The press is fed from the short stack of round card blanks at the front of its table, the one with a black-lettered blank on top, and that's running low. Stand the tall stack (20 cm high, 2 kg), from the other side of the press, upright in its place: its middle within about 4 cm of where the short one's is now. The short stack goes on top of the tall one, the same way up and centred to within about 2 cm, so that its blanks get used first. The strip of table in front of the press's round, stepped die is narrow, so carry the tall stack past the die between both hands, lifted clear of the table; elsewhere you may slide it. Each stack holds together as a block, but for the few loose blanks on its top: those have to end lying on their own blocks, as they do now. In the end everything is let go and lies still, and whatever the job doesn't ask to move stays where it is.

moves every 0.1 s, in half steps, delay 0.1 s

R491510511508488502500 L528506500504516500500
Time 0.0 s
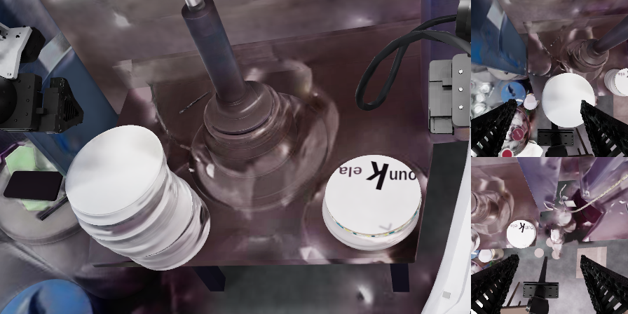C551 R536622341509589545598501479094 L403621371510587548598501478094

R483518520516474505500 L556512504508534502500
R476530521518468509500 L580520499510546503500
R474526520521466508500 L590514494515554502500
R475508518520472505500 L567500494516542500500
R476508516520472505500 L565498493517540499500
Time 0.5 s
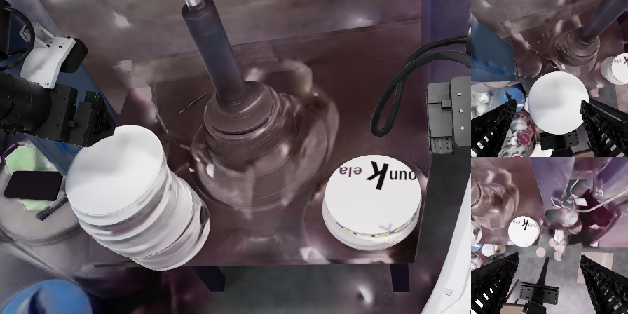C551 R535630341501589546599505488094 L412627370516589543592502462094

R475514515522472506500 L574502493514542499500
R478514510517476506500 L565502493513538498500
R475516511519474507500 L570506493513540498500
R476516513520472505500 L572510492513542498500
R478514510517476506500 L566510491511538497500
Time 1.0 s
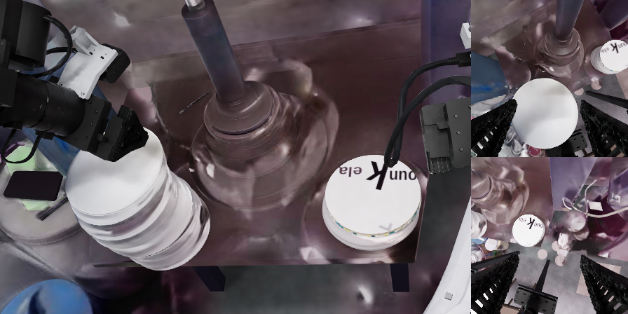C551 R531637343490586550599510503094 L425632369525588541580505440094

R478514510519476507500 L571512491511540497500
R477514512521474508500 L573518495510540499500
R477516507519476507500 L574520493508538498500
R473518510519474507500 L577526493508540498500
R473520510521472508500 L580532495508542498500
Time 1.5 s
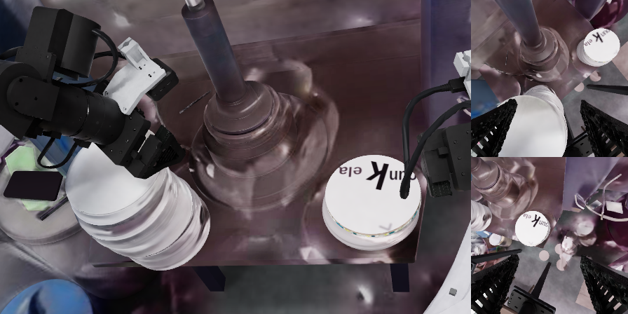C551 R529644343481584551598515513094 L436637366532587537565508424094

R476516509521476508500 L574530493507538497500
R475522511520476510500 L579532494507540497500
R474526512520474510500 L581532493508542495500
R475526511517476510500 L578532491508540495500
R475526511519476511500 L579538489508542495500
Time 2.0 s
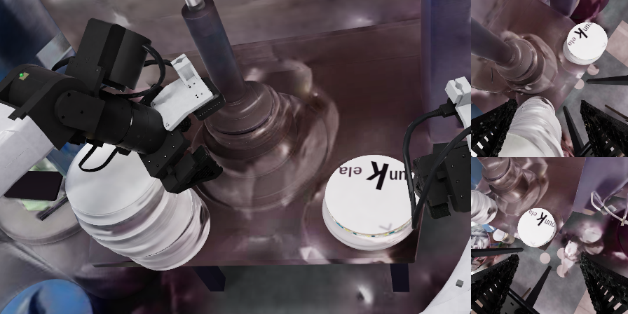C551 R526652343470580552595518527094 L450645364539587529544510411094

R475530511519474511500 L582540488509542496500
R473532510518474513500 L582540488508542495500
R473534510518474513500 L582544488508542495500
R473534510518476513500 L581546490507542492500
R473536510518476513500 L580548487507542492500
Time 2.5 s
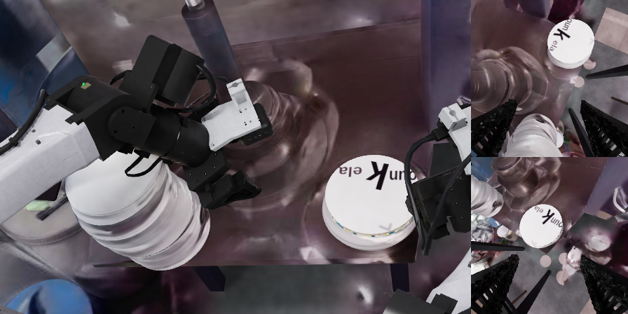C551 R523661343460576552590521539094 L463655362544587522522513403094

R472536509518476513500 L581554486508544491500
R472538509518476513500 L581556486507544488500
R472538509520476514500 L580556487507544485500
R469542509520476514500 L578560491506544483500
R466542510520476514500 L574562493505544480500
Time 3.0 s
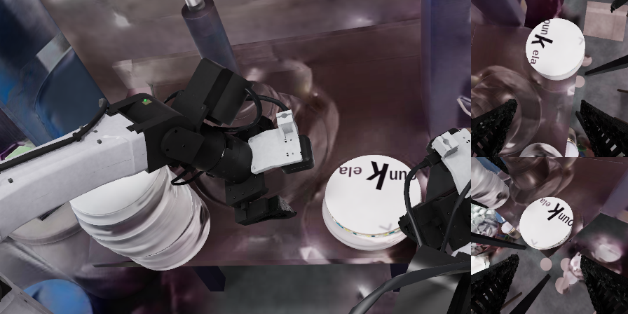C551 R519672343450571549583523551094 L475668360550586512500514401094

R469534509518480513500 L563552492504538481500
R469534512516480512500 L556554496502536478500
R467536513515480514500 L553556501501536475500
R463538511512480514500 L542562504499532474500
R464534506510484515500 L530562504496528476500
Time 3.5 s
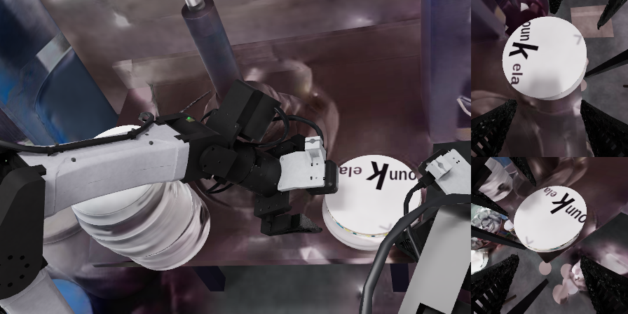C551 R516682345442567547576524560094 L484682360557582502481515403094

R471516506511488513500 L520534505498520480500
R473506502509490512500 L513520506498514485500
R475504499504492512500 L507518500496510488500
R474502496502494513500 L502518497493508491500
R480496498503496511500 L504508498497506493500
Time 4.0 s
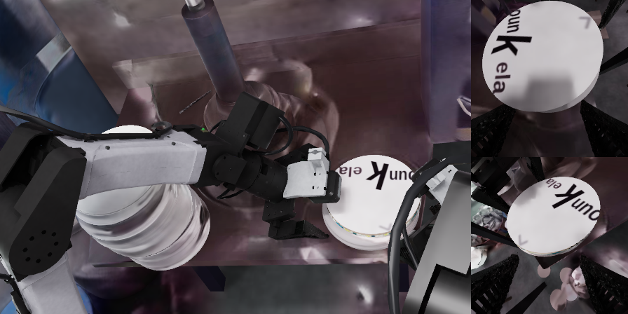C551 R514687346439565546573524564094 L486690361563578496475515404094

R485490502504496509500 L508492498500504493500
R488486504505498508500 L512482500502504492500
R490486505505498508500 L512478500502504492500
R491484507506498506500 L512474503502504492500
R492482509506498506500 L514470504505504491500
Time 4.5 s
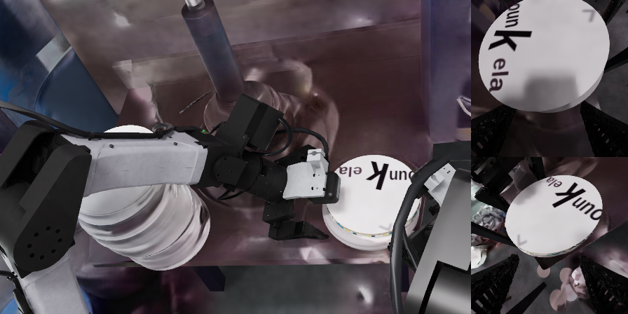C551 R514688346439565546573523564094 L486691362563577496475515404094

R496480511507498504500 L516464508506504490500
R496480511507500504500 L516462508506504490500
R494480510507500504500 L516464508506504490500
R495480509506498506500 L516464508506504490500
R493482508504498505500 L516464508506504490500
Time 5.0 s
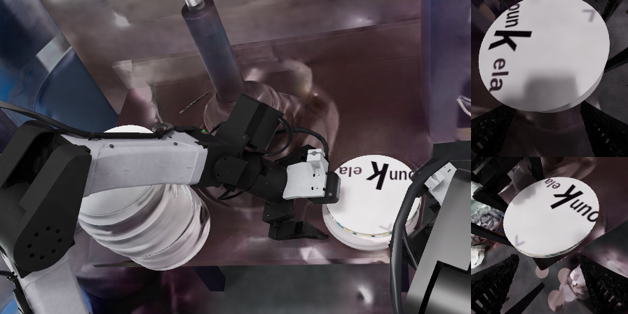C551 R515687347440565547573521565094 L486691362563577496475515404094

R491482507503498507500 L516464508506504490500
R493480508504500505500 L516464508506504490500
R493480508504498505500 L516464508506504490500
R491480507504498505500 L514468504505504491500
R491482507504498505500 L511476502504504493500
R491482507504498505500 L505490499
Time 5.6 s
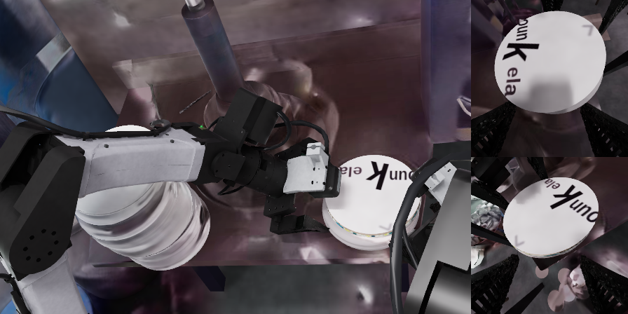C551 R515687347440565547573521565094 L487687363565576497475518405094

R491480507504498505500
R492482505503498507500
R492482505503498507500
R491480507504498505500
R493480508504500505500
R493480508504500505500
R493482508504498505500
R492482505504498505500
R492480505503498507500
R491480507503498507500
R493480508504500505500
R493480508504500505500
R493480508504498505500
R491482507504498505500
R491482507504498505500
R493482508504498505500
R485478517507490509500 L497516498497490505500
R480474530507482511500 L494528494495480509500
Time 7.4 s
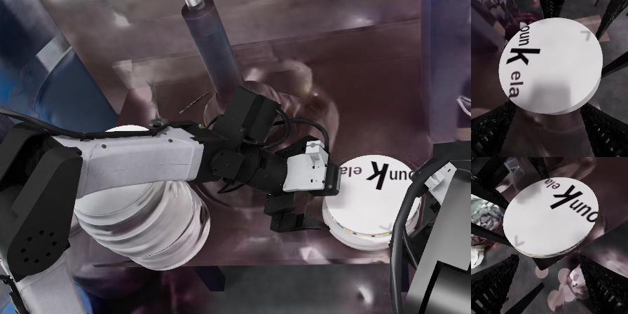C551 R515687347440565547573521565094 L488686363567574497474520405094

R480494530507484511500 L489554491493480512500
R476518516503490514500 L482580484489480514500
R467518504501494514500 L493570491492482514500
R462508510502496513500 L509558501493484512500
R455490508503494518500 L518542490491492507500
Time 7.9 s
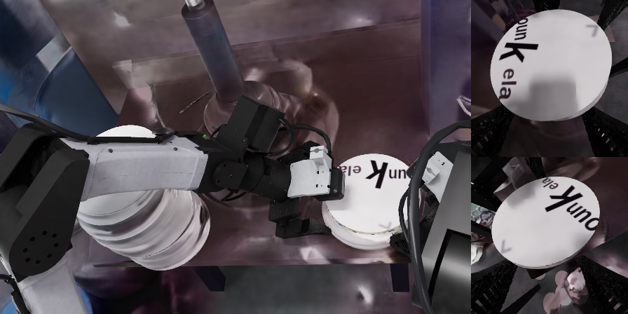C551 R514690351437564545570520569094 L488689363566575501480519404094

R452480502502494524500 L521530480490500501500
R454472498500494531500 L522520471488506497500
R451468496503494534500 L527514463487512494500
R456444504507494535495 L535478465491514488495
R457418514513492536495 L545442469496516479495
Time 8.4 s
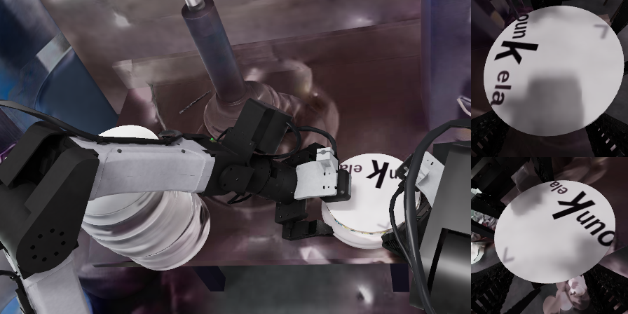C551 R511690352435563543567520571094 L490690363566575502482519404093

R458404512514494534495 L542430465497522475495
R458390512516496535495 L542416462497526470495
R458384512519496535495 L539412463498528468495
R457384514522496534495 L538412464498528468495
R458400512519494535509 L539426463499526471509
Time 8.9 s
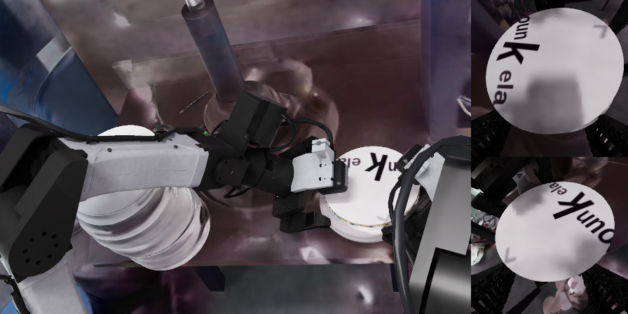C551 R511685352436562545568519571090 L490686364569573502482519404090

R456412511516492535500 L538438460498526476500
R457422509514492534495 L538448460497524477500
R457424509514492534495 L539450458499524478500
R459424510514492534495 L538450460499524478500
R457424509517490534509 L541450459499524478500
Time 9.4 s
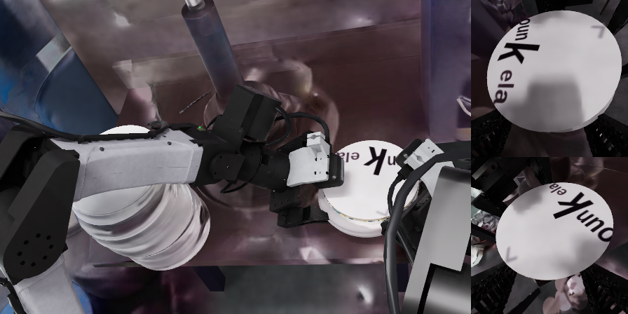C551 R511683353436561546569518570088 L490684364570571501482520404090

R457424509517490534500 L540450461499524478500
R458424512517490534500 L540450461499524478500
R451412508513496536500 L536440456496530476500
R445402506509500540500 L532430454492536474500
R437374500509498543500 L524404449487532471500
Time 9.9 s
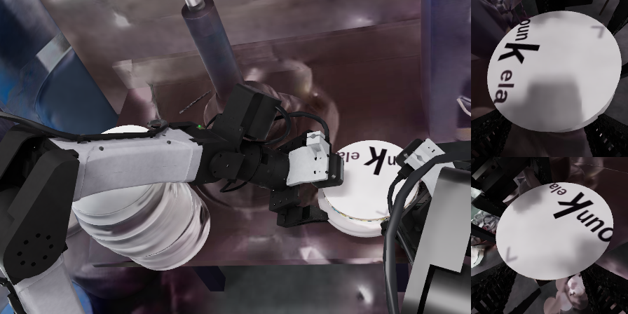C551 R511682353436561547570519569088 L490683365571571500481519404090

R429356490508494545500 L516388439483528471500
R432372489509490543500 L515404437483524474500
R427352489511484544500 L510386436485520475500
R420336485513482545500 L504374435485518475500
R426354488514482543500 L509392435486518477500
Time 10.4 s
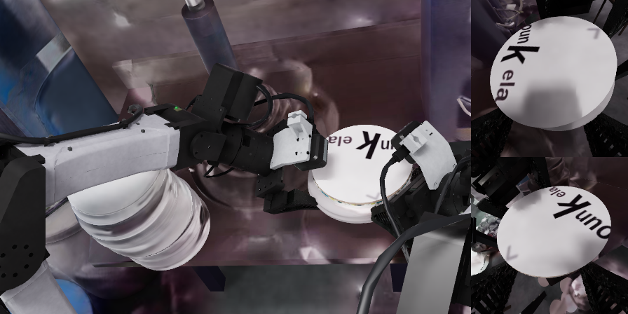C551 R508670351435559548571523567088 L488671364575567496480517404090

R419340484516482543500 L500378434490520473500
R428374484513484540500 L508412437488522477500
R420356482514482539500 L497396431488522474500
R428376484514484539500 L506414436488524477500
R416358484518482536500 L490394436488520474500
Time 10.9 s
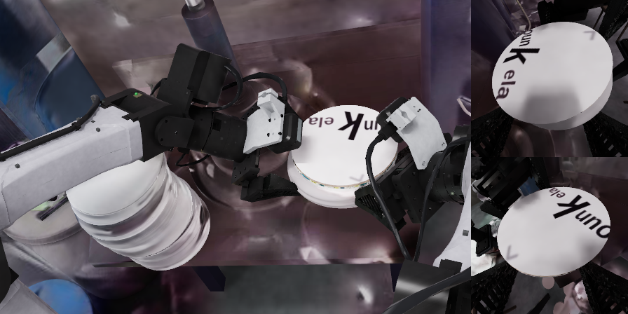C551 R503657350432556548569524569088 L483658362578563498482519403090

R424378487516482535500 L499414439488522477500
R414362483518480532500 L484398434488520474500
R405356487521476527500 L466388433489516472500
R414372488520476526500 L476404434489518475500
R410372490523474521500 L464400432489514475500
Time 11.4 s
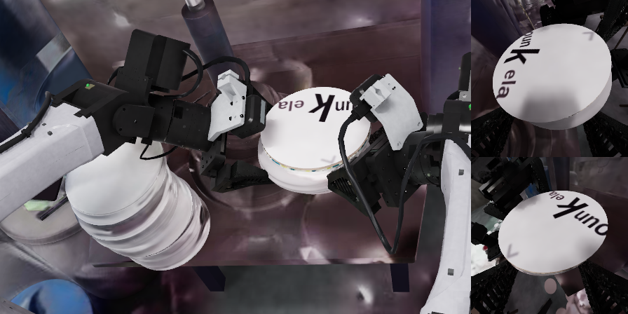C551 R495643350429552547565523572088 L474644360581559501488519403090

R407388495521472520500 L461416432488512477500
R395390504521468520500 L448420431487510478500
R399394509525468517500 L452424432490510478500
R398402511526466518500 L455434435490508478500
R394408513526462518500 L453444439491506480500
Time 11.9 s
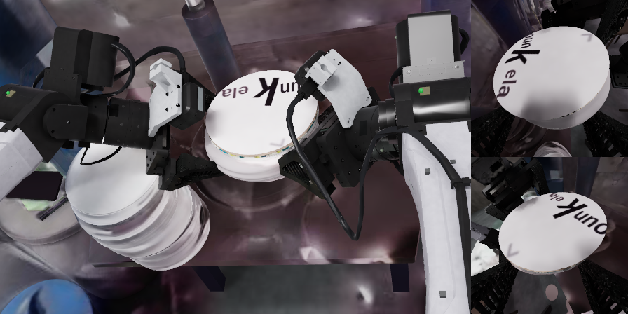C551 R481632350423549541556522580088 L460633358582556511499520402090

R392412512526462518500 L454450440491506480500
R387414509527458521500 L454456440491504480500
R383416504528456524500 L456460441491504480500
R381416503527454525500 L457466444489504479500
R378420501525452529500 L458470446489502479500
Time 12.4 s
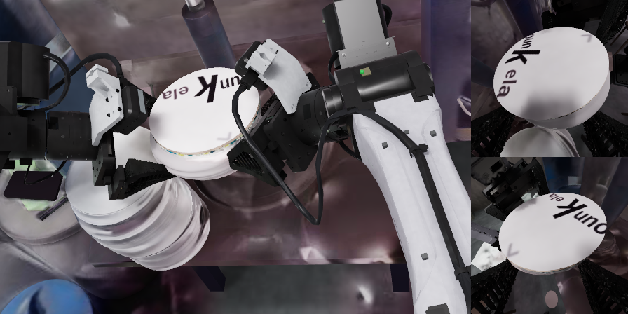C551 R466628353417547528542522588088 L443628357578557525515521403090

R375422497525448532500 L461472448489500479500
R379422495524448533500 L467474450492500479500
R377424491526448534500 L470474454492498479500
R375426490525448536500 L469476458493496477500
R384428486523450535500 L480476460494500475500
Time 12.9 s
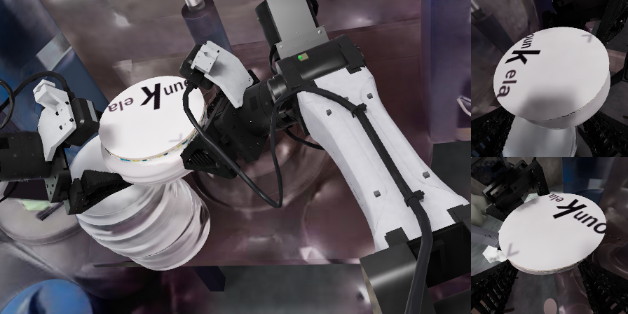C551 R449629357411544513526523594088 L426629357571560538532520407090

R387430486521452536500 L486478466494500475500
R395432481519454535500 L494478471493500473500
R401432478519456535500 L499480474493502473500
R420430473518462532500 L519478472494508471500
R427430470516464531500 L525478473494510468500
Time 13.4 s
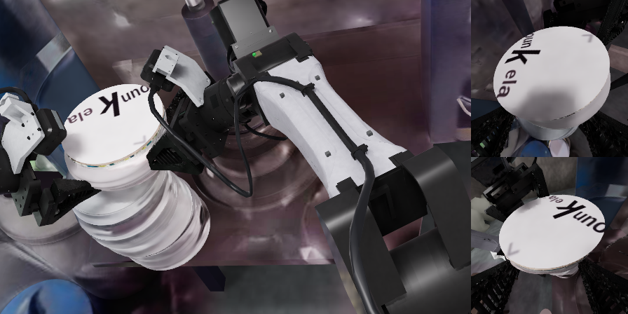C551 R436631360408539502512523597088 L414630357562562548545522413090

R430432469517466529500 L529478475494510468500
R427434470515466530500 L525478478492508467500
R431434468516466528500 L530480478492510467500
R434434467514468527500 L532480477492510467500
R436434466514468527500 L534478478493508465500
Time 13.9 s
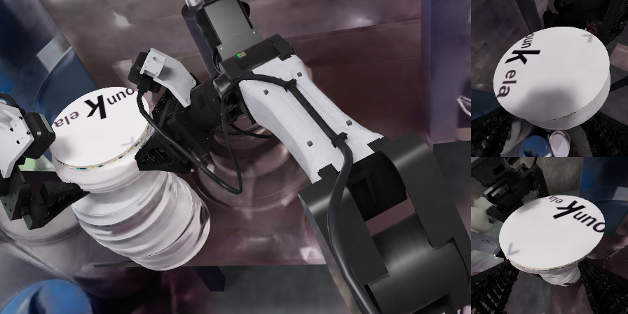C551 R431632362407538498507523597088 L409631357560562551548523415090

R437436465514468527500 L534478478491508464500
R437438465514468527500 L536478479491508464500
R441438462512470526500 L538478479491510464500
R447436461512472526500 L543476479492510463500
R452436459512472526500 L547476479492512463500
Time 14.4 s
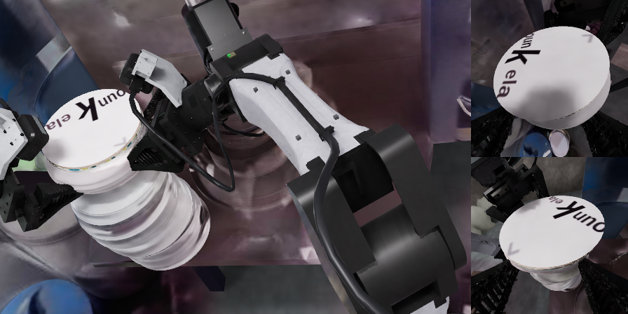C551 R428633363407537495504523597088 L406631357557563552551523417090

R454434460513472524500 L550474479492512463500
R454436460513472524500 L550474479492512463500
R454436460513472524500 L550474479492512463500
R455436459511472525500 L550476479492512463500
R455434459513472524500 L550474479492512463500
R455436459513472524500 L550476479492512463500
R458426449518476520500 L548482482500516461500
R461418441523482516500 L548488487508518456500
R462428440523482516500 L547498484508518456500
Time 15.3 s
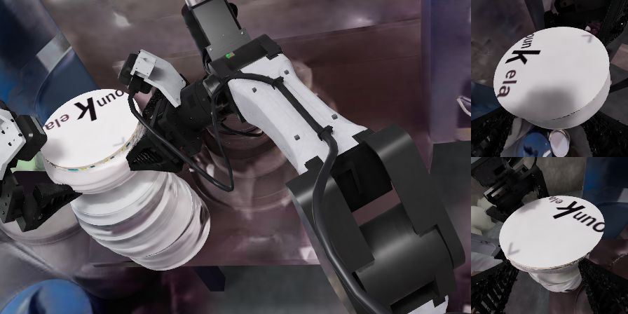C551 R428633363407537495504523597088 L406631357558562553551523417090

R463436441523482516500 L547508484506516459500
R463446441521478520500 L548508482505516465500
R461448444519476523500 L546506486503514467500
R459440445518474525500 L544498485504512470500
R459438445516474524500 L543490484503512472500
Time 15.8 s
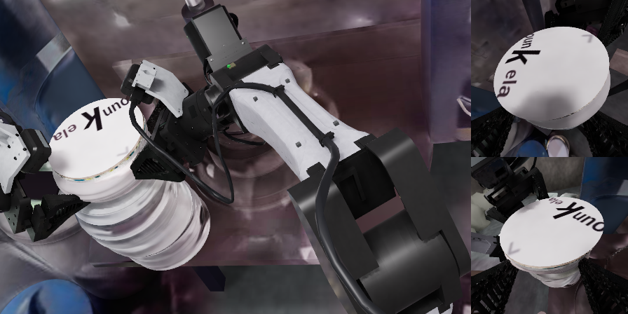C551 R428637362409541499508521597088 L406637357562558552551521416090

R459436445514474523500 L544486482501512471500
R457440444513476522500 L545486480499512471500
R457446444511476521500 L543490479497510470500
R457450444510476518500 L544492477495510469500
R457452444509476517500 L545494476492510470500
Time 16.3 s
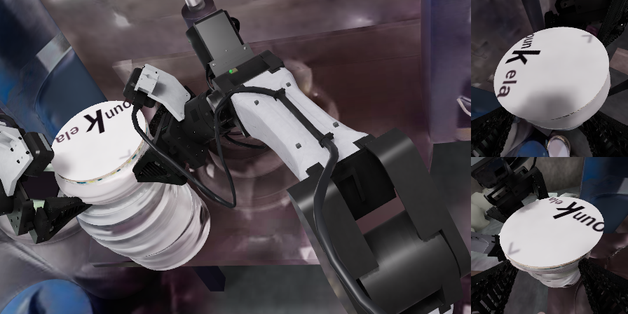C551 R428638362409541499508521598088 L406638357562558552550521416090

R460452443507476516500 L545492476492510470500
R460452443507476516500 L545492476492510470500
R458452442507476516500 L545492476492510470500
R458452442507476516500 L545492476492510470500
R460450443506476518500 L545492476492510470500
R460452443506476518500 L545492476492510470500
R458452442507476516500 L545492476492510470500
R458452442507476516500 L545492476492510470500
R466458456509480512514 L541500475490510473500
R473466467509484508500 L536506475490508478500
R482468475508488507500 L532512475488508481514
R492470481506490506500 L526514476486506485500
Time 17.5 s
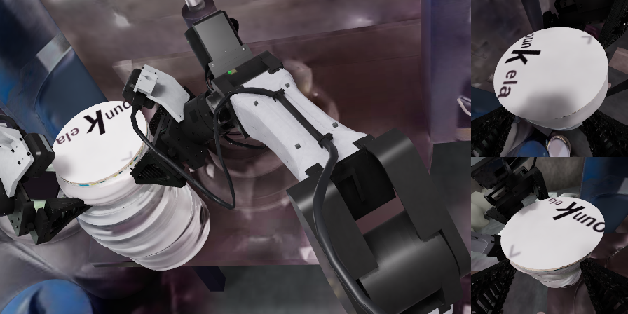C551 R428638362409541499508520598094 L406638357563558552550522416091

R503472479504492505500 L517510473485506486500
R516476477500492504500 L506508471484504488500
R520470482502494508500 L504498463474492477500
R523464486503496514500 L503490455463478468500
R523464486504496516500 L509484454458468461500
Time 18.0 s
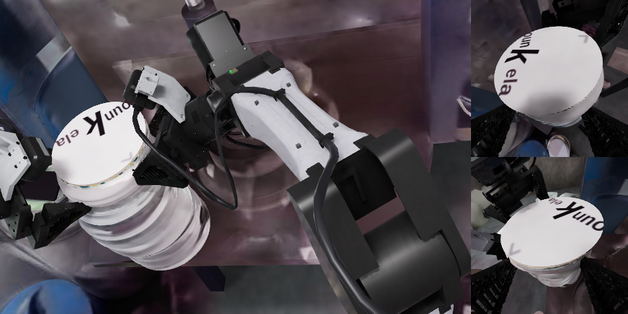C551 R429639362409541499507519598094 L405638355563558552551520416093

R519466484505496519500 L515480455455462459500
R514468485505496519500 L520476456452460455500
R512470484505496519500 L519474460453456453500
R513468487505496519500 L515476467453454451500
R514466488504496521500 L514480473451454450500
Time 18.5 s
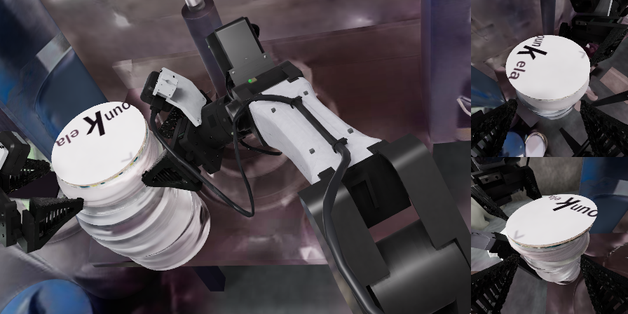C551 R433640361407537500508519598094 L405633351560557557569500428093

R514466488505496522500 L508480486452454448500
R514466485505496522500 L503480495453454446500
R514466485506496520500 L497486501453454446500
R513466487505496519500 L495488504455456447500
R512466488506496518500 L491492507455458447500
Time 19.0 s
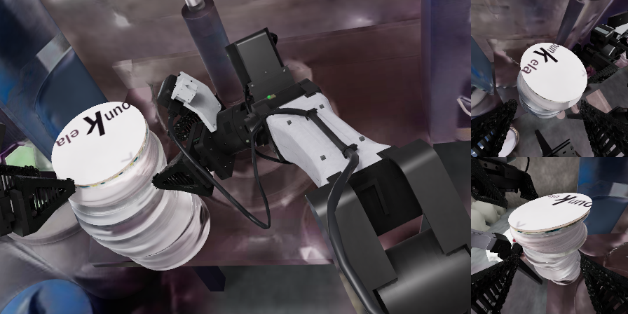C551 R435641361405531502508520598094 L404629350557555561581475447093

R513468487506496518500 L488496509454460449500
R513470487506496518500 L484498511454462449500
R513470487506496518500 L483502513455462447500
R512470488506496518500 L482506515453464446500
R509470489506496518500 L485506514455464447500
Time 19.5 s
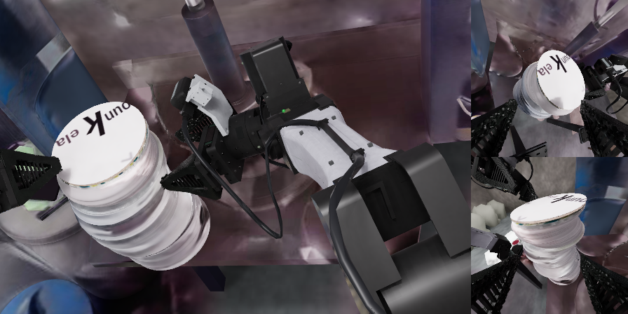C551 R438642361403526503509520598094 L401627353555555563582449473093

R507474488504496516500 L484506516454464449500
R506478490504496516500 L482506515454464449500
R504488493501496514500 L478508517454464449500
R504498498499496513500 L478512517454466449500
R502500497499496513500 L478514517455466450500
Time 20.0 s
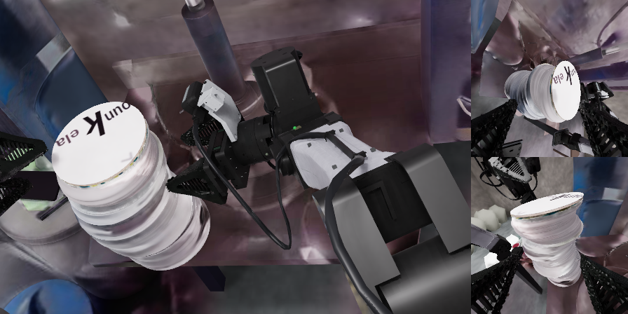C551 R439644361402520505509521597094 L396627357557555562567426504093

R502506497497494512500 L478516517455466450500
R500510496496494511500 L479518515455466450500
R500508496497494510500 L482520515455468450500
R500508496497494510500 L483524513454470452500
R499508495497494510500 L486526512452470452500
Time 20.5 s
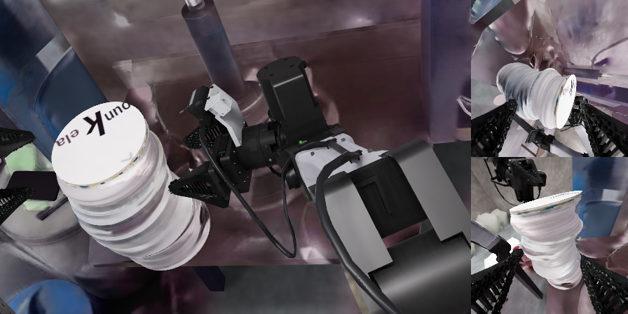C551 R439646361401515505508522597094 L392630360559555560545417532093

R496510495497494510500 L489534507452472452500
R497512493497494510500 L493540503451474454500
R492510493497494510500 L499548497447476456500
R491510492497492510500 L501556494442476456500
R488510493497492510500 L509564489439478454500
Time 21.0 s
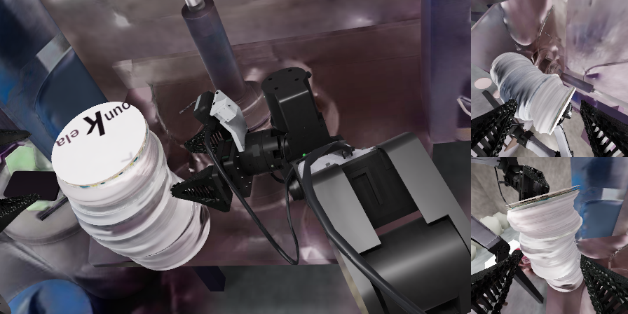C551 R439649361401511505507524597094 L390634362562555557522419554093

R488512493497492510500 L514570485436480455500
R487514490498490508500 L519572481434482455500
R484514488498490508500 L525570478434484455500
R482514487498490508500 L532568475434486455500
R482516487498490508500 L536566471434488455500
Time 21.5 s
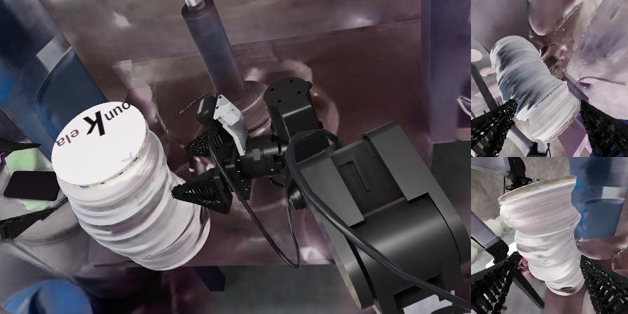C551 R437652362400507504505525597094 L391642362568555549499434575093

R482514491499490509500 L538562467432490457500
R483510494499490509500 L541558464432492457500
R481504496501490510500 L543550460432492454500
R479498499504490509500 L546544458430494453500
R481500500502490508500 L544540459435494456500
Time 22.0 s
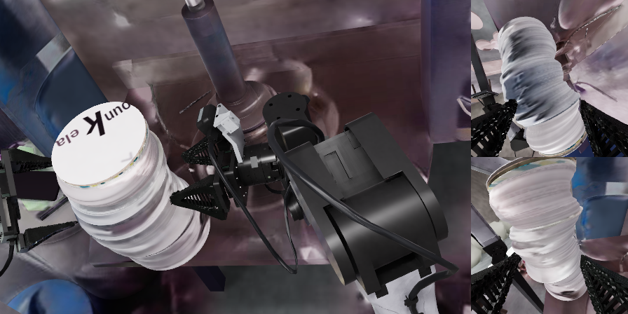C551 R435656363400504501502527596094 L395651360576552539485456588093

R481502500501490505500 L543534460440496457500
R487500499502492504500 L535524465449498465500
R488492497502494504500 L527510474464498474500
R490484497505496503500 L521500480475498480500
R492482498505496503500 L518496483480498486500
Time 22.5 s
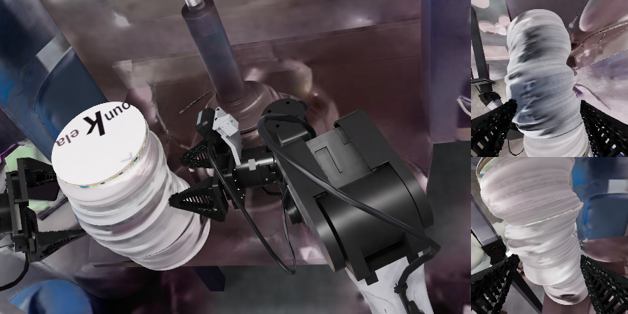C551 R433658363400502500500528596094 L397655359581549533480470593093

R494482499505498503500 L514494488486498489500
R494478499505498503500 L511492493491500492500
R494476499507498504500 L509490496494500494500
R494476499505498503500 L509490496494500494500
R494476499505498503500 L511490493492498493500
R494478499505498503500 L513492489489498491500
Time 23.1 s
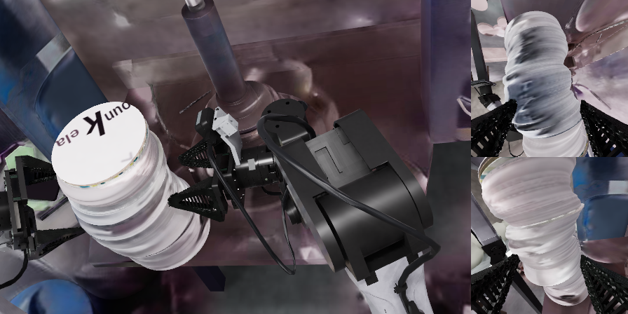C551 R433658363400502500500527596094 L397655360580550534480468593093

R494478499505498503500 L514492488489500491500
R494478499505498503500 L515492486487500490500
R494478499505498503500 L515492486487500490500
R494478499505498503500 L515492486487500490500
R494478499505498503500 L515492486486500489500
R496480500505498503500 L515492486486500489500
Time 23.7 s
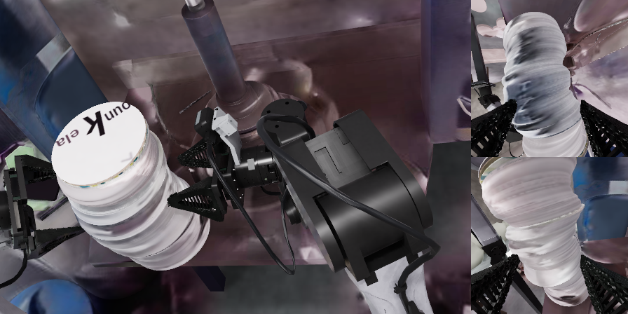C551 R433657363400501499500527596094 L397655361580550535480467592093

R498482499 L515494486486500489500
R500486500 L515494486486500489500
R500488500 L515494486486500489500
R498488499 L515494486486500489500
R498488499 L515494486486500489500
R500488500 L515494486486500489500
R500488500 L515494486487498490500
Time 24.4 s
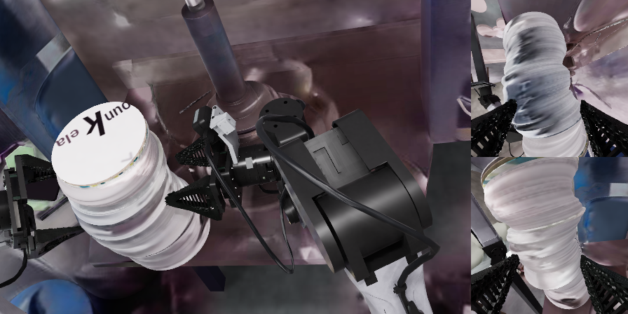C551 R433656363400501499499527596094 L397655361580550535481467592093

R500488500 L513494487487498490500
R498488499 L510494487489498491500
R500488500 L510496487489498491500
R500490500 L509496489491498492500
R501490498 L509496489491498492500
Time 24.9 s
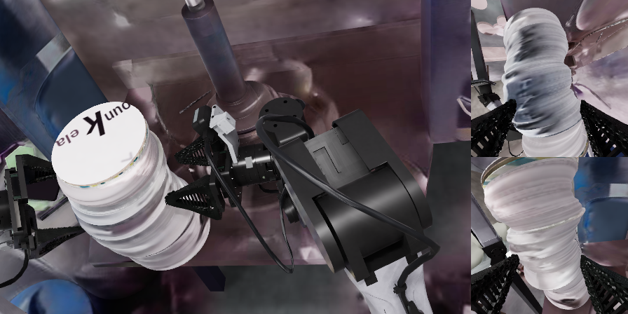C551 R433656363400501499499526596094 L397654360580549534480469593093

R499490497 L509498489491500492500
R499490497 L509498489491500492500
R499490497 L509498489491500492500
R499490497 L508498491491500492500
R499510502500500500500 L510510487486496492500
R495528504498502499500 L512524488485494491500
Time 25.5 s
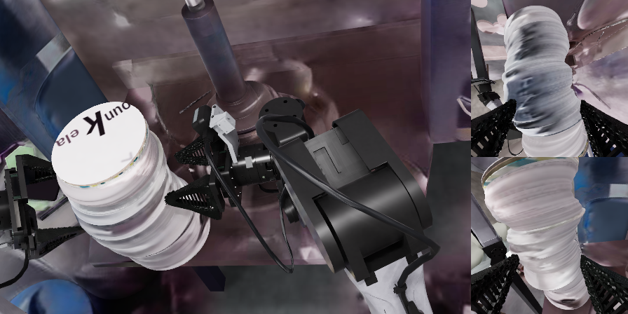C551 R433656363400500499499526597094 L398654360581549533480470593093

R486534501493502496500 L523524488486494489500
R475542499487500494500 L532522494489496491500
R473544495485496493500 L534508495493498491500
R474544496484496492500 L530496492496500491500
R471546482481490493500 L534492483492502486500
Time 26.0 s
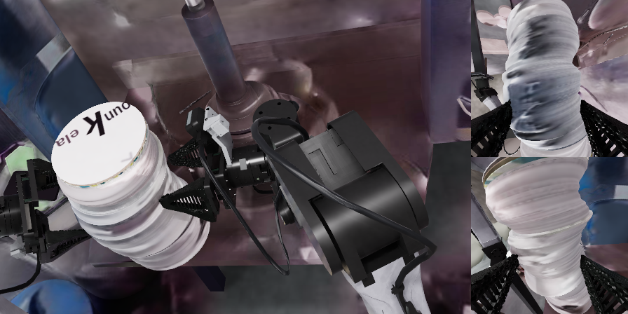C551 R430655362400500497498525597094 L401656359582547532477476594093

R465546469479486492500 L541490478490504482500
R470548454477474491500 L548494466484502481500
R473548437476464490500 L555496456476504478500
R480548432475456492500 L557496448478498478500
R487548429473448491500 L558496442479494473500
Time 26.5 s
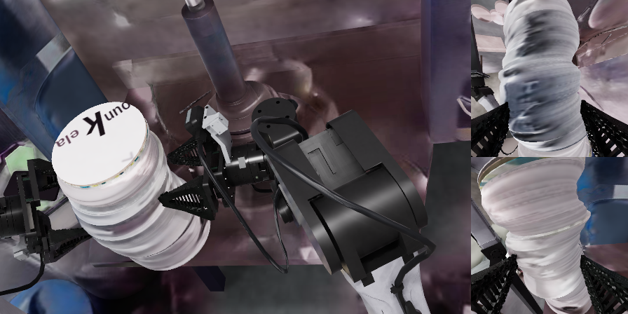C551 R430655363400500497497526597094 L402656359582545535473477594094

R492548428473446491500 L559494437482490473500
R496548430475448492500 L560494438483490471500
R492548439475454492500 L559492440484492472500
R490548447476462490500 L556492445486492473500
R486548454474468489500 L553492450487496476500
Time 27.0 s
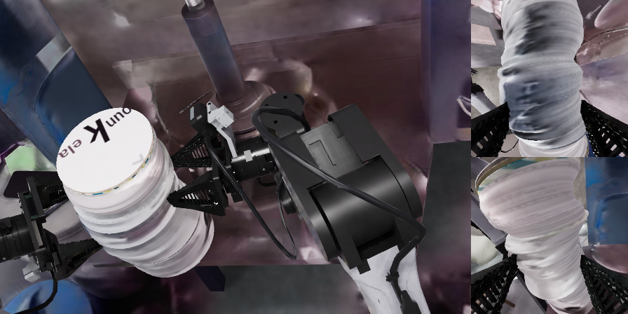C551 R432655362401499485485529595094 L405656354580539545460479589094

R482548461474474489500 L552490452488498477500
R480548467474478489500 L550490455490500478500
R477548472474480489500 L549488453490500478500
R477548477474484489500 L551488454490502478500
R476548478474486489500 L548488459489504479500
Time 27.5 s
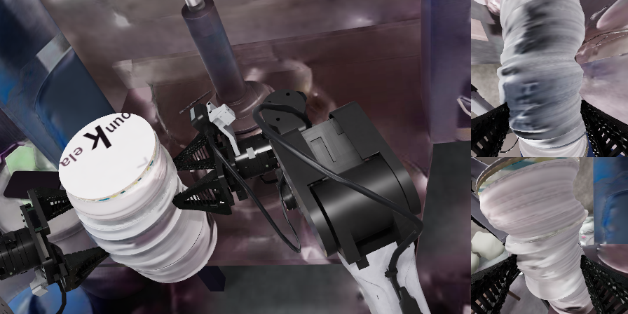C551 R433656360402500478479530593095 L407657351578537550454480587094

R475548480474488489500 L546488462489506479500
R475546480476490490500 L545486464488508481500
R475546480475490492500 L545486464488508481500
R500500500500500500500 L500500500500500500500
hold
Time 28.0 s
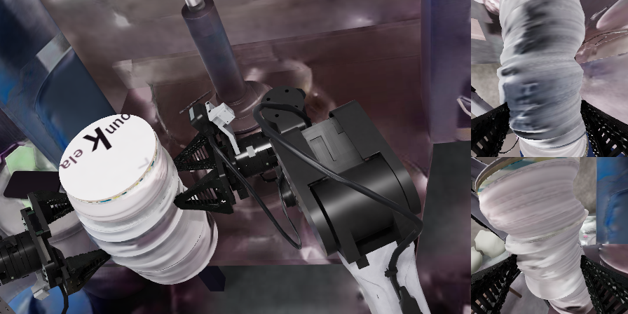C551 R434656360403500476477530593095 L407657350578536551453479586094

L501500498
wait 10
R490518497489500498500 L505500499499502497500
R483534494483502497500 L511500497497502493500
R477536488479500497500 L518496494497504489500
R470540484474500496500 L525494489496504484500
R461542479471500494500 L530492485494506482500
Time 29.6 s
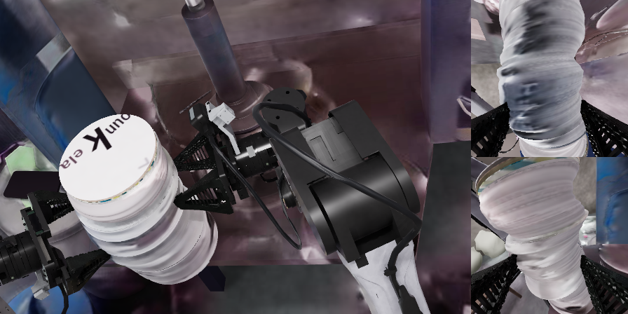C551 R434656360403500476477530593095 L407657350578536551453479586094

R455544473468498495500 L535490481494508480500
R449544472466498494495 L540486480493510477495
R444542469465496495495 L546480478494510475495
R443524475475498499495 L544466485497506470495
R442506479484502504507 L543452491499500467507
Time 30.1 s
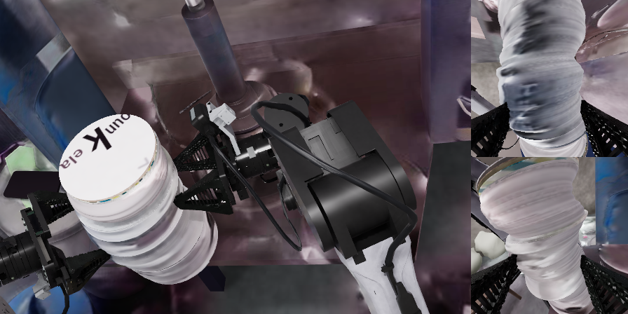C551 R434656360403499477478531593095 L407657350579534551453479586094

R441486481495504509500 L541440494502498462500
R441468486502506513500 L539426500505494456500
R445444483506506513500 L546418497504496458500
R448424478510506515500 L550412495504496458500
R449412476512506514500 L552408492504498458500
R455406470512508514500 L556400492508500460500
R460400466512508514500 L559392491511500462500
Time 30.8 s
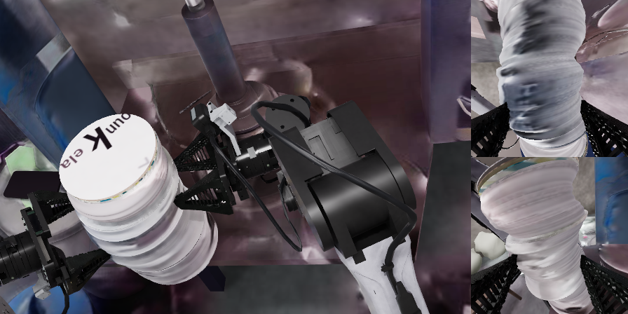C551 R434655360403499477478531592094 L408656350579535551453480586094

R464394462517508515500 L560386489514500464500
R467392462517506515500 L559384491521500466500
R468396460517506515500 L558384493523502465500
R468398460517506515500 L557386495526502464500
R463406464517504515500 L550394498526500464500
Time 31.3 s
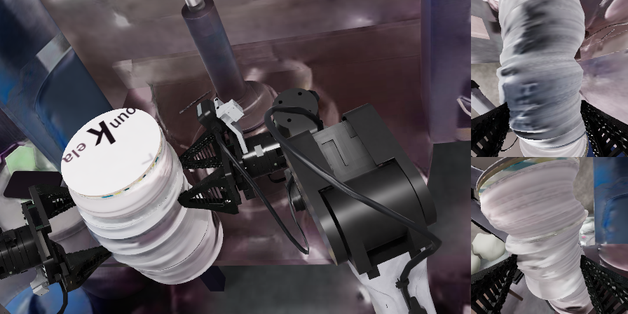C551 R437651357402499480481531593094 L411652348580536548456480588094

R457410467517502515500 L545400499526500464500
R452414471518502516500 L541404501526498464500
R452416471517502515500 L541406501526498464500
R452416471517502515500 L541406501526498464500
R452416471517502515500 L541406501526498464500
R452416471518502516500 L541406501526498464500
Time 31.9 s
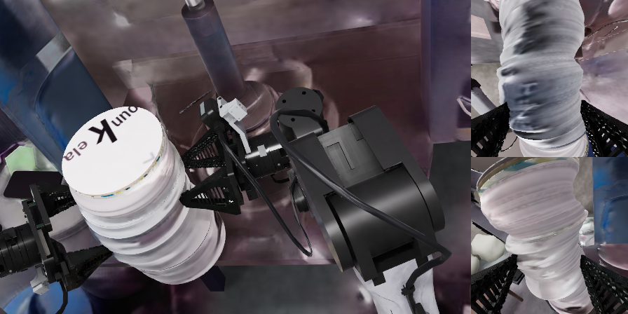C551 R438650357402499481482531593094 L412651348580537547457480588094

R452416471518502516500 L540406503526498464500
R455412478520506517500 L540400499527498463500
R458408484521512520500 L544394496528498461500
R467406478522514518500 L552394492527500455500
R476406474522516518500 L559394484526500453500
R482408473523516516500 L568392480525504450500
R486412473521516515500 L569392478525506447500
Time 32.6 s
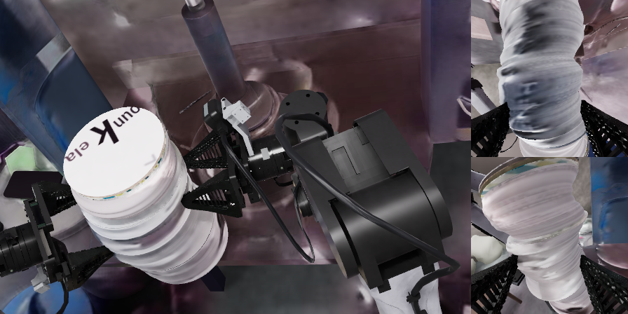C551 R440649356401499484485531594093 L413651348581537547459479588094

R488416477520518514500 L572396481522506443500
R479422480517516515500 L564400483520506444500
R480426483516516512500 L562402482520506444500
R480428486518518513500 L563406480519510446500
R489430487518522513500 L569410478518512448500
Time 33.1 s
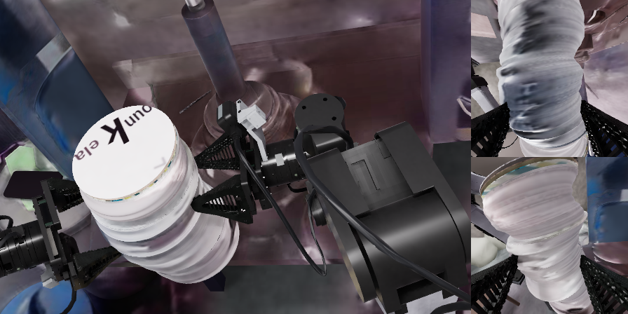C551 R445647352400499491491529595093 L418649346585533542464477590094

R483430490518520513500 L562412482517510449500
R472432497518516513500 L554414484514504450500
R464434502518512513500 L546414486516500451500
R465434504518512513500 L545416487514500453500
R466434503518512513500 L543414486514500453500
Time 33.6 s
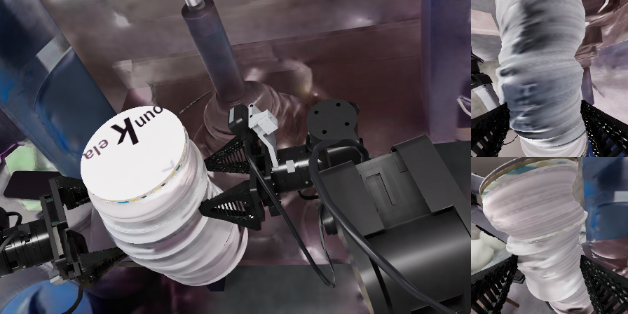C551 R448646350400500495495529596093 L420648346587531538468477592094

R500500500500500500500 L500500500500500500500
hold
R497496501 L502494501
R498492503503502502507 L504484505505498491500
R503492507 L507478509507498488500
R502492504 L507478509507498488500
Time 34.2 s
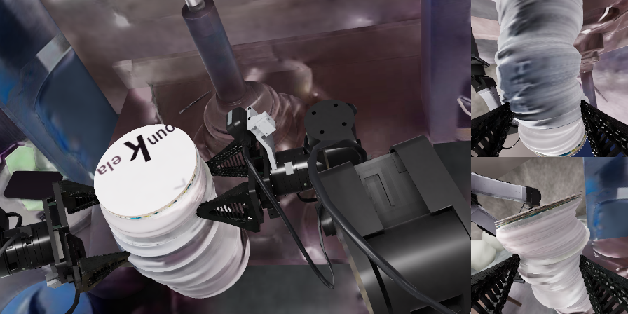C551 R447647350400500494494531595091 L420651344586536535471477593093

R502492504506502501507 L507478509507496488500
R502492504506502501500 L507478509507496488500
R502494504506502501500 L507478509507496488500
R502494504506502501507 L507478509507496488500
R502494504506502501500 L507478509507496488500
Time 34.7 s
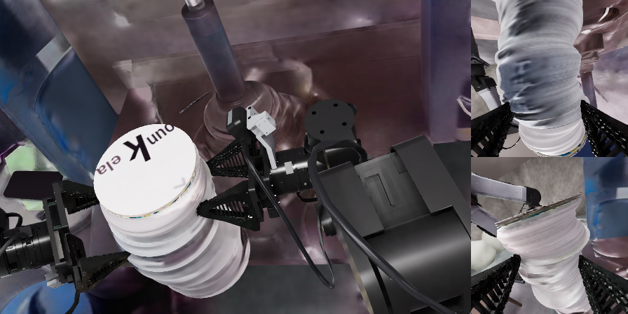C551 R447647350400500494495531595088 L420651344586536535471477593093

R502494504 L507478509507496488500
R502494504 L507476509507496488500
R502494504 L508476507507498488500
R512496507503504502514 L508476507507498488500
R522496511503508502507 L507476509507496488500
R534512509502508501505 L507476509507496488500
R542532504 L507476509507496488500
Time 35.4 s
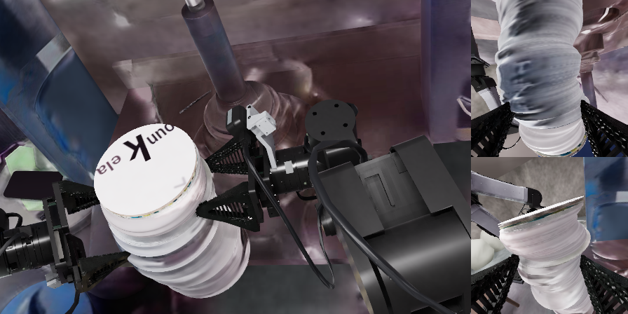C551 R447646350400499495495529596093 L420651344586536535471477593093

R537534501496504500500 L508476507507496488500
R524552496490500497500 L508476507507496488500
R513558494489496496500 L508478507507496488500
R511564493487496494500 L507478509507496488500
R510566495488498493500 L507478509507496488500
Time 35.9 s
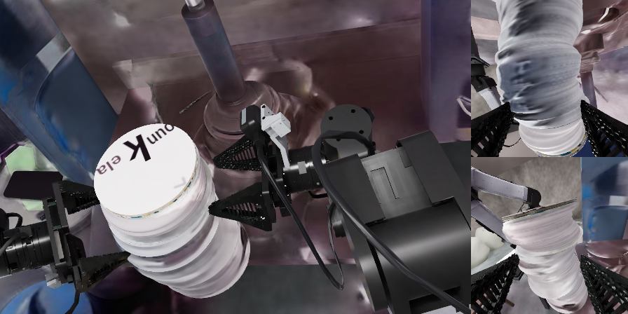C551 R451648351400499496496525597094 L420651344586536535471477593093

R510554495489498496500 L507478509507496488500
R504548498493496496500 L508478507507496488500
R498544499498494496500 L508478507507496488500
R498538499500494496500 L508478507507496488500
R497526501498496496500 L507478509507498488500
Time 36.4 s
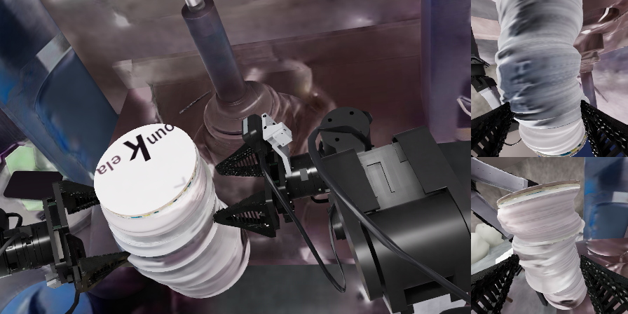C551 R451652351400500495495521598094 L420651344586536535471477593093

R494516499493496496500 L507478509507496488500
R497514498492496498500 L507478509507496488500
R501510498492498498500 L507478509506496490500
R503510499492498498500 L507478509506496490500
R504510500492498498500 L505478508506496490500
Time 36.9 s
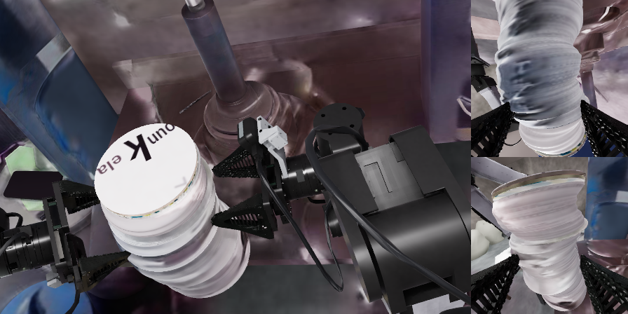C551 R450653351400501493493519598094 L420651344586536535471477593093

R505508499492498498500 L505480508506496490500
R504508498492498498500 L505480508506496490500
R505508496493500500500 L505480508506496490500
R504506498493498500500 L505480508506496490500
R504508498494498499500 L505480508506496490500
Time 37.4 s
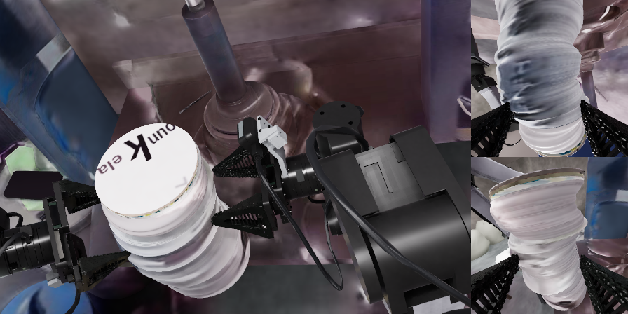C551 R450653351400502493493519598094 L420651344587536535471477593093

R504514498491498499500 L505480508506496490500
R504516498489500498500 L505480508506496490500
R504514498489498498500 L505480508506496490500
R504516498489498498500 L505480508506496490500
R504516498489500498500 L505480508506496490500
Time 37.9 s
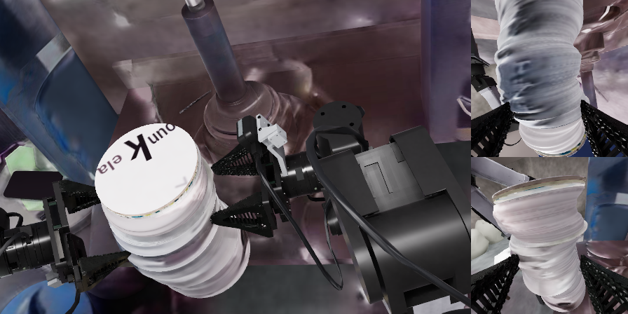C551 R450652351400501493493518598094 L420651344587536535471477593093

R504516498489500498500 L505480508506496490500
R504516498489498498500 L505480508506496490500
R504516498489498498500 L505480508506496490500
R504516498489500498500 L505480508506496490500
R504516498489500498500 L505480508506496490500
R504516498489500498500 L505480508506496490500
R505516499489500498500 L505480508506496490500
R505516499489500498500 L505480508506496490500
R504516498489500498500 L503482507505496491500
R504516498489498498500 L501486505502496492507
R504516498489500498500 L500490504501496494500
R504516498489500498500 L500492504
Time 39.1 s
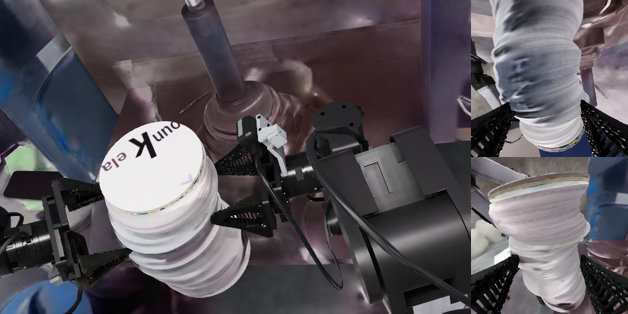C551 R450652351400501493493518598094 L420649345587533536471476593092

R504516498489500498500 L500492504
R501530494486498496500 L499498502498496499514
R499544490480498495500 L499506497497496501500
R496544488480498495500 L496518491491498507500
R491540488481498496500 L496534484487500511500
R487536490486498496500 L495544478482502515500
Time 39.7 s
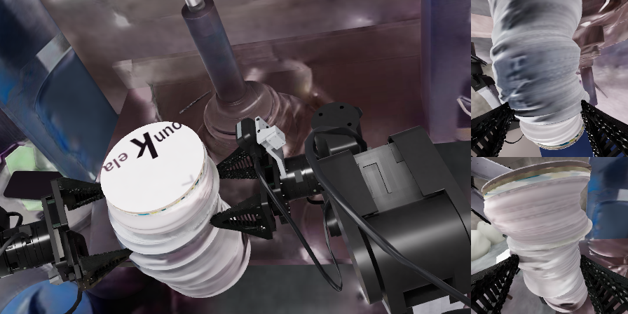C551 R449653350400502492493521598094 L421649345587533537471475592094

R484534492488500497500 L493552473478502517500
R481530489488498497500 L492550474478504517500
R477528484488494497500 L494550475480506518500
R480528483488494497500 L496548476481506516500
R477526479488492497500 L496546476481506516500
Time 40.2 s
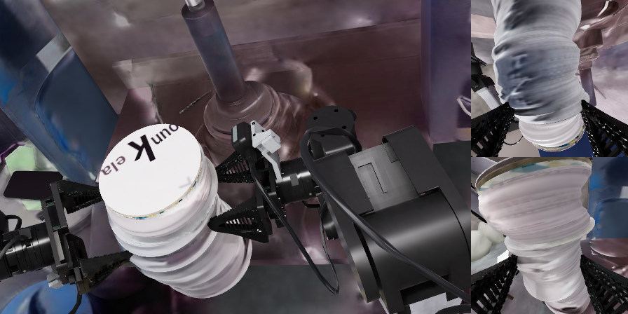C551 R448654350400502492492521597094 L420649344586533538469475592094

R474524477488492497500 L497546475481506516500
R472524476486490496500 L498546476481508516500
R468522471486488496500 L498546476481508516500
R464522467486486496500 L498546476481508516500
R462522466486486496500 L498546476481508516500
R462522466486486496500 L498546476481508516500
R462522466486486496500 L498546476481508516500
R462522466486486496500 L498546476481508516500
R462522466486486496500 L498546476481508516500
R462522466486486496500 L498546476481508516500
R462522466486486496500 L498546476481508516500
R462522466486486496500 L498546476481508516500
R462522466486486496500 L498546476481508516500
R464512490492496498500 L492550486492504521500
R465504512498508499500 L488552497502502524500
R460508520497508498500 L482546510508500526500
R454512530493512496500 L478538522512500526500
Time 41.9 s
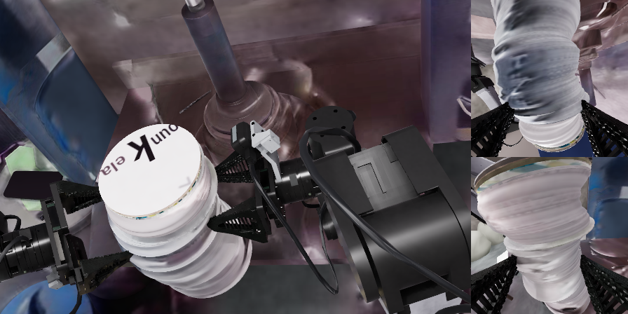C551 R448654350400502492493521597094 L420649344586534539469474591094

R446516535491510495500 L472536527509500524500
R439522540489510496500 L470536531504500524500
R433526537487508494500 L466534529500500523500
R428530534484506495500 L467534524497500521500
R426532526483504494500 L467532515493500519500
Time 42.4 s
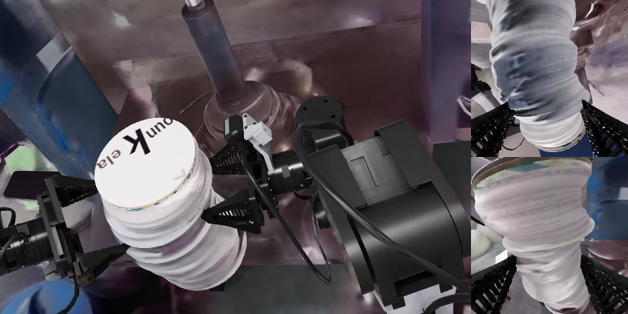C551 R445654354400502492492520598095 L418649347584534542467470590094

R410536525479502492500 L466534514490498520500
R404538524479500492500 L462536517486498520500
R410540514477502491500 L465534507484498518500
R415542502475500492500 L469536500482500515500
R406546497473498491500 L469534498480500514500
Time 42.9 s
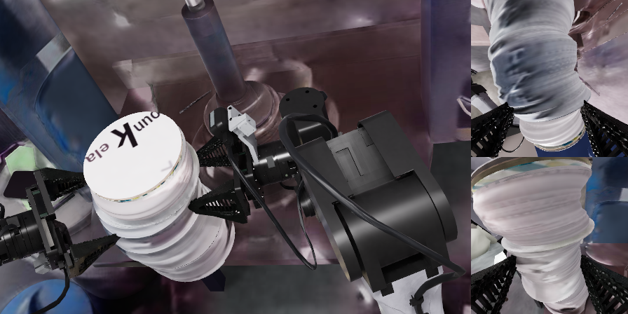C551 R440654358401502490491519598095 L414648351582535545465468588094

R401546498473496491500 L465536500480498514500
R414546492473496491500 L470536496480500514500
R420546485473496491500 L482538491479502511500
R421548480473494491500 L483538490479502511500
R423548477473494491500 L484538492478502510500
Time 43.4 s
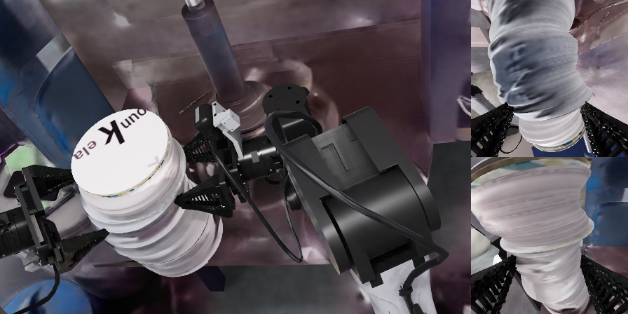C551 R435654361401502489489519598095 L410647353580535548462468587094

R423548477474494489500 L481540496477500512500
R415552470471492490500 L480542498478500513500
R422550474472492488500 L480542498478500513500
R430550472474494489500 L483544497478500513500
R441548469474494489500 L485546498480500514500
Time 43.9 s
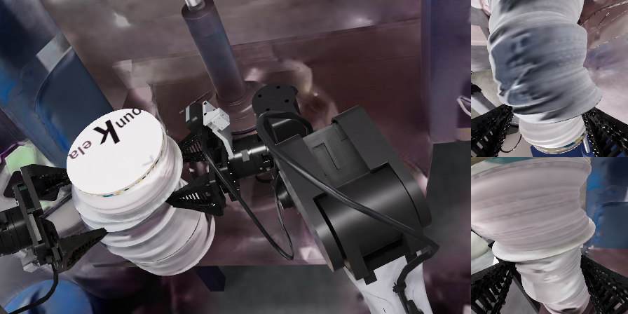C551 R431654362401502488489520597095 L409647353580535548461469587094

R447548468476492490500 L487548499480500514500
R500500500500500500500 L500500500500500500500
hold
R499504497
R495504497 L497506501
R495504497 L495506501
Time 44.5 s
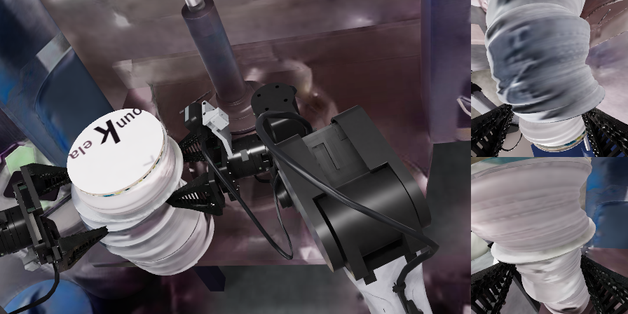C551 R431654362401502488489520597095 L410646353581534548462469587094

R495504497 L495508501
R495504497 L495508501
R495504497 L495508501
R497504498 L495508501
R497504498 L495508501
R497504498 L495508501
R497504498 L495508501
R497504498 L495508501
R497504498 L495508501
R497504498 L495508501
R497502498 L495508501
R497502498 L495508501
R510498503501508498500 L484530488485502517500
R520492510502516497500 L474554473477504530500
R544502512500530488500 L449554469470498545500
R568508515497542482500 L422556467466494561500
R576506520502546473500 L408548470466492568500
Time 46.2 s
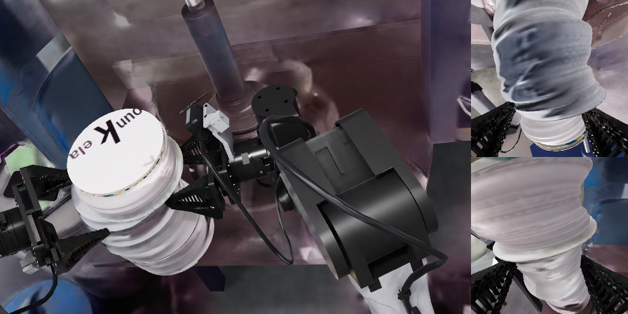C551 R433655361400504493494522597095 L408647352579538548462470587094

R580506527505546465500 L409546473465490565500
R565504520508536460500 L422552474465494554500
R554508507508526456500 L429556478468498546500
R544510494507514453500 L438562483471502536500
R537502485507506453500 L439566489473506530500
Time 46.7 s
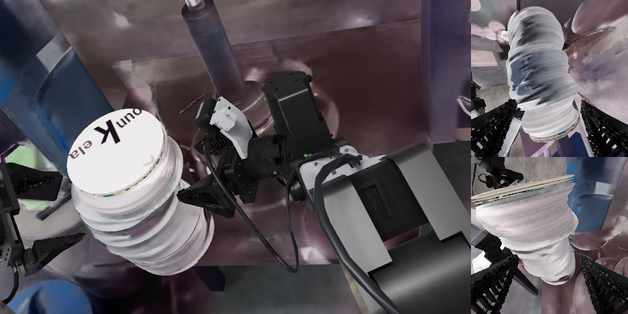C551 R441652362404523513518517597095 L400646352567556549466465587094

R531490472510498452500 L446576493474514524500
R525484459510492452500 L451582496478522522500
R515470460514488462500 L458582496480524518500
R510462468517488473500 L464578494481522516500
R510462480516492482500 L470572491481522516500
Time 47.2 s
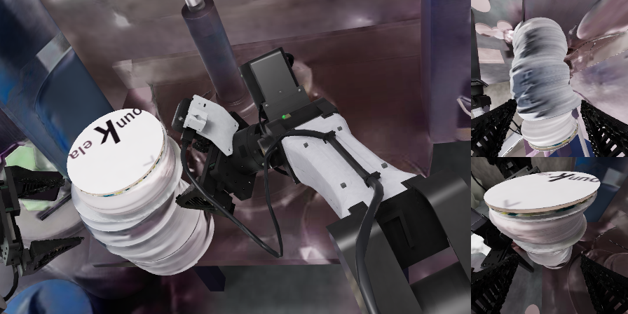C551 R442648358411544514519507598095 L397652353572555542469471591094

R512470488512494488500 L469562489483518520500
R511482497509498493500 L473546491489512519500
R511490504505500496500 L476532493491508518500
R509494508 L480526495493504515500
R507494509 L481522496493504515500
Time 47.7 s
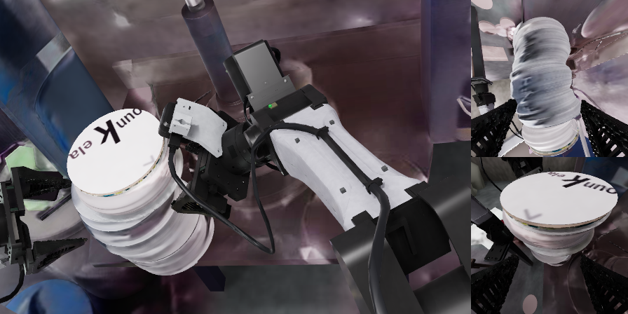C551 R441646355415551511515503599095 L397654355576553538473473592094

R504496512504500500500 L483522494492502514500
R506498513 L484522492492502514500
R505500515502500501500 L484520492493502512500
R504502516 L485522491492502514500
R504502516 L484524488488504516500
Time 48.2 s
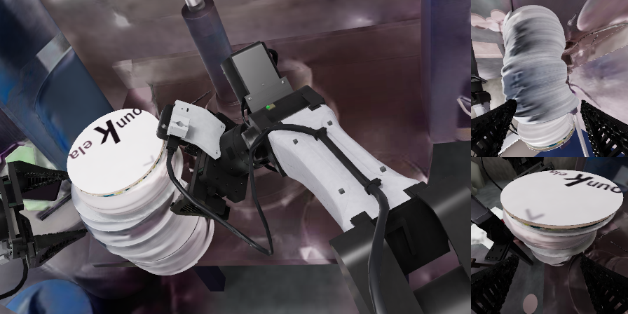C551 R441647354415551511514503599095 L398652357578547541470470591094

R507498516 L483530485487504518500
R507494516 L482532484486506520500
R507494516 L480534483486506520500
R507494516 L481534481486506520500
R507494516 L481534481486506520500
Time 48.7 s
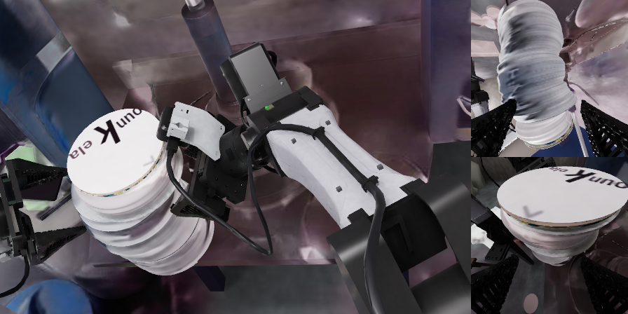C551 R440647354415552510514504599095 L398651357578546543469469590094

R507494516 L481534481485506521500
R507494516 L481536481485506521500
R507494516 L481536481485506521500
R507494511 L481536481485506521500
R505494508 L481536481485506521500
R505496508 L481536481485506521500
R504496505 L481536481485506521500
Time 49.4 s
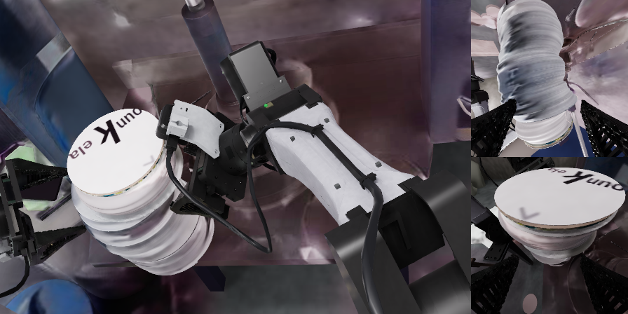C551 R440647355415552510514503599095 L398651358578545543469469590094

R506496506 L481534481486506520500
R506496506 L482530484487506518500
R506496506 L485526486491504515500
R504496505 L486524489492504514500
R504496505 L488524488490504513500
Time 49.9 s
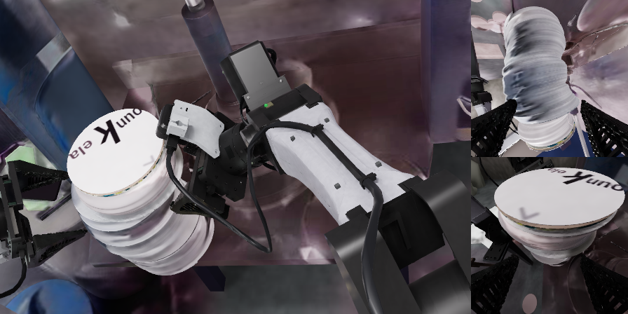C551 R440647355415552511514503599095 L398652357577549540471470591094

R502496504 L487524490490504513500
R502496504 L487524490490504513500
R502496504 L487524490490504513500
R502496504 L487524490491504511500
L487524490491504511500
L487524490491504511500
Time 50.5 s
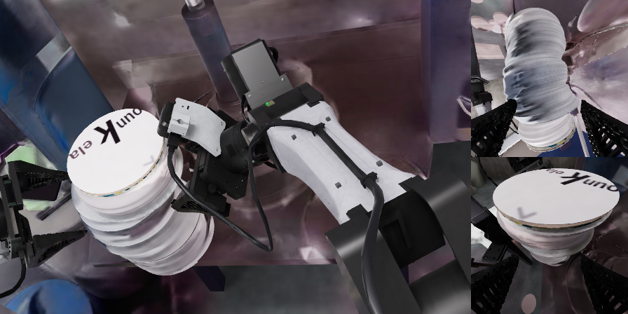C551 R441647356415551511514502599095 L398652356577550540472471591094

L487524490491504511500
L487524490493504512500
L489522491493502512500
L490518494495502509500
L491514495494500506500
R498498496 L494512494494500506500
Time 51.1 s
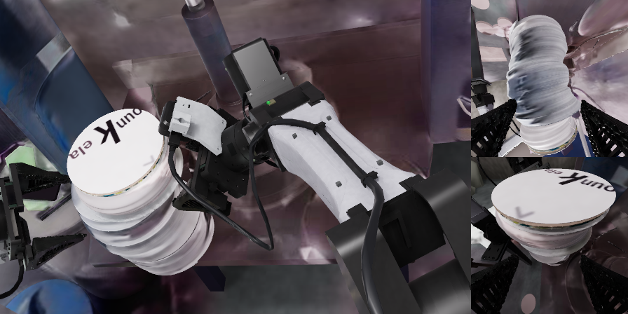C551 R441647356415551512515502599095 L397653356576552538473471592094

L494512494495500504500
L494512494495500504500
L494512494495502504500
R492498502 L494512494497502505500
R484498507500502500500 L494512494497502505500
R478496510 L494510494497502505500
R474496512 L494510494497500505500
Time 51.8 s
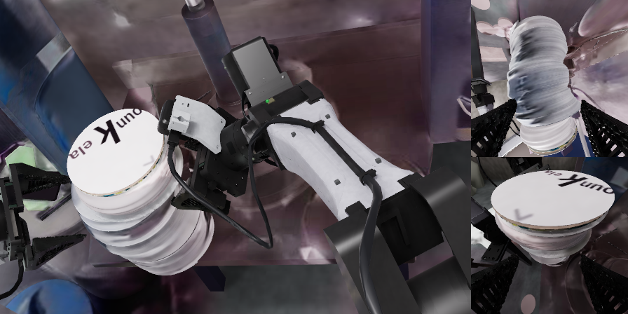C551 R441647357415551511514502599095 L397654356576553538473472592094

R468492511502502501500 L494512494495500504500
R465490512503502502500 L496512495497502505500
R470490510 L496510495497502505500
R470492510 L496512495497502505500
R470494510 L496512495497502505500
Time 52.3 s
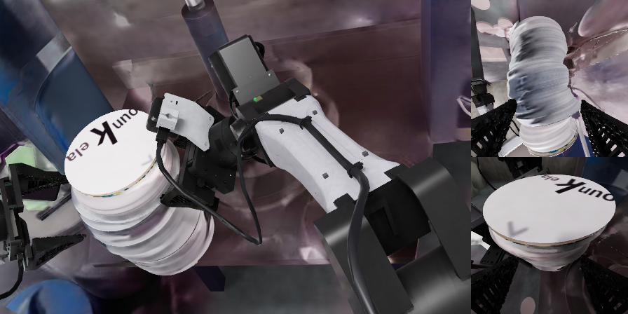C551 R437646358414550510513502599095 L397654356576553538473472592094

R473494510 L496510495497502505500
R472496509 L496510495495502504500
R473498507504502500500 L496510495497502505500
R474500508 L496510495497502505500
R479500508 L496512495495502504500
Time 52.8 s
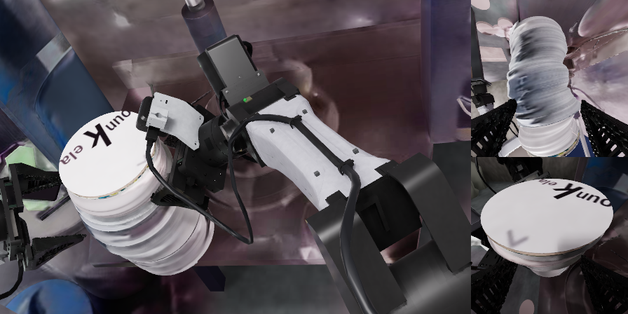C551 R433645358414549510512502599095 L397654356576553538473471592094

R484502507 L496510495497502505500
R489502507 L496510495497502505500
R489502507 L496510495497502505500
R489502507 L496512495497502505500
R489504507 L496510495495502504500
R489504507 L496510495
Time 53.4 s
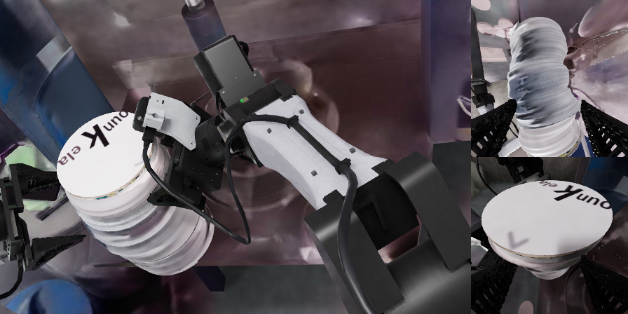C551 R432645358413549509512501599095 L397654356576553538474472592094

R489502507 L496508495
R489502507 L497508498
R489504507 L497508498
R489504507 L497508498
R489504507 L497508498
R489504507 L497508498
R489504507 L497506498
R491504507 L497506498
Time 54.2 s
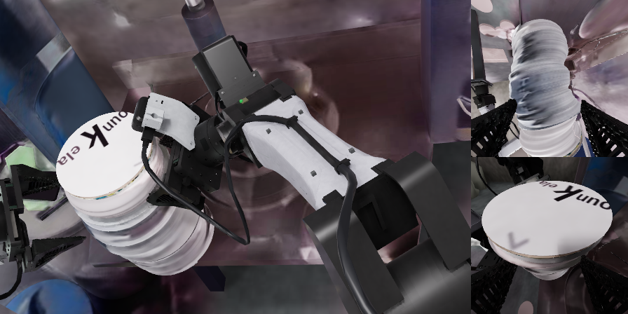C551 R432645358413549510512501599095 L397654355575554537474472593094

R496504507 L498504499
R500504507
R501506505
R504506505
R504506505
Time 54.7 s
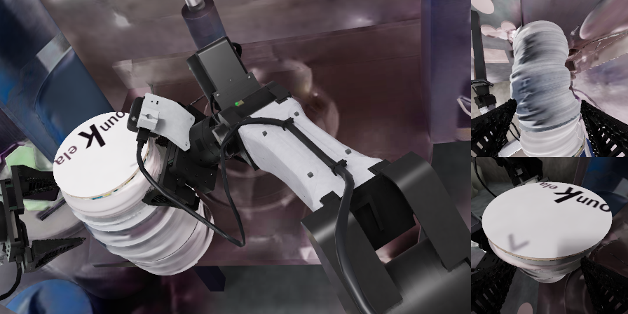C551 R431644359413549511512500599095 L396655355575555537475472593094

R504506505
R504506505
R504506505
R504506505
R504506505
R504506505
R520494482496496502500 L499500502
R535482458496488507500 L501500503503500499500
R542474465497488521500 L503502502502500497500
R547466468494486536500 L508504502500500493500
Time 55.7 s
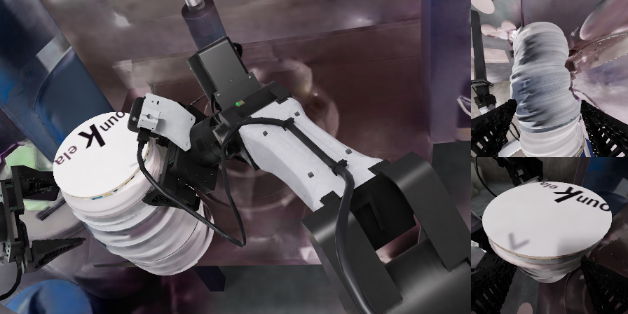C551 R432645358413548510512501599095 L396655355575555537475473593094

R540482480489486545500 L516504500499502486500
R528494489485484552500 L522504499500502481500
R516502489482482552500 L529502499501504479500
R510510492482478550500 L533498496502504478500
R501520491479476543500 L533498496502504480500
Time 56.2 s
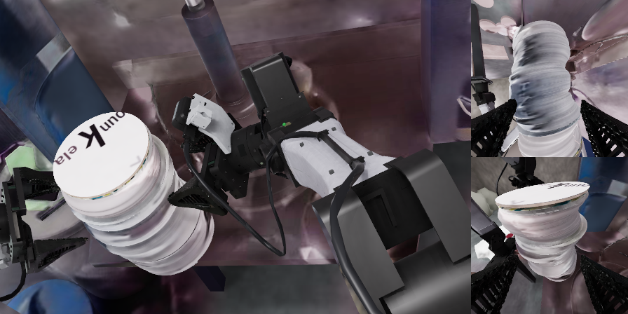C551 R438649359405529506510513599095 L397656356578552536473476593094

R496520488478474536500 L532500494501506482500
R497506482485478528500 L529498494499504486500
R496500484490480520500 L525498494501504487500
R495498485492482514500 L523496493500504488500
R493504491491484511500 L521496492500504488500
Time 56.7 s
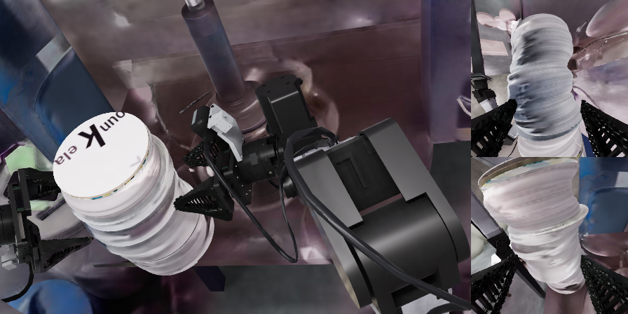C551 R436656361401514496500525597095 L398657356580549535473477593094

R494506494490486508500 L521496492499502490500
R494498494495488509500 L521496492499502490500
R494476494503492507500 L518488497503504495500
R493460496510494506500 L513480501507504500500
R494462494509496505500 L513480501507504500500
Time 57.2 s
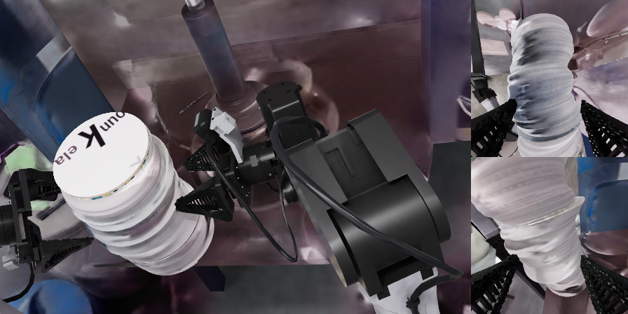C551 R435659362401511494498529596095 L398657356580548535473477594094

R498468492507496504500 L513480501507502500500
R501472491505496503500 L513482498507502500500
R502474492505496503500 L513482498507502500500
R504474493505496503500 L513482498507502500500
R502474492505496503500 L513482498507502500500
R502474492505496503500 L513482498507502500500
R502474492505496503500 L513482498507502500500
R502474492505496503500 L513482498507502500500
R504474493505496503500 L513482498507502500500
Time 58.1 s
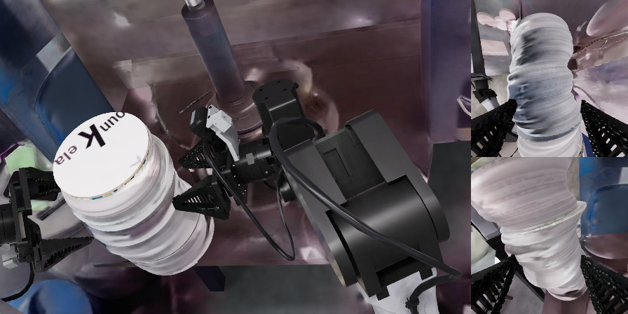C551 R434658362401511494497528596095 L398657356580548535474477594094

R504476493505496503500 L513484498505502499500
R502478492 L510488499
R502480492 L507492500
R502480492 L505494499
R502480492 L505494499
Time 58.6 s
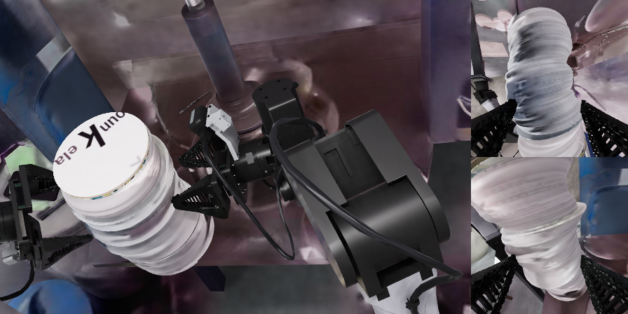C551 R434658362401510494497527596095 L399656356580548535475474593094

R502480492 L504496498
R502482492 L504496498
R504488493 L504496498
R503496495 L504496498
L504496498
L504496498
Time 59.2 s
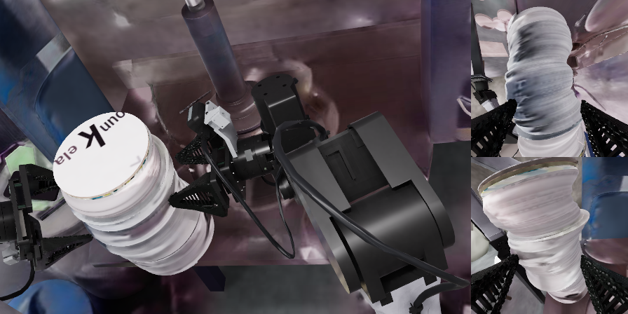C551 R434655362401509493495525597095 L400656357580548535475473593094

L504496498
L503498499
hold
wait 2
R500524504494502499500 L504510500502498497500
R498548508489504496500 L510524503
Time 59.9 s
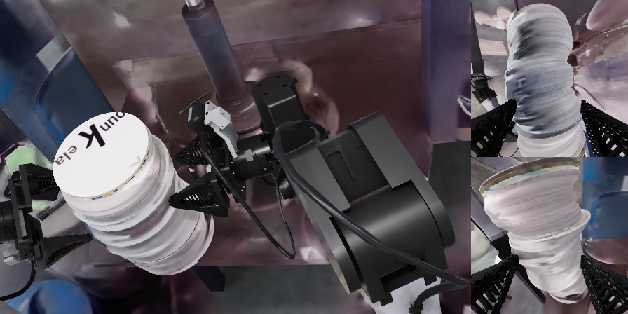C551 R434655361401509492494525597095 L400655356581547535474474593094

R486548503490502497500 L521520501501498494500
R476546502490500497500 L529516501500500493500
R473538495490498497500 L527506498500500493500
R468528490494496499500 L525500494496498491500
R470524480494490499500 L529500487488500488500
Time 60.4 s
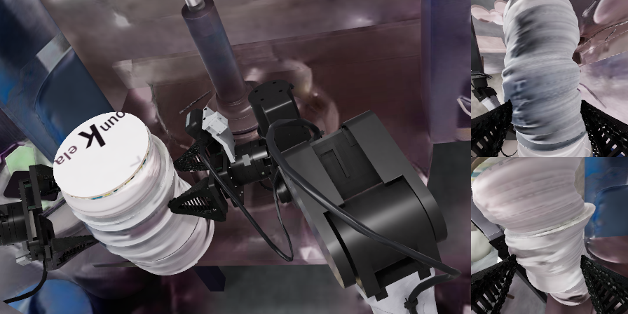C551 R433657361401509490493528596095 L404656356583544535475474593094

R467524466493482500500 L536500479483502485500
R472528450485472502500 L541502471482500484500
R477530437478464501500 L545506464480498483500
R478530435478464501500 L544506461482500484500
R482536438474462501500 L546504455483496482500
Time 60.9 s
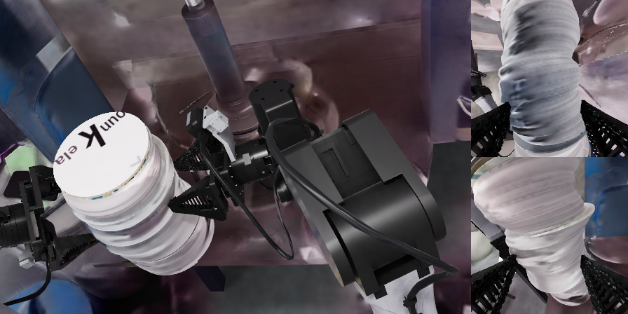C551 R433657361401509489492529595095 L405656356582543538470476592094

R485542440471462501500 L548504452485490479500
R485546444471462499500 L547502449486488477500
R482550445470468496500 L547500453487490478500
R481552451469472493500 L545500457486494480500
R479556450469476493500 L542500462486498480500
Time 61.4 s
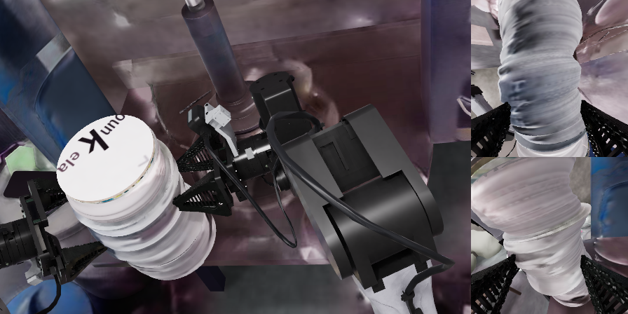C551 R434657360402508481485532594095 L407655352579539547459476588094

R476552455473478495500 L542500462488500481500
R473550460475480494500 L543500463490500482500
R471548464475482494500 L544498461490502482500
R471548464475484492500 L542498465489504484500
R471548464475486492500 L539498465487506483500
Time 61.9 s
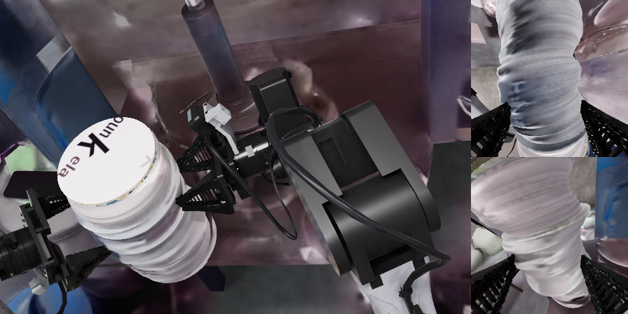C551 R434657360403507477480532593095 L408655351577537552454475586094

R471548464475488492500 L538498467487508483500
R471548464475488492500 L538496467487508483500
R500500500500500500500 L500500500500500500500
hold
L500500500
R497502498
R497502498
R497502498
R498502496
R497502498
R497502498
R498502496
R498502496
R498502496
R498502496
R497502498
R497502498
R498502496
R497502498
R498502499
R497502498
R497502498
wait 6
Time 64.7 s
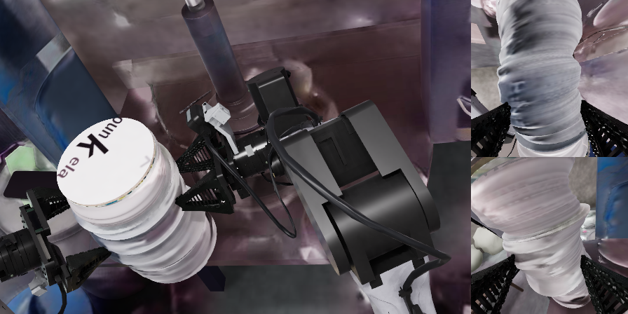C551 R434657360403507476480532593095 L407656350577537552454475585094

hold
hold
hold
R493514500497504498500 L505504496498504499500
R486526501495506497500 L508508495498506499500
R478536498490506497500 L516504489497508493500
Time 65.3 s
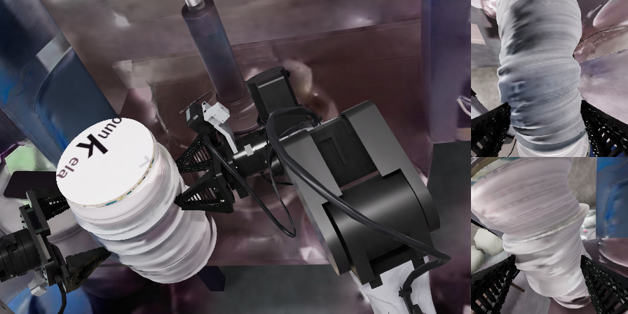C551 R434657360403507476480533592095 L407656350577537552454475585094

R472546497487506494500 L526500483496510488500
R464546494484508495500 L534498478495512485500
R456548492483508494500 L541498471490514482500
R450546491481510493495 L548494466489516479495
R442546491479510492495 L553490462487518476495
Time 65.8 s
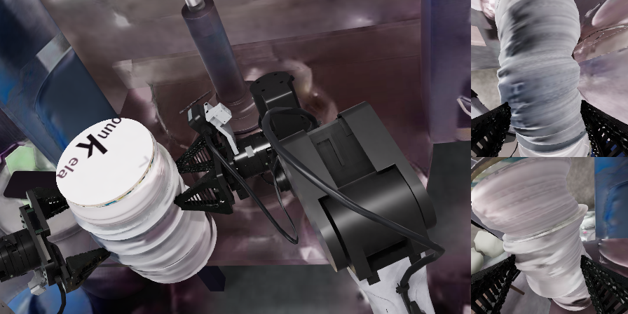C551 R434657360403504477480534592095 L407656351577537552455473585094

R442530491487508494495 L553474471492512470500
R442512491496508500507 L553458478496508465507
R442494491505506503500 L550442486501504459500
R442474491514504508500 L549426492505498454500
R445450486516504508500 L553416490504498451500
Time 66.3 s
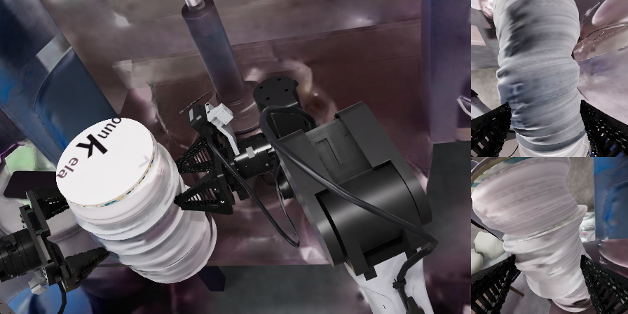C551 R434657360403503478480534592094 L407656351577536552455473585093

R449430481518504509500 L557410487504498451500
R451416477520504510500 L559404487504498451500
R451414477520504510500 L559404487504498451500
R455408473520504510500 L563394484507500453500
R459402471520504510500 L566386484512502453500
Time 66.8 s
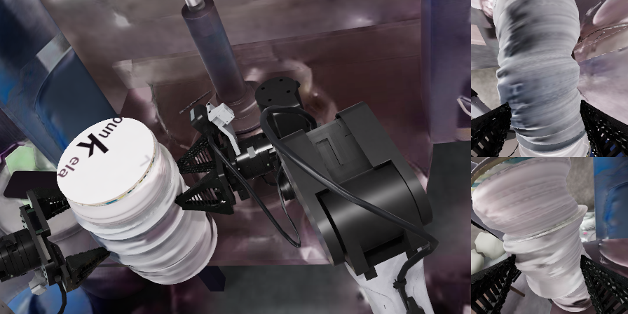C551 R434656360403503478480535592094 L408655350577537552455474585093

R466396468522506511500 L569380483515504455500
R470394465520506510500 L570376484518504455500
R471396466523506509500 L570378484521504454500
R471400466523504509500 L569380483522504455500
R464408471523504509500 L562388486523504453500
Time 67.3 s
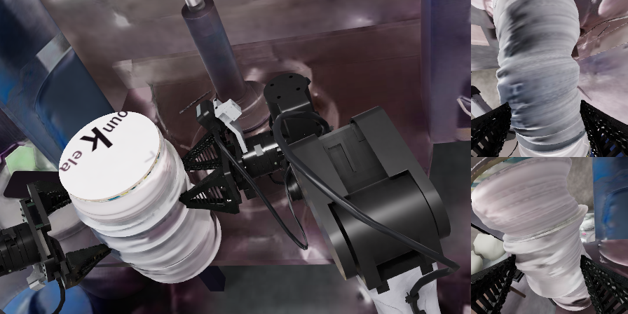C551 R438652358402503480482535592094 L411651349578538550458473587093

R456414476523502509500 L555396491523502453500
R452420478524502510500 L551400493523502453500
R451420480524502510500 L550400495525502454500
R451420480524502510500 L550400495525502454500
R451420480524502510500 L550400495525502454500
R451420480524502510500 L550400495525502454500
R451420480524502510500 L550400495525502454500
R459414480526506511500 L555400491523504453500
R467408480526508511500 L558398488523506453500
R475408480526514511500 L565396485524508452500
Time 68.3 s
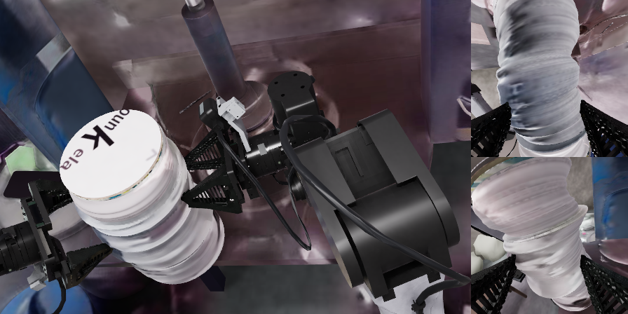C551 R439651357402503481483535592094 L412650348578538549458474587093

R482408484527518509500 L570394484525510447500
R486410485529520510500 L573396483526512446500
R489410487532520510500 L572402485524514444500
R490416489532522510500 L570408484522516443500
R491418492533522508500 L570414484520516444500
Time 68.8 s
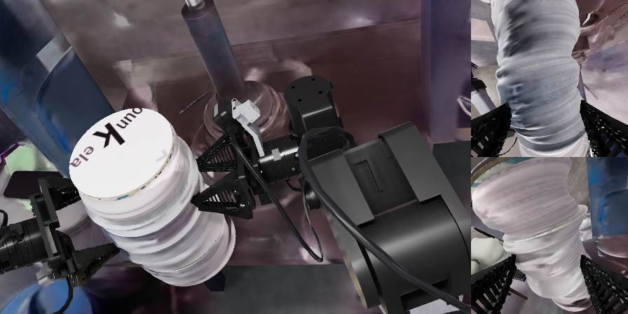C551 R444649354401503487489536593094 L417648347583536544464475590093

R492422493533524508500 L570418481518518443500
R495424497533524508500 L570424481517518445500
R496426500534526506500 L567428482516520447500
R498426503534528506500 L566432479514522450500
R499426506536530506500 L565436478514524453500
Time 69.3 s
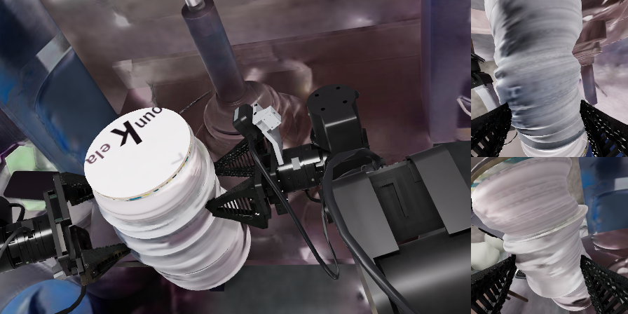C551 R450648350400504494496537593094 L422647346588530536470476592093

R501428510537532504500 L565440478515524455500
R502426513539532505500 L564438475515526460500
R505426515539532505500 L564440475515526463500
R508428519539534505500 L564444475513530466500
R511428521538534502500 L565446474512530468500
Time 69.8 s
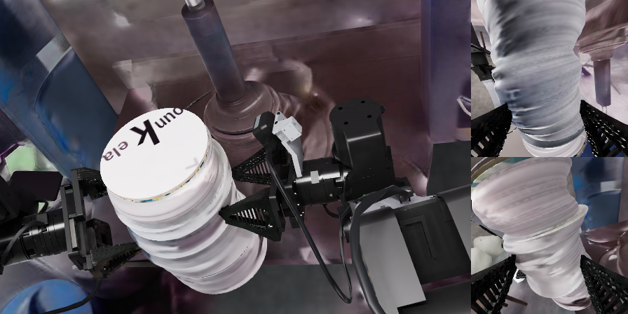C551 R456648347400505506508539592094 L428647345595522523482477596092

R502426527540530503500 L557446476513524471500
R501424529540528503500 L553448474511522474500
R500426531540528503500 L551454473510524476500
R504426533540530503500 L553458474509526477500
R501426533540528503500 L550458472509522477500
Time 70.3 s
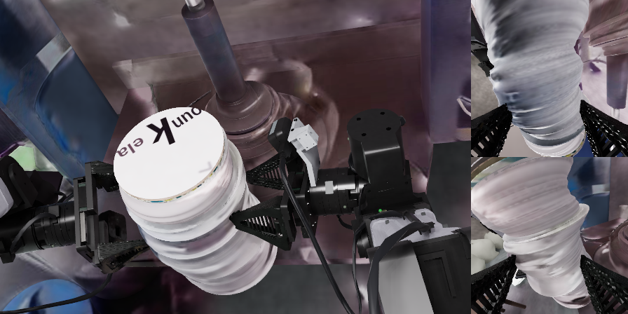C551 R461648344401506514515538591094 L433647346597518514491476597092

R497426533543526502500 L547462468510520480500
R497428533543524502500 L545468469510520483500
R498430534543526502500 L546472470510522483500
R500430535543524502500 L545476471510522483500
R497426536545524503500 L544474470512520484500
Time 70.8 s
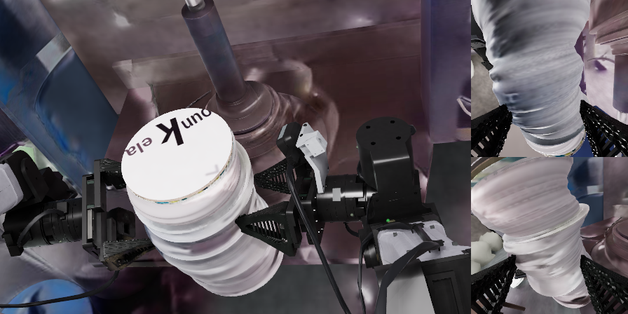C551 R463649343402507518519539590094 L435647346598516509495476597092

R493422538546522502500 L541468471512518484500
R491420539546520502500 L537466469514516485500
R491420539546520502500 L536466471512516484500
R491420539545520503500 L536466471511516486500
R491420539545520503500 L536466471511516486500
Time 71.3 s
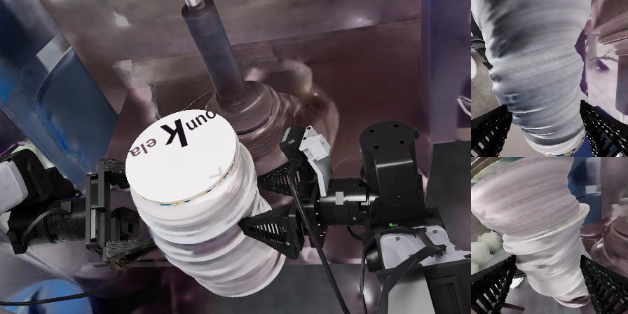C551 R463649343402507519520538590094 L435648346599515507497476597092

R489420538543518502500 L536466468509514485500
R491420539543518502500 L536466468511514486500
R497414536546522502500 L545460469512520484500
R506408532548526501500 L551456470513524482500
R517408529547530500500 L561458469510530483500
R523414528544534501500 L566464465508534484500
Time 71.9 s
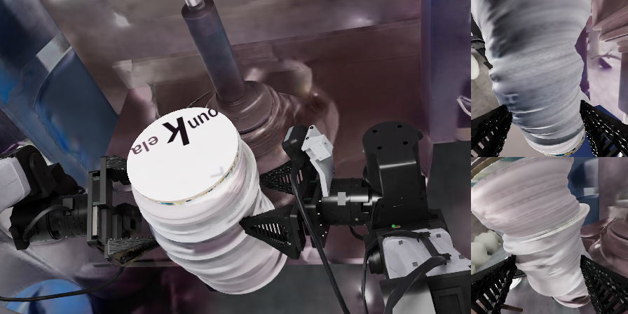C551 R464648343402507521522537590094 L436647347599514506498474597092

R527420525542534500500 L568472464505536484500
R527422528542534500500 L569478462506538487500
R531422530542534500500 L569478462506538487500
R531420530543534498500 L570476461507538488500
R533418531544534496500 L571476459507538488500
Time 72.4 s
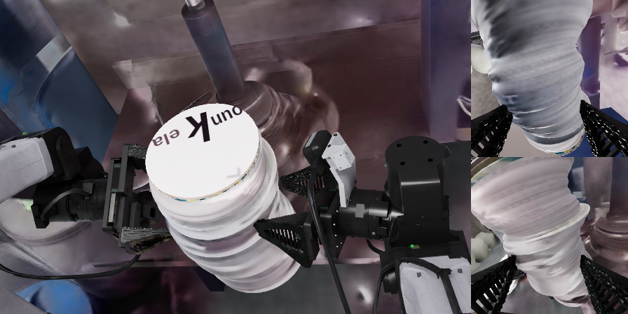C551 R470648341406508533534537587094 L443647348599511491511474596092

R534416532544534496500 L571476456507538488500
R536418533544534496500 L572476454507538488500
R537418532545534495500 L573476453506538490500
R537418532544532494500 L574476451506538490500
R539418533544532494500 L574478451505536491500
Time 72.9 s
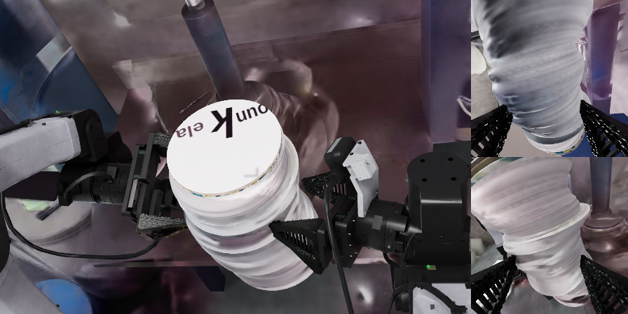C551 R476648340411509544544536582094 L450647350597510479523474594092

R539422533542530493500 L577480453507536492500
R538424530540528491500 L579482454510536492500
R537428527539526489500 L582480456510536492500
R535432523539522489500 L582480456512534491500
R533440522538518488500 L582478456513534489500
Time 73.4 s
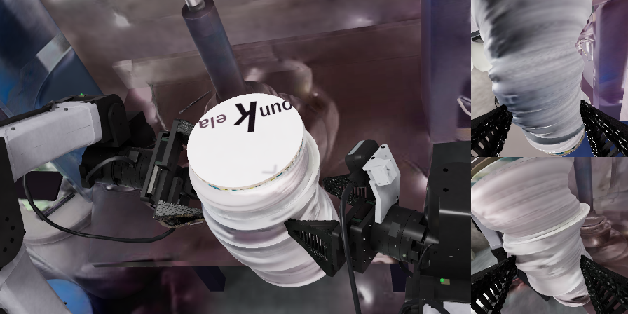C551 R482648339416509553552536577094 L457647352595511471531475591092

R532444524536516487500 L584474457514532488500
R535444528538518483500 L585466456515532483500
R535444531539518482500 L585460456515530479500
R529440534545518480500 L576466448512530477500
R525436536549516476500 L567474442505528473500
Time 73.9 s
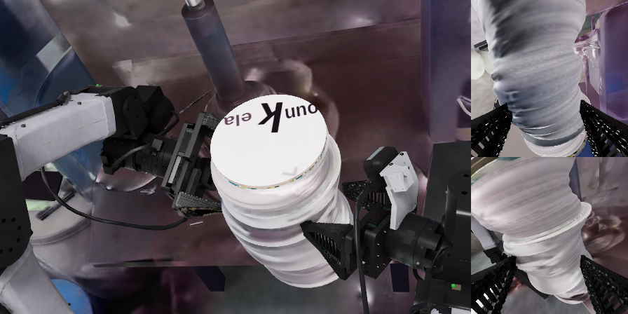C551 R487651339420512558558538572094 L463651354591520465539474588092

R519440535547510477500 L559478437501526471500
R514440534544504477500 L555480433499524467500
R513438533546500478500 L552478429497524466500
R509438531546498478500 L551478428495524466500
R509450531535500484500 L546482432488522469500
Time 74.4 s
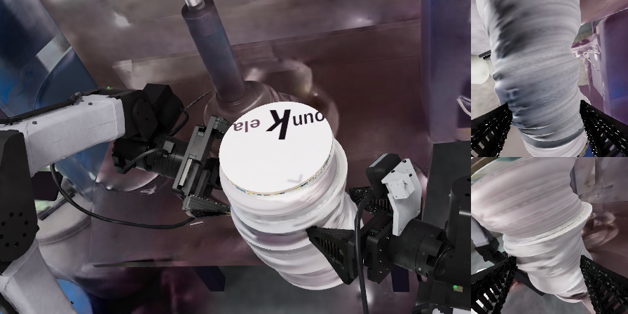C551 R488655339422515560561535571093 L465655356590523464542471586092

R510464530526504488500 L544486435483518474500
R511478528515506490500 L537502438483518482514
R512492526507510492500 L532514440482518491500
R512494526504510493500 L531516441484518495500
R512502523499510495514 L525524447486516501500
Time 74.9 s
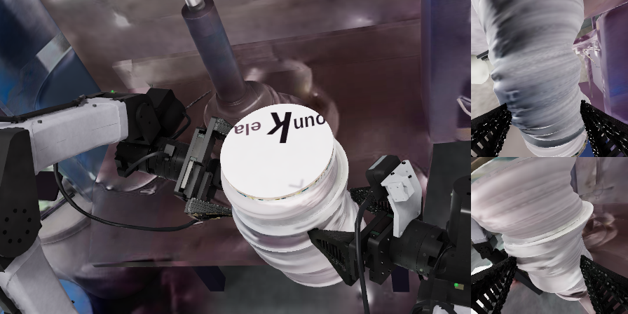C551 R488656340421516560561533572093 L465656355591520464541469586094

R510508518496510495500 L519530453486514503500
R510512518496510495500 L517534456485514505500
R510514518496510495500 L517534456485514505500
R510516515493508496500 L514534462485512505500
R509516512495508497500 L511534467486510508500
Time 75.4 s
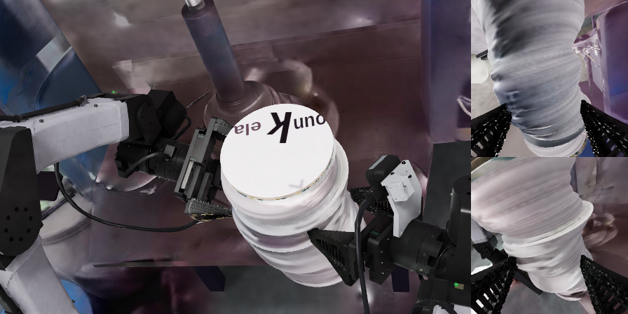C551 R488656340421516560561533572094 L465656355591518464540469586094

R507516511496508495500 L508534472486508508500
R507518509495506497500 L506534478486506508500
R507518509493506496500 L505536480486506508500
R507520509493506496500 L505536480486506508500
R507518509493506496500 L505534480486506508500
R507520509493508496500 L505534480488506509500
R507520509493508496500 L505534480488506509500
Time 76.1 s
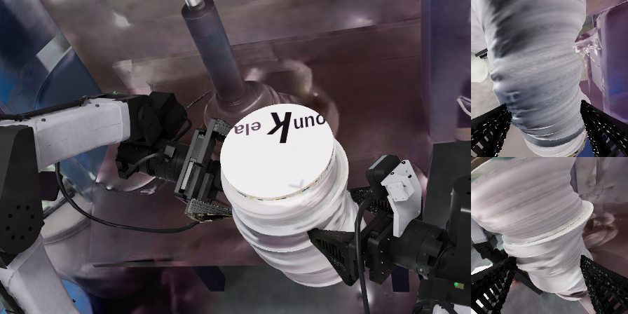C551 R488656340421516560561533572094 L465656355592517464540470586094

R507520509493508496500 L505534480488506509500
R507522509493506496500 L505534480488506509500
R507522509493506496500 L505534480488506509500
R507522509493506496500 L505534480488506509500
R507504509502506497500 L510528492498502515500
R507490509511504497500 L512524503508500521500
R507490509510504499500 L523518497515496533500
R507490509511502502500 L530510492524492538500
R519474523521504496500 L546494490531494530500
R532456536532508489500 L561478488534498518500
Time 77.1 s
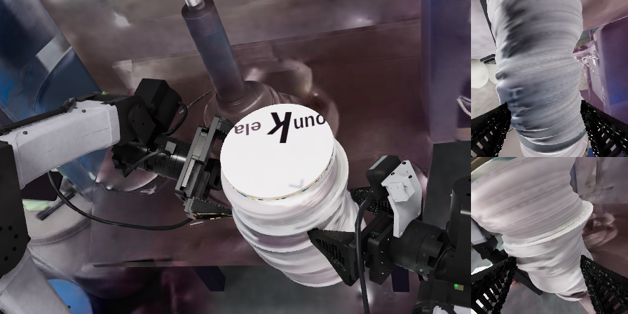C551 R488656340421515560561533572094 L465656355589533469541473587094

R541462536528506489500 L576468494533500508500
R546468532522504490500 L584458499532502501500
R550470530521504492500 L585454502531504500500
R551474528519504492500 L588454502531504500500
R550478525516504493500 L586464500525504501500
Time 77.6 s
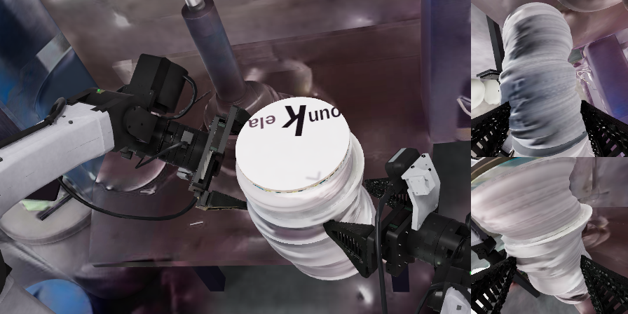C551 R494656342422512561561532572094 L470656358582555481540470586094

R548482524515504495500 L586474500520504502500
R548486524512506496500 L584474499516506500500
R549490523510506495500 L584476497514508499500
R549492523508508495500 L588478497512512496500
R548496522506510494500 L592480495511514493500
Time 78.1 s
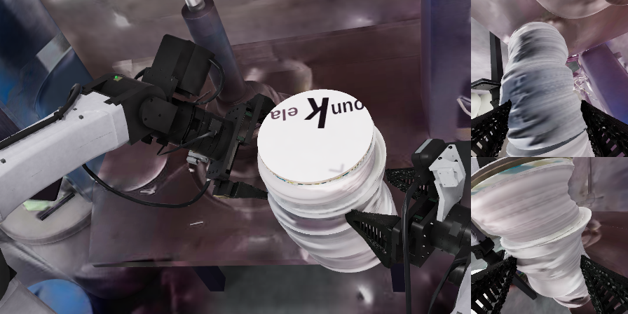C551 R501655344422509562561531573094 L477655360573568491541468586094

R546498521505512496500 L593480493509518489500
R545500518505512496500 L594482491507520488500
R547500519503512495500 L592482490508522486500
R547500519503514495500 L592484490508524486500
R535502516501510494500 L583484487508522484500
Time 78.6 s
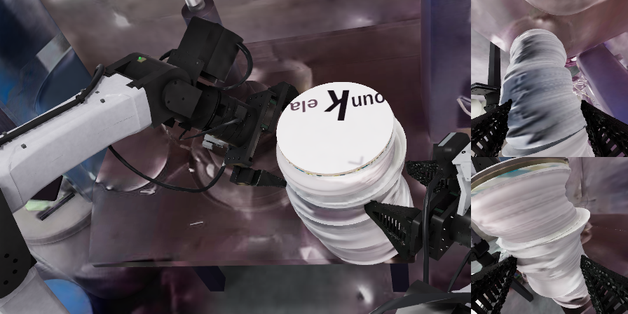C551 R507655346425508566565530570094 L484655363568573492544468584094

R534502513500510496500 L580484483506522483500
R537502513500510496500 L578484484506522483500
R538504514500512496500 L580484483506524483500
R531504514500512496500 L577486481507522481500
R528504515499510495500 L577488481505522480500
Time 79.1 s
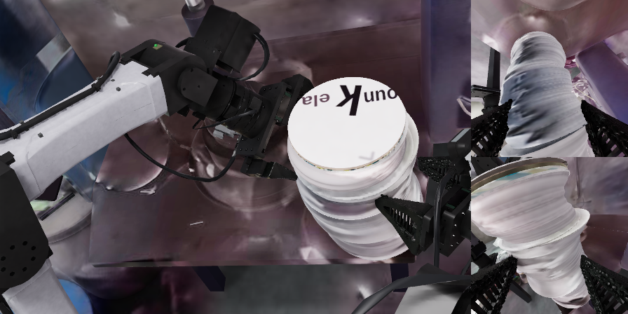C551 R511654347427508568567530568094 L488655365565575492547467582094

R528504515499510495500 L577488481505522480500
R533506515499512495500 L583488482505522480500
R532506517499512495500 L586488482505522480500
R530506516499510495500 L581488479504520477500
R526506515501510494500 L577490476504520477500
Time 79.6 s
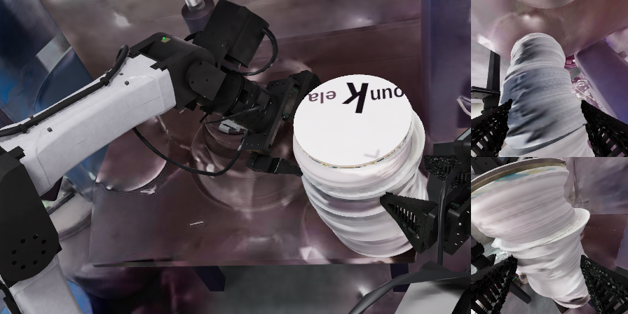C551 R512654347428508569568531567094 L489655366564576492549467580094

R523506516501510494500 L575490475503520476500
R522506518501510494500 L575492475503520476500
R500500500500500500500 L500500500500500500500
hold
L504500498
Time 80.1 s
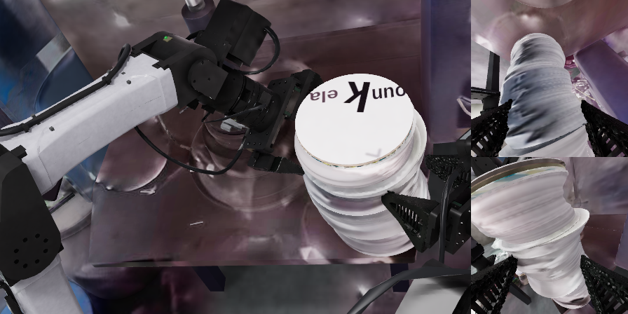C551 R513655348428507569568531567094 L490655366564576492549467580094

L507498497
L507498497
R504500500 L507498497
R504500500 L508498498
L508498498
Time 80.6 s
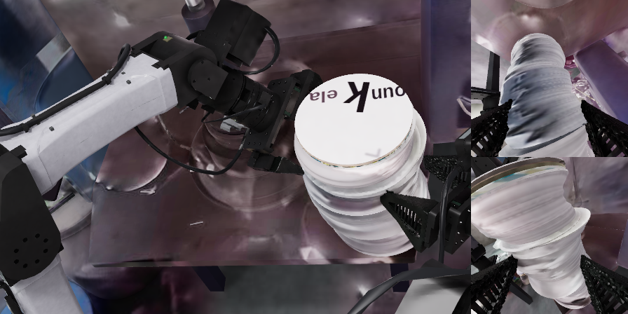C551 R512654348428507569567533567094 L490655366564576492549467580094

R504502500 L505498499
R504502500 L505498499
R504502500 L507498497
R504502500 L507498497
R504502500 L505498499
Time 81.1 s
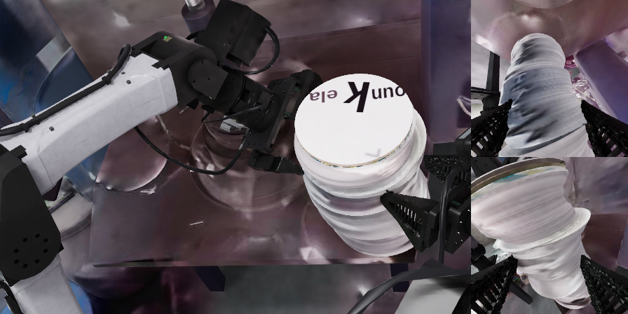C551 R512654348428508569567532567094 L490655366564576492549467580094

L505498499
L507498497
L507500497
L505498499
L505498499
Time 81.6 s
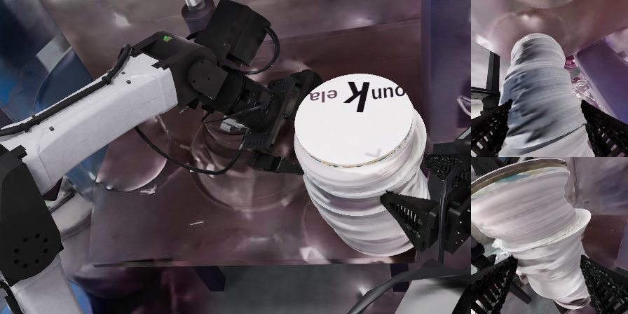C551 R512654348428508569567531567094 L490655366564576492549467580094

L507498497
L507498497
L505498499
L505498499
L505498499
L507498497
L507498497
L505500499
L505498499
L505498499
L507498497
R503512490494508499500 L493496519511488502500
R507522481486516496500 L481494540520474505500
R509514461481528489500 L462490540526460511500
R505504445480536483500 L443484540530450516500
R503480441479538476500 L443480540527452517500
R504466446478538475500 L445484541521458515500
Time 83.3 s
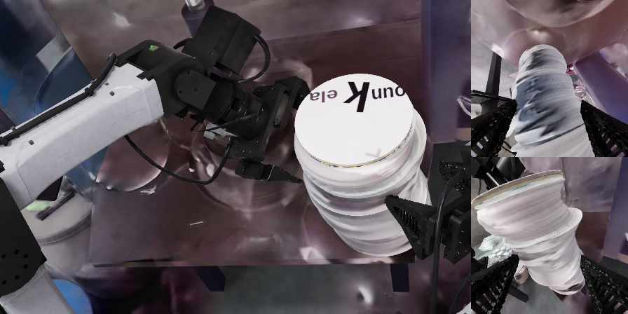C551 R515652343439515578578528556094 L484654365558581502543466584094

R504480463478528482500 L459496541516468512500
R504472477476528478500 L464498541513472513500
R501472482473530475500 L466490545513474513500
R490462497476530462500 L469498547511474516500
R481456512477528456500 L475504550510476518500
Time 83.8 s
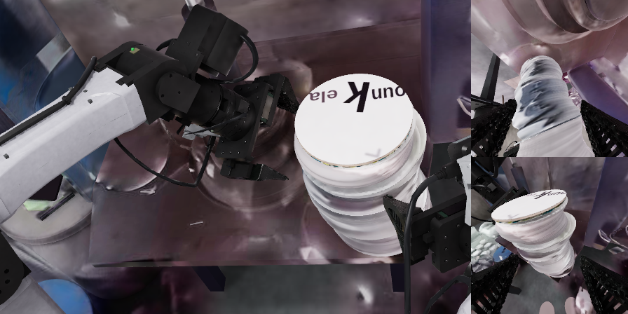C551 R515643337458532585591516539094 L478653366552585512537466586094

R478470524482520468500 L482504550512480514500
R490478529490518478500 L486510547510482511500
R503486530494516487500 L489514545508482510500
R503480530500512488500 L492510544509484508500
R501470529506508490500 L497508545510484506500
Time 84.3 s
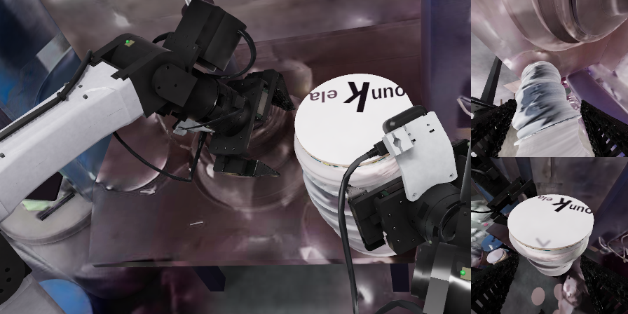C551 R506638340465547581592503538094 L476651368547587515536466587094

R502472520510508492500 L499504537508488502500
R506476513510508495500 L500504531506490501500
R508480510509506496500 L501502526506492501500
R505480508508504498500 L504498521505492499500
R503482507508504498500 L505496519507494497500
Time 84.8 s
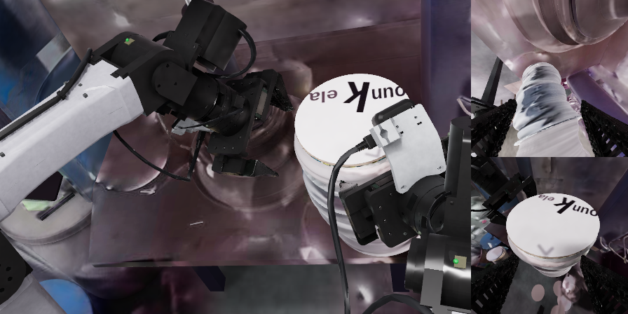C551 R505638341466550580592502538094 L475651368545588514536467587094

R502486504507504500500 L507492516507496497500
R502484504507504500500 L508492519507496497500
R502486504507504500500 L506494520507494497500
R502486504507504500500 L507492523509494496500
R502486504507504500500 L506492525509494496500
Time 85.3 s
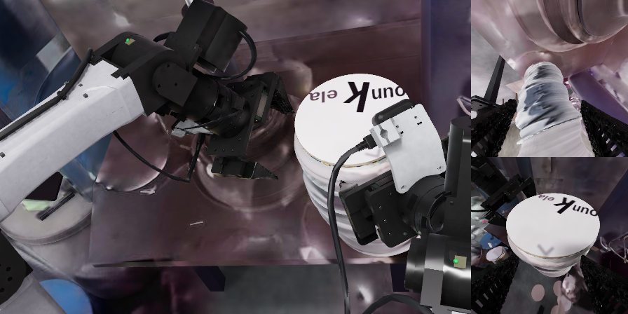C551 R505638341466550580592502538094 L475652367545588512537469587094

R501488505505504499500 L506492525509494496500
R501488505505504499500 L506492525509494496500
R503488507505504499500 L506492525509494496500
R504488505505504499500 L505492526509492496500
R504486505507504500500 L505492526509494496500
R504486505507504500500 L505492526509494496500
R504486505507504500500 L506492525509494496500
R504486505507504500500 L505492526509492496500
R504486505507504500500 L505492526509494496500
R504486505507504500500 L505492526509494496500
R504488505505504499500 L506492525509494496500
R504488505507504500500 L506492525509494496500
R506488506505504499500 L505492526509494496500
R506490506505504499500 L506492525509494496500
R506488506505504499500 L506492525509494496500
R504488505505504499500 L505492526509494496500
R504488505505504499500 L505492526509494496500
R506488506505504499500 L506492525509494496500
R506490506505504499500 L505492526509492496500
R506488506505504499500 L505492526509494496500
R504488505505504499500 L505492526509494496500
R509490512508506498500 L506492525509494496500
R513490522509506496500 L505492526509492496500
R516490528511508497500 L505492526509494496500
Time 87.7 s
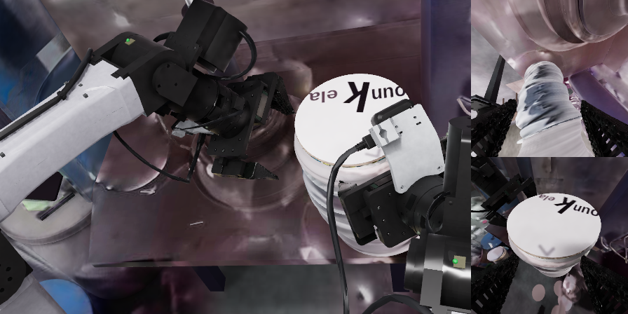C551 R505638341466550580593502538094 L476652366546588512537469587094

R516488531514506497500 L505492526509494496500
R515484533514506497500 L506492525509494496500
R514482534512504496500 L506492525509494496500
R514484534512504496500 L505492526509494496500
R514482534512504496500 L505492526509492496500
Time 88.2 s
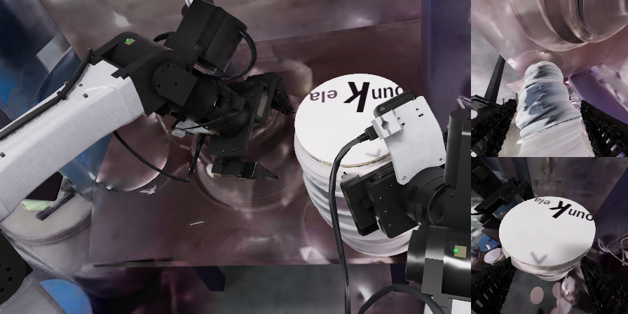C551 R506638344467549581593502537094 L476652366546588512537469587094

R514480532512504496500 L505492526509492496500
R514482532510504495500 L505492526509494496500
R506488506502500497500 L506492525509494496500
R499494483498496496500 L505492526509494496500
R498480457491494495500 L505492526509494496500
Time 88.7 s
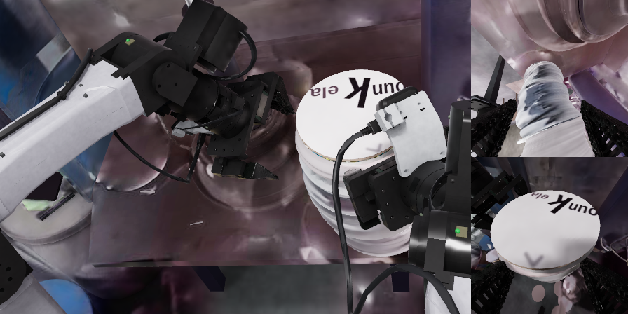C551 R506640346466551579593504537094 L476652366546588512537469587094

R496472441489492496500 L505492526509494496500
R494468448492492498500 L505492526509494496500
R490458450495492497500 L506492525509494496500
R492452451492492498500 L506492525509494496500
R497442466500494496500 L506492525509494496500
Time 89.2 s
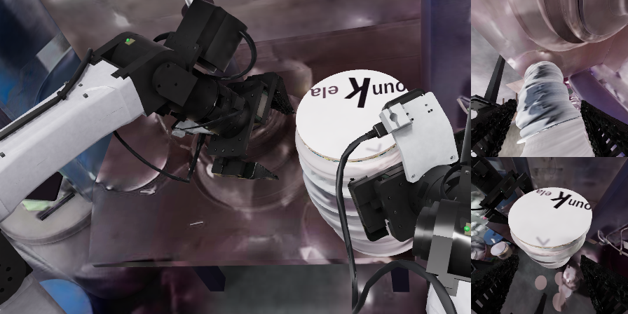C551 R508635338468558575593505537094 L476652366546588512537469587094

R500444481505496496500 L506492525509494496500
R495474490503494499500 L506492525509494496500
R494490494 L505494522508494498500
R495496497502494501500 L503496518505494499500
R494494499504494500500 L502498513504496500500
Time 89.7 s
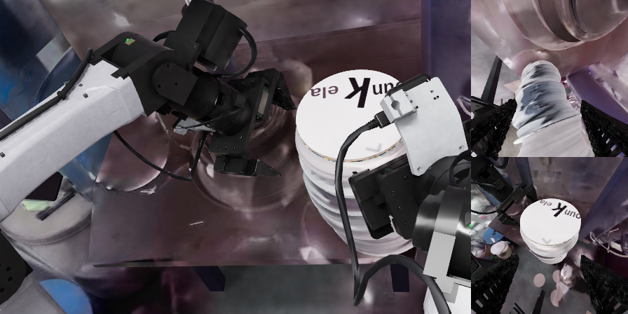C551 R509627335470558576593502536094 L476651368547587514537466587094

R493492500504494500500 L501498510
R493490500504494500500 L499500509
R493490500504496500500 L499500509
R493490500505496499500 L498502508
R493490500505496499500 L499502506
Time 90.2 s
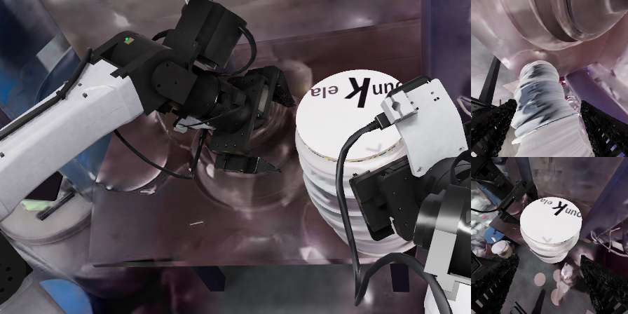C551 R509628335469558575593503536094 L477650368547587516536465587094

R495490501507496500500 L499502506
R496490502505496499500 L499502506
R496490502505496499500 L499502506
R495490501505496499500 L499502506
R495490501507496500500 L500502504
R495490501507496500500 L501502503
R495490501505496499500
R495490501505496499500
R495490501505496499500
R495490501507496500500
R495490501505496499500
R495490501505496499500
R495490501505496499500
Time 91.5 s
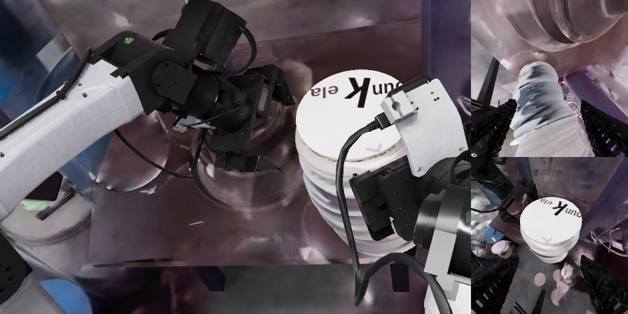C551 R509628335469558575593503536094 L476650369547587517535464587094

R497490501507496500500
R497490501507496500500
R495490501505496499500
R495492501504496500500
R495492501
R497492501
R495492501505496499500
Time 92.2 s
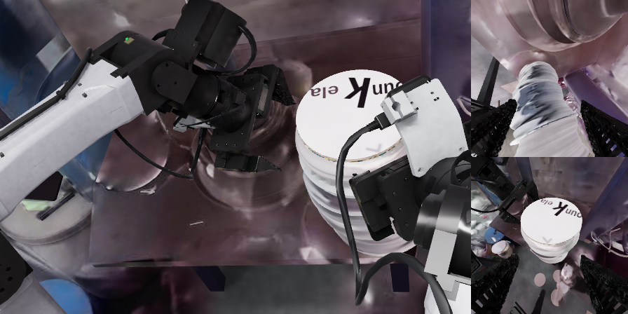C551 R509628335469558575593503537094 L476650369547587517535464587094

R495490501505496499500
R495490501505496499500
R496492502
R496492502
R496492502
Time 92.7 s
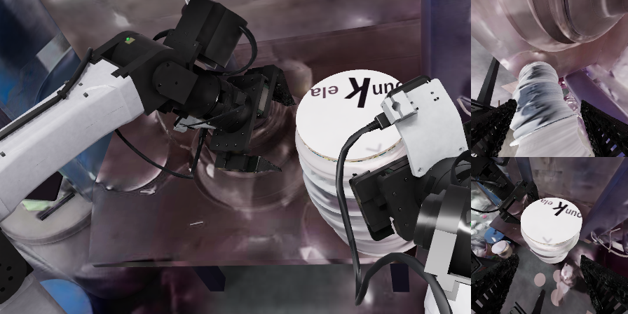C551 R509628335469558575593503537094 L477650369546587517535465587094

R497492501
R497492501
R496492502
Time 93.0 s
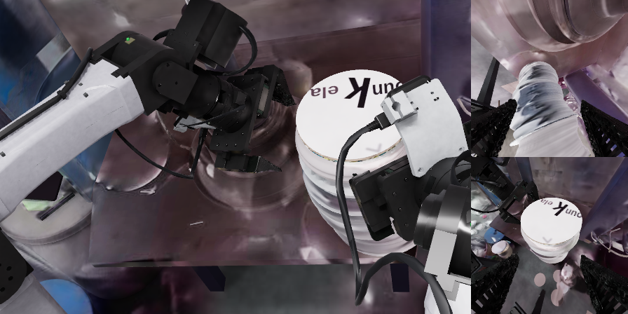C551 R509628335469558575593503537094 L477650369546587517535465587094

done
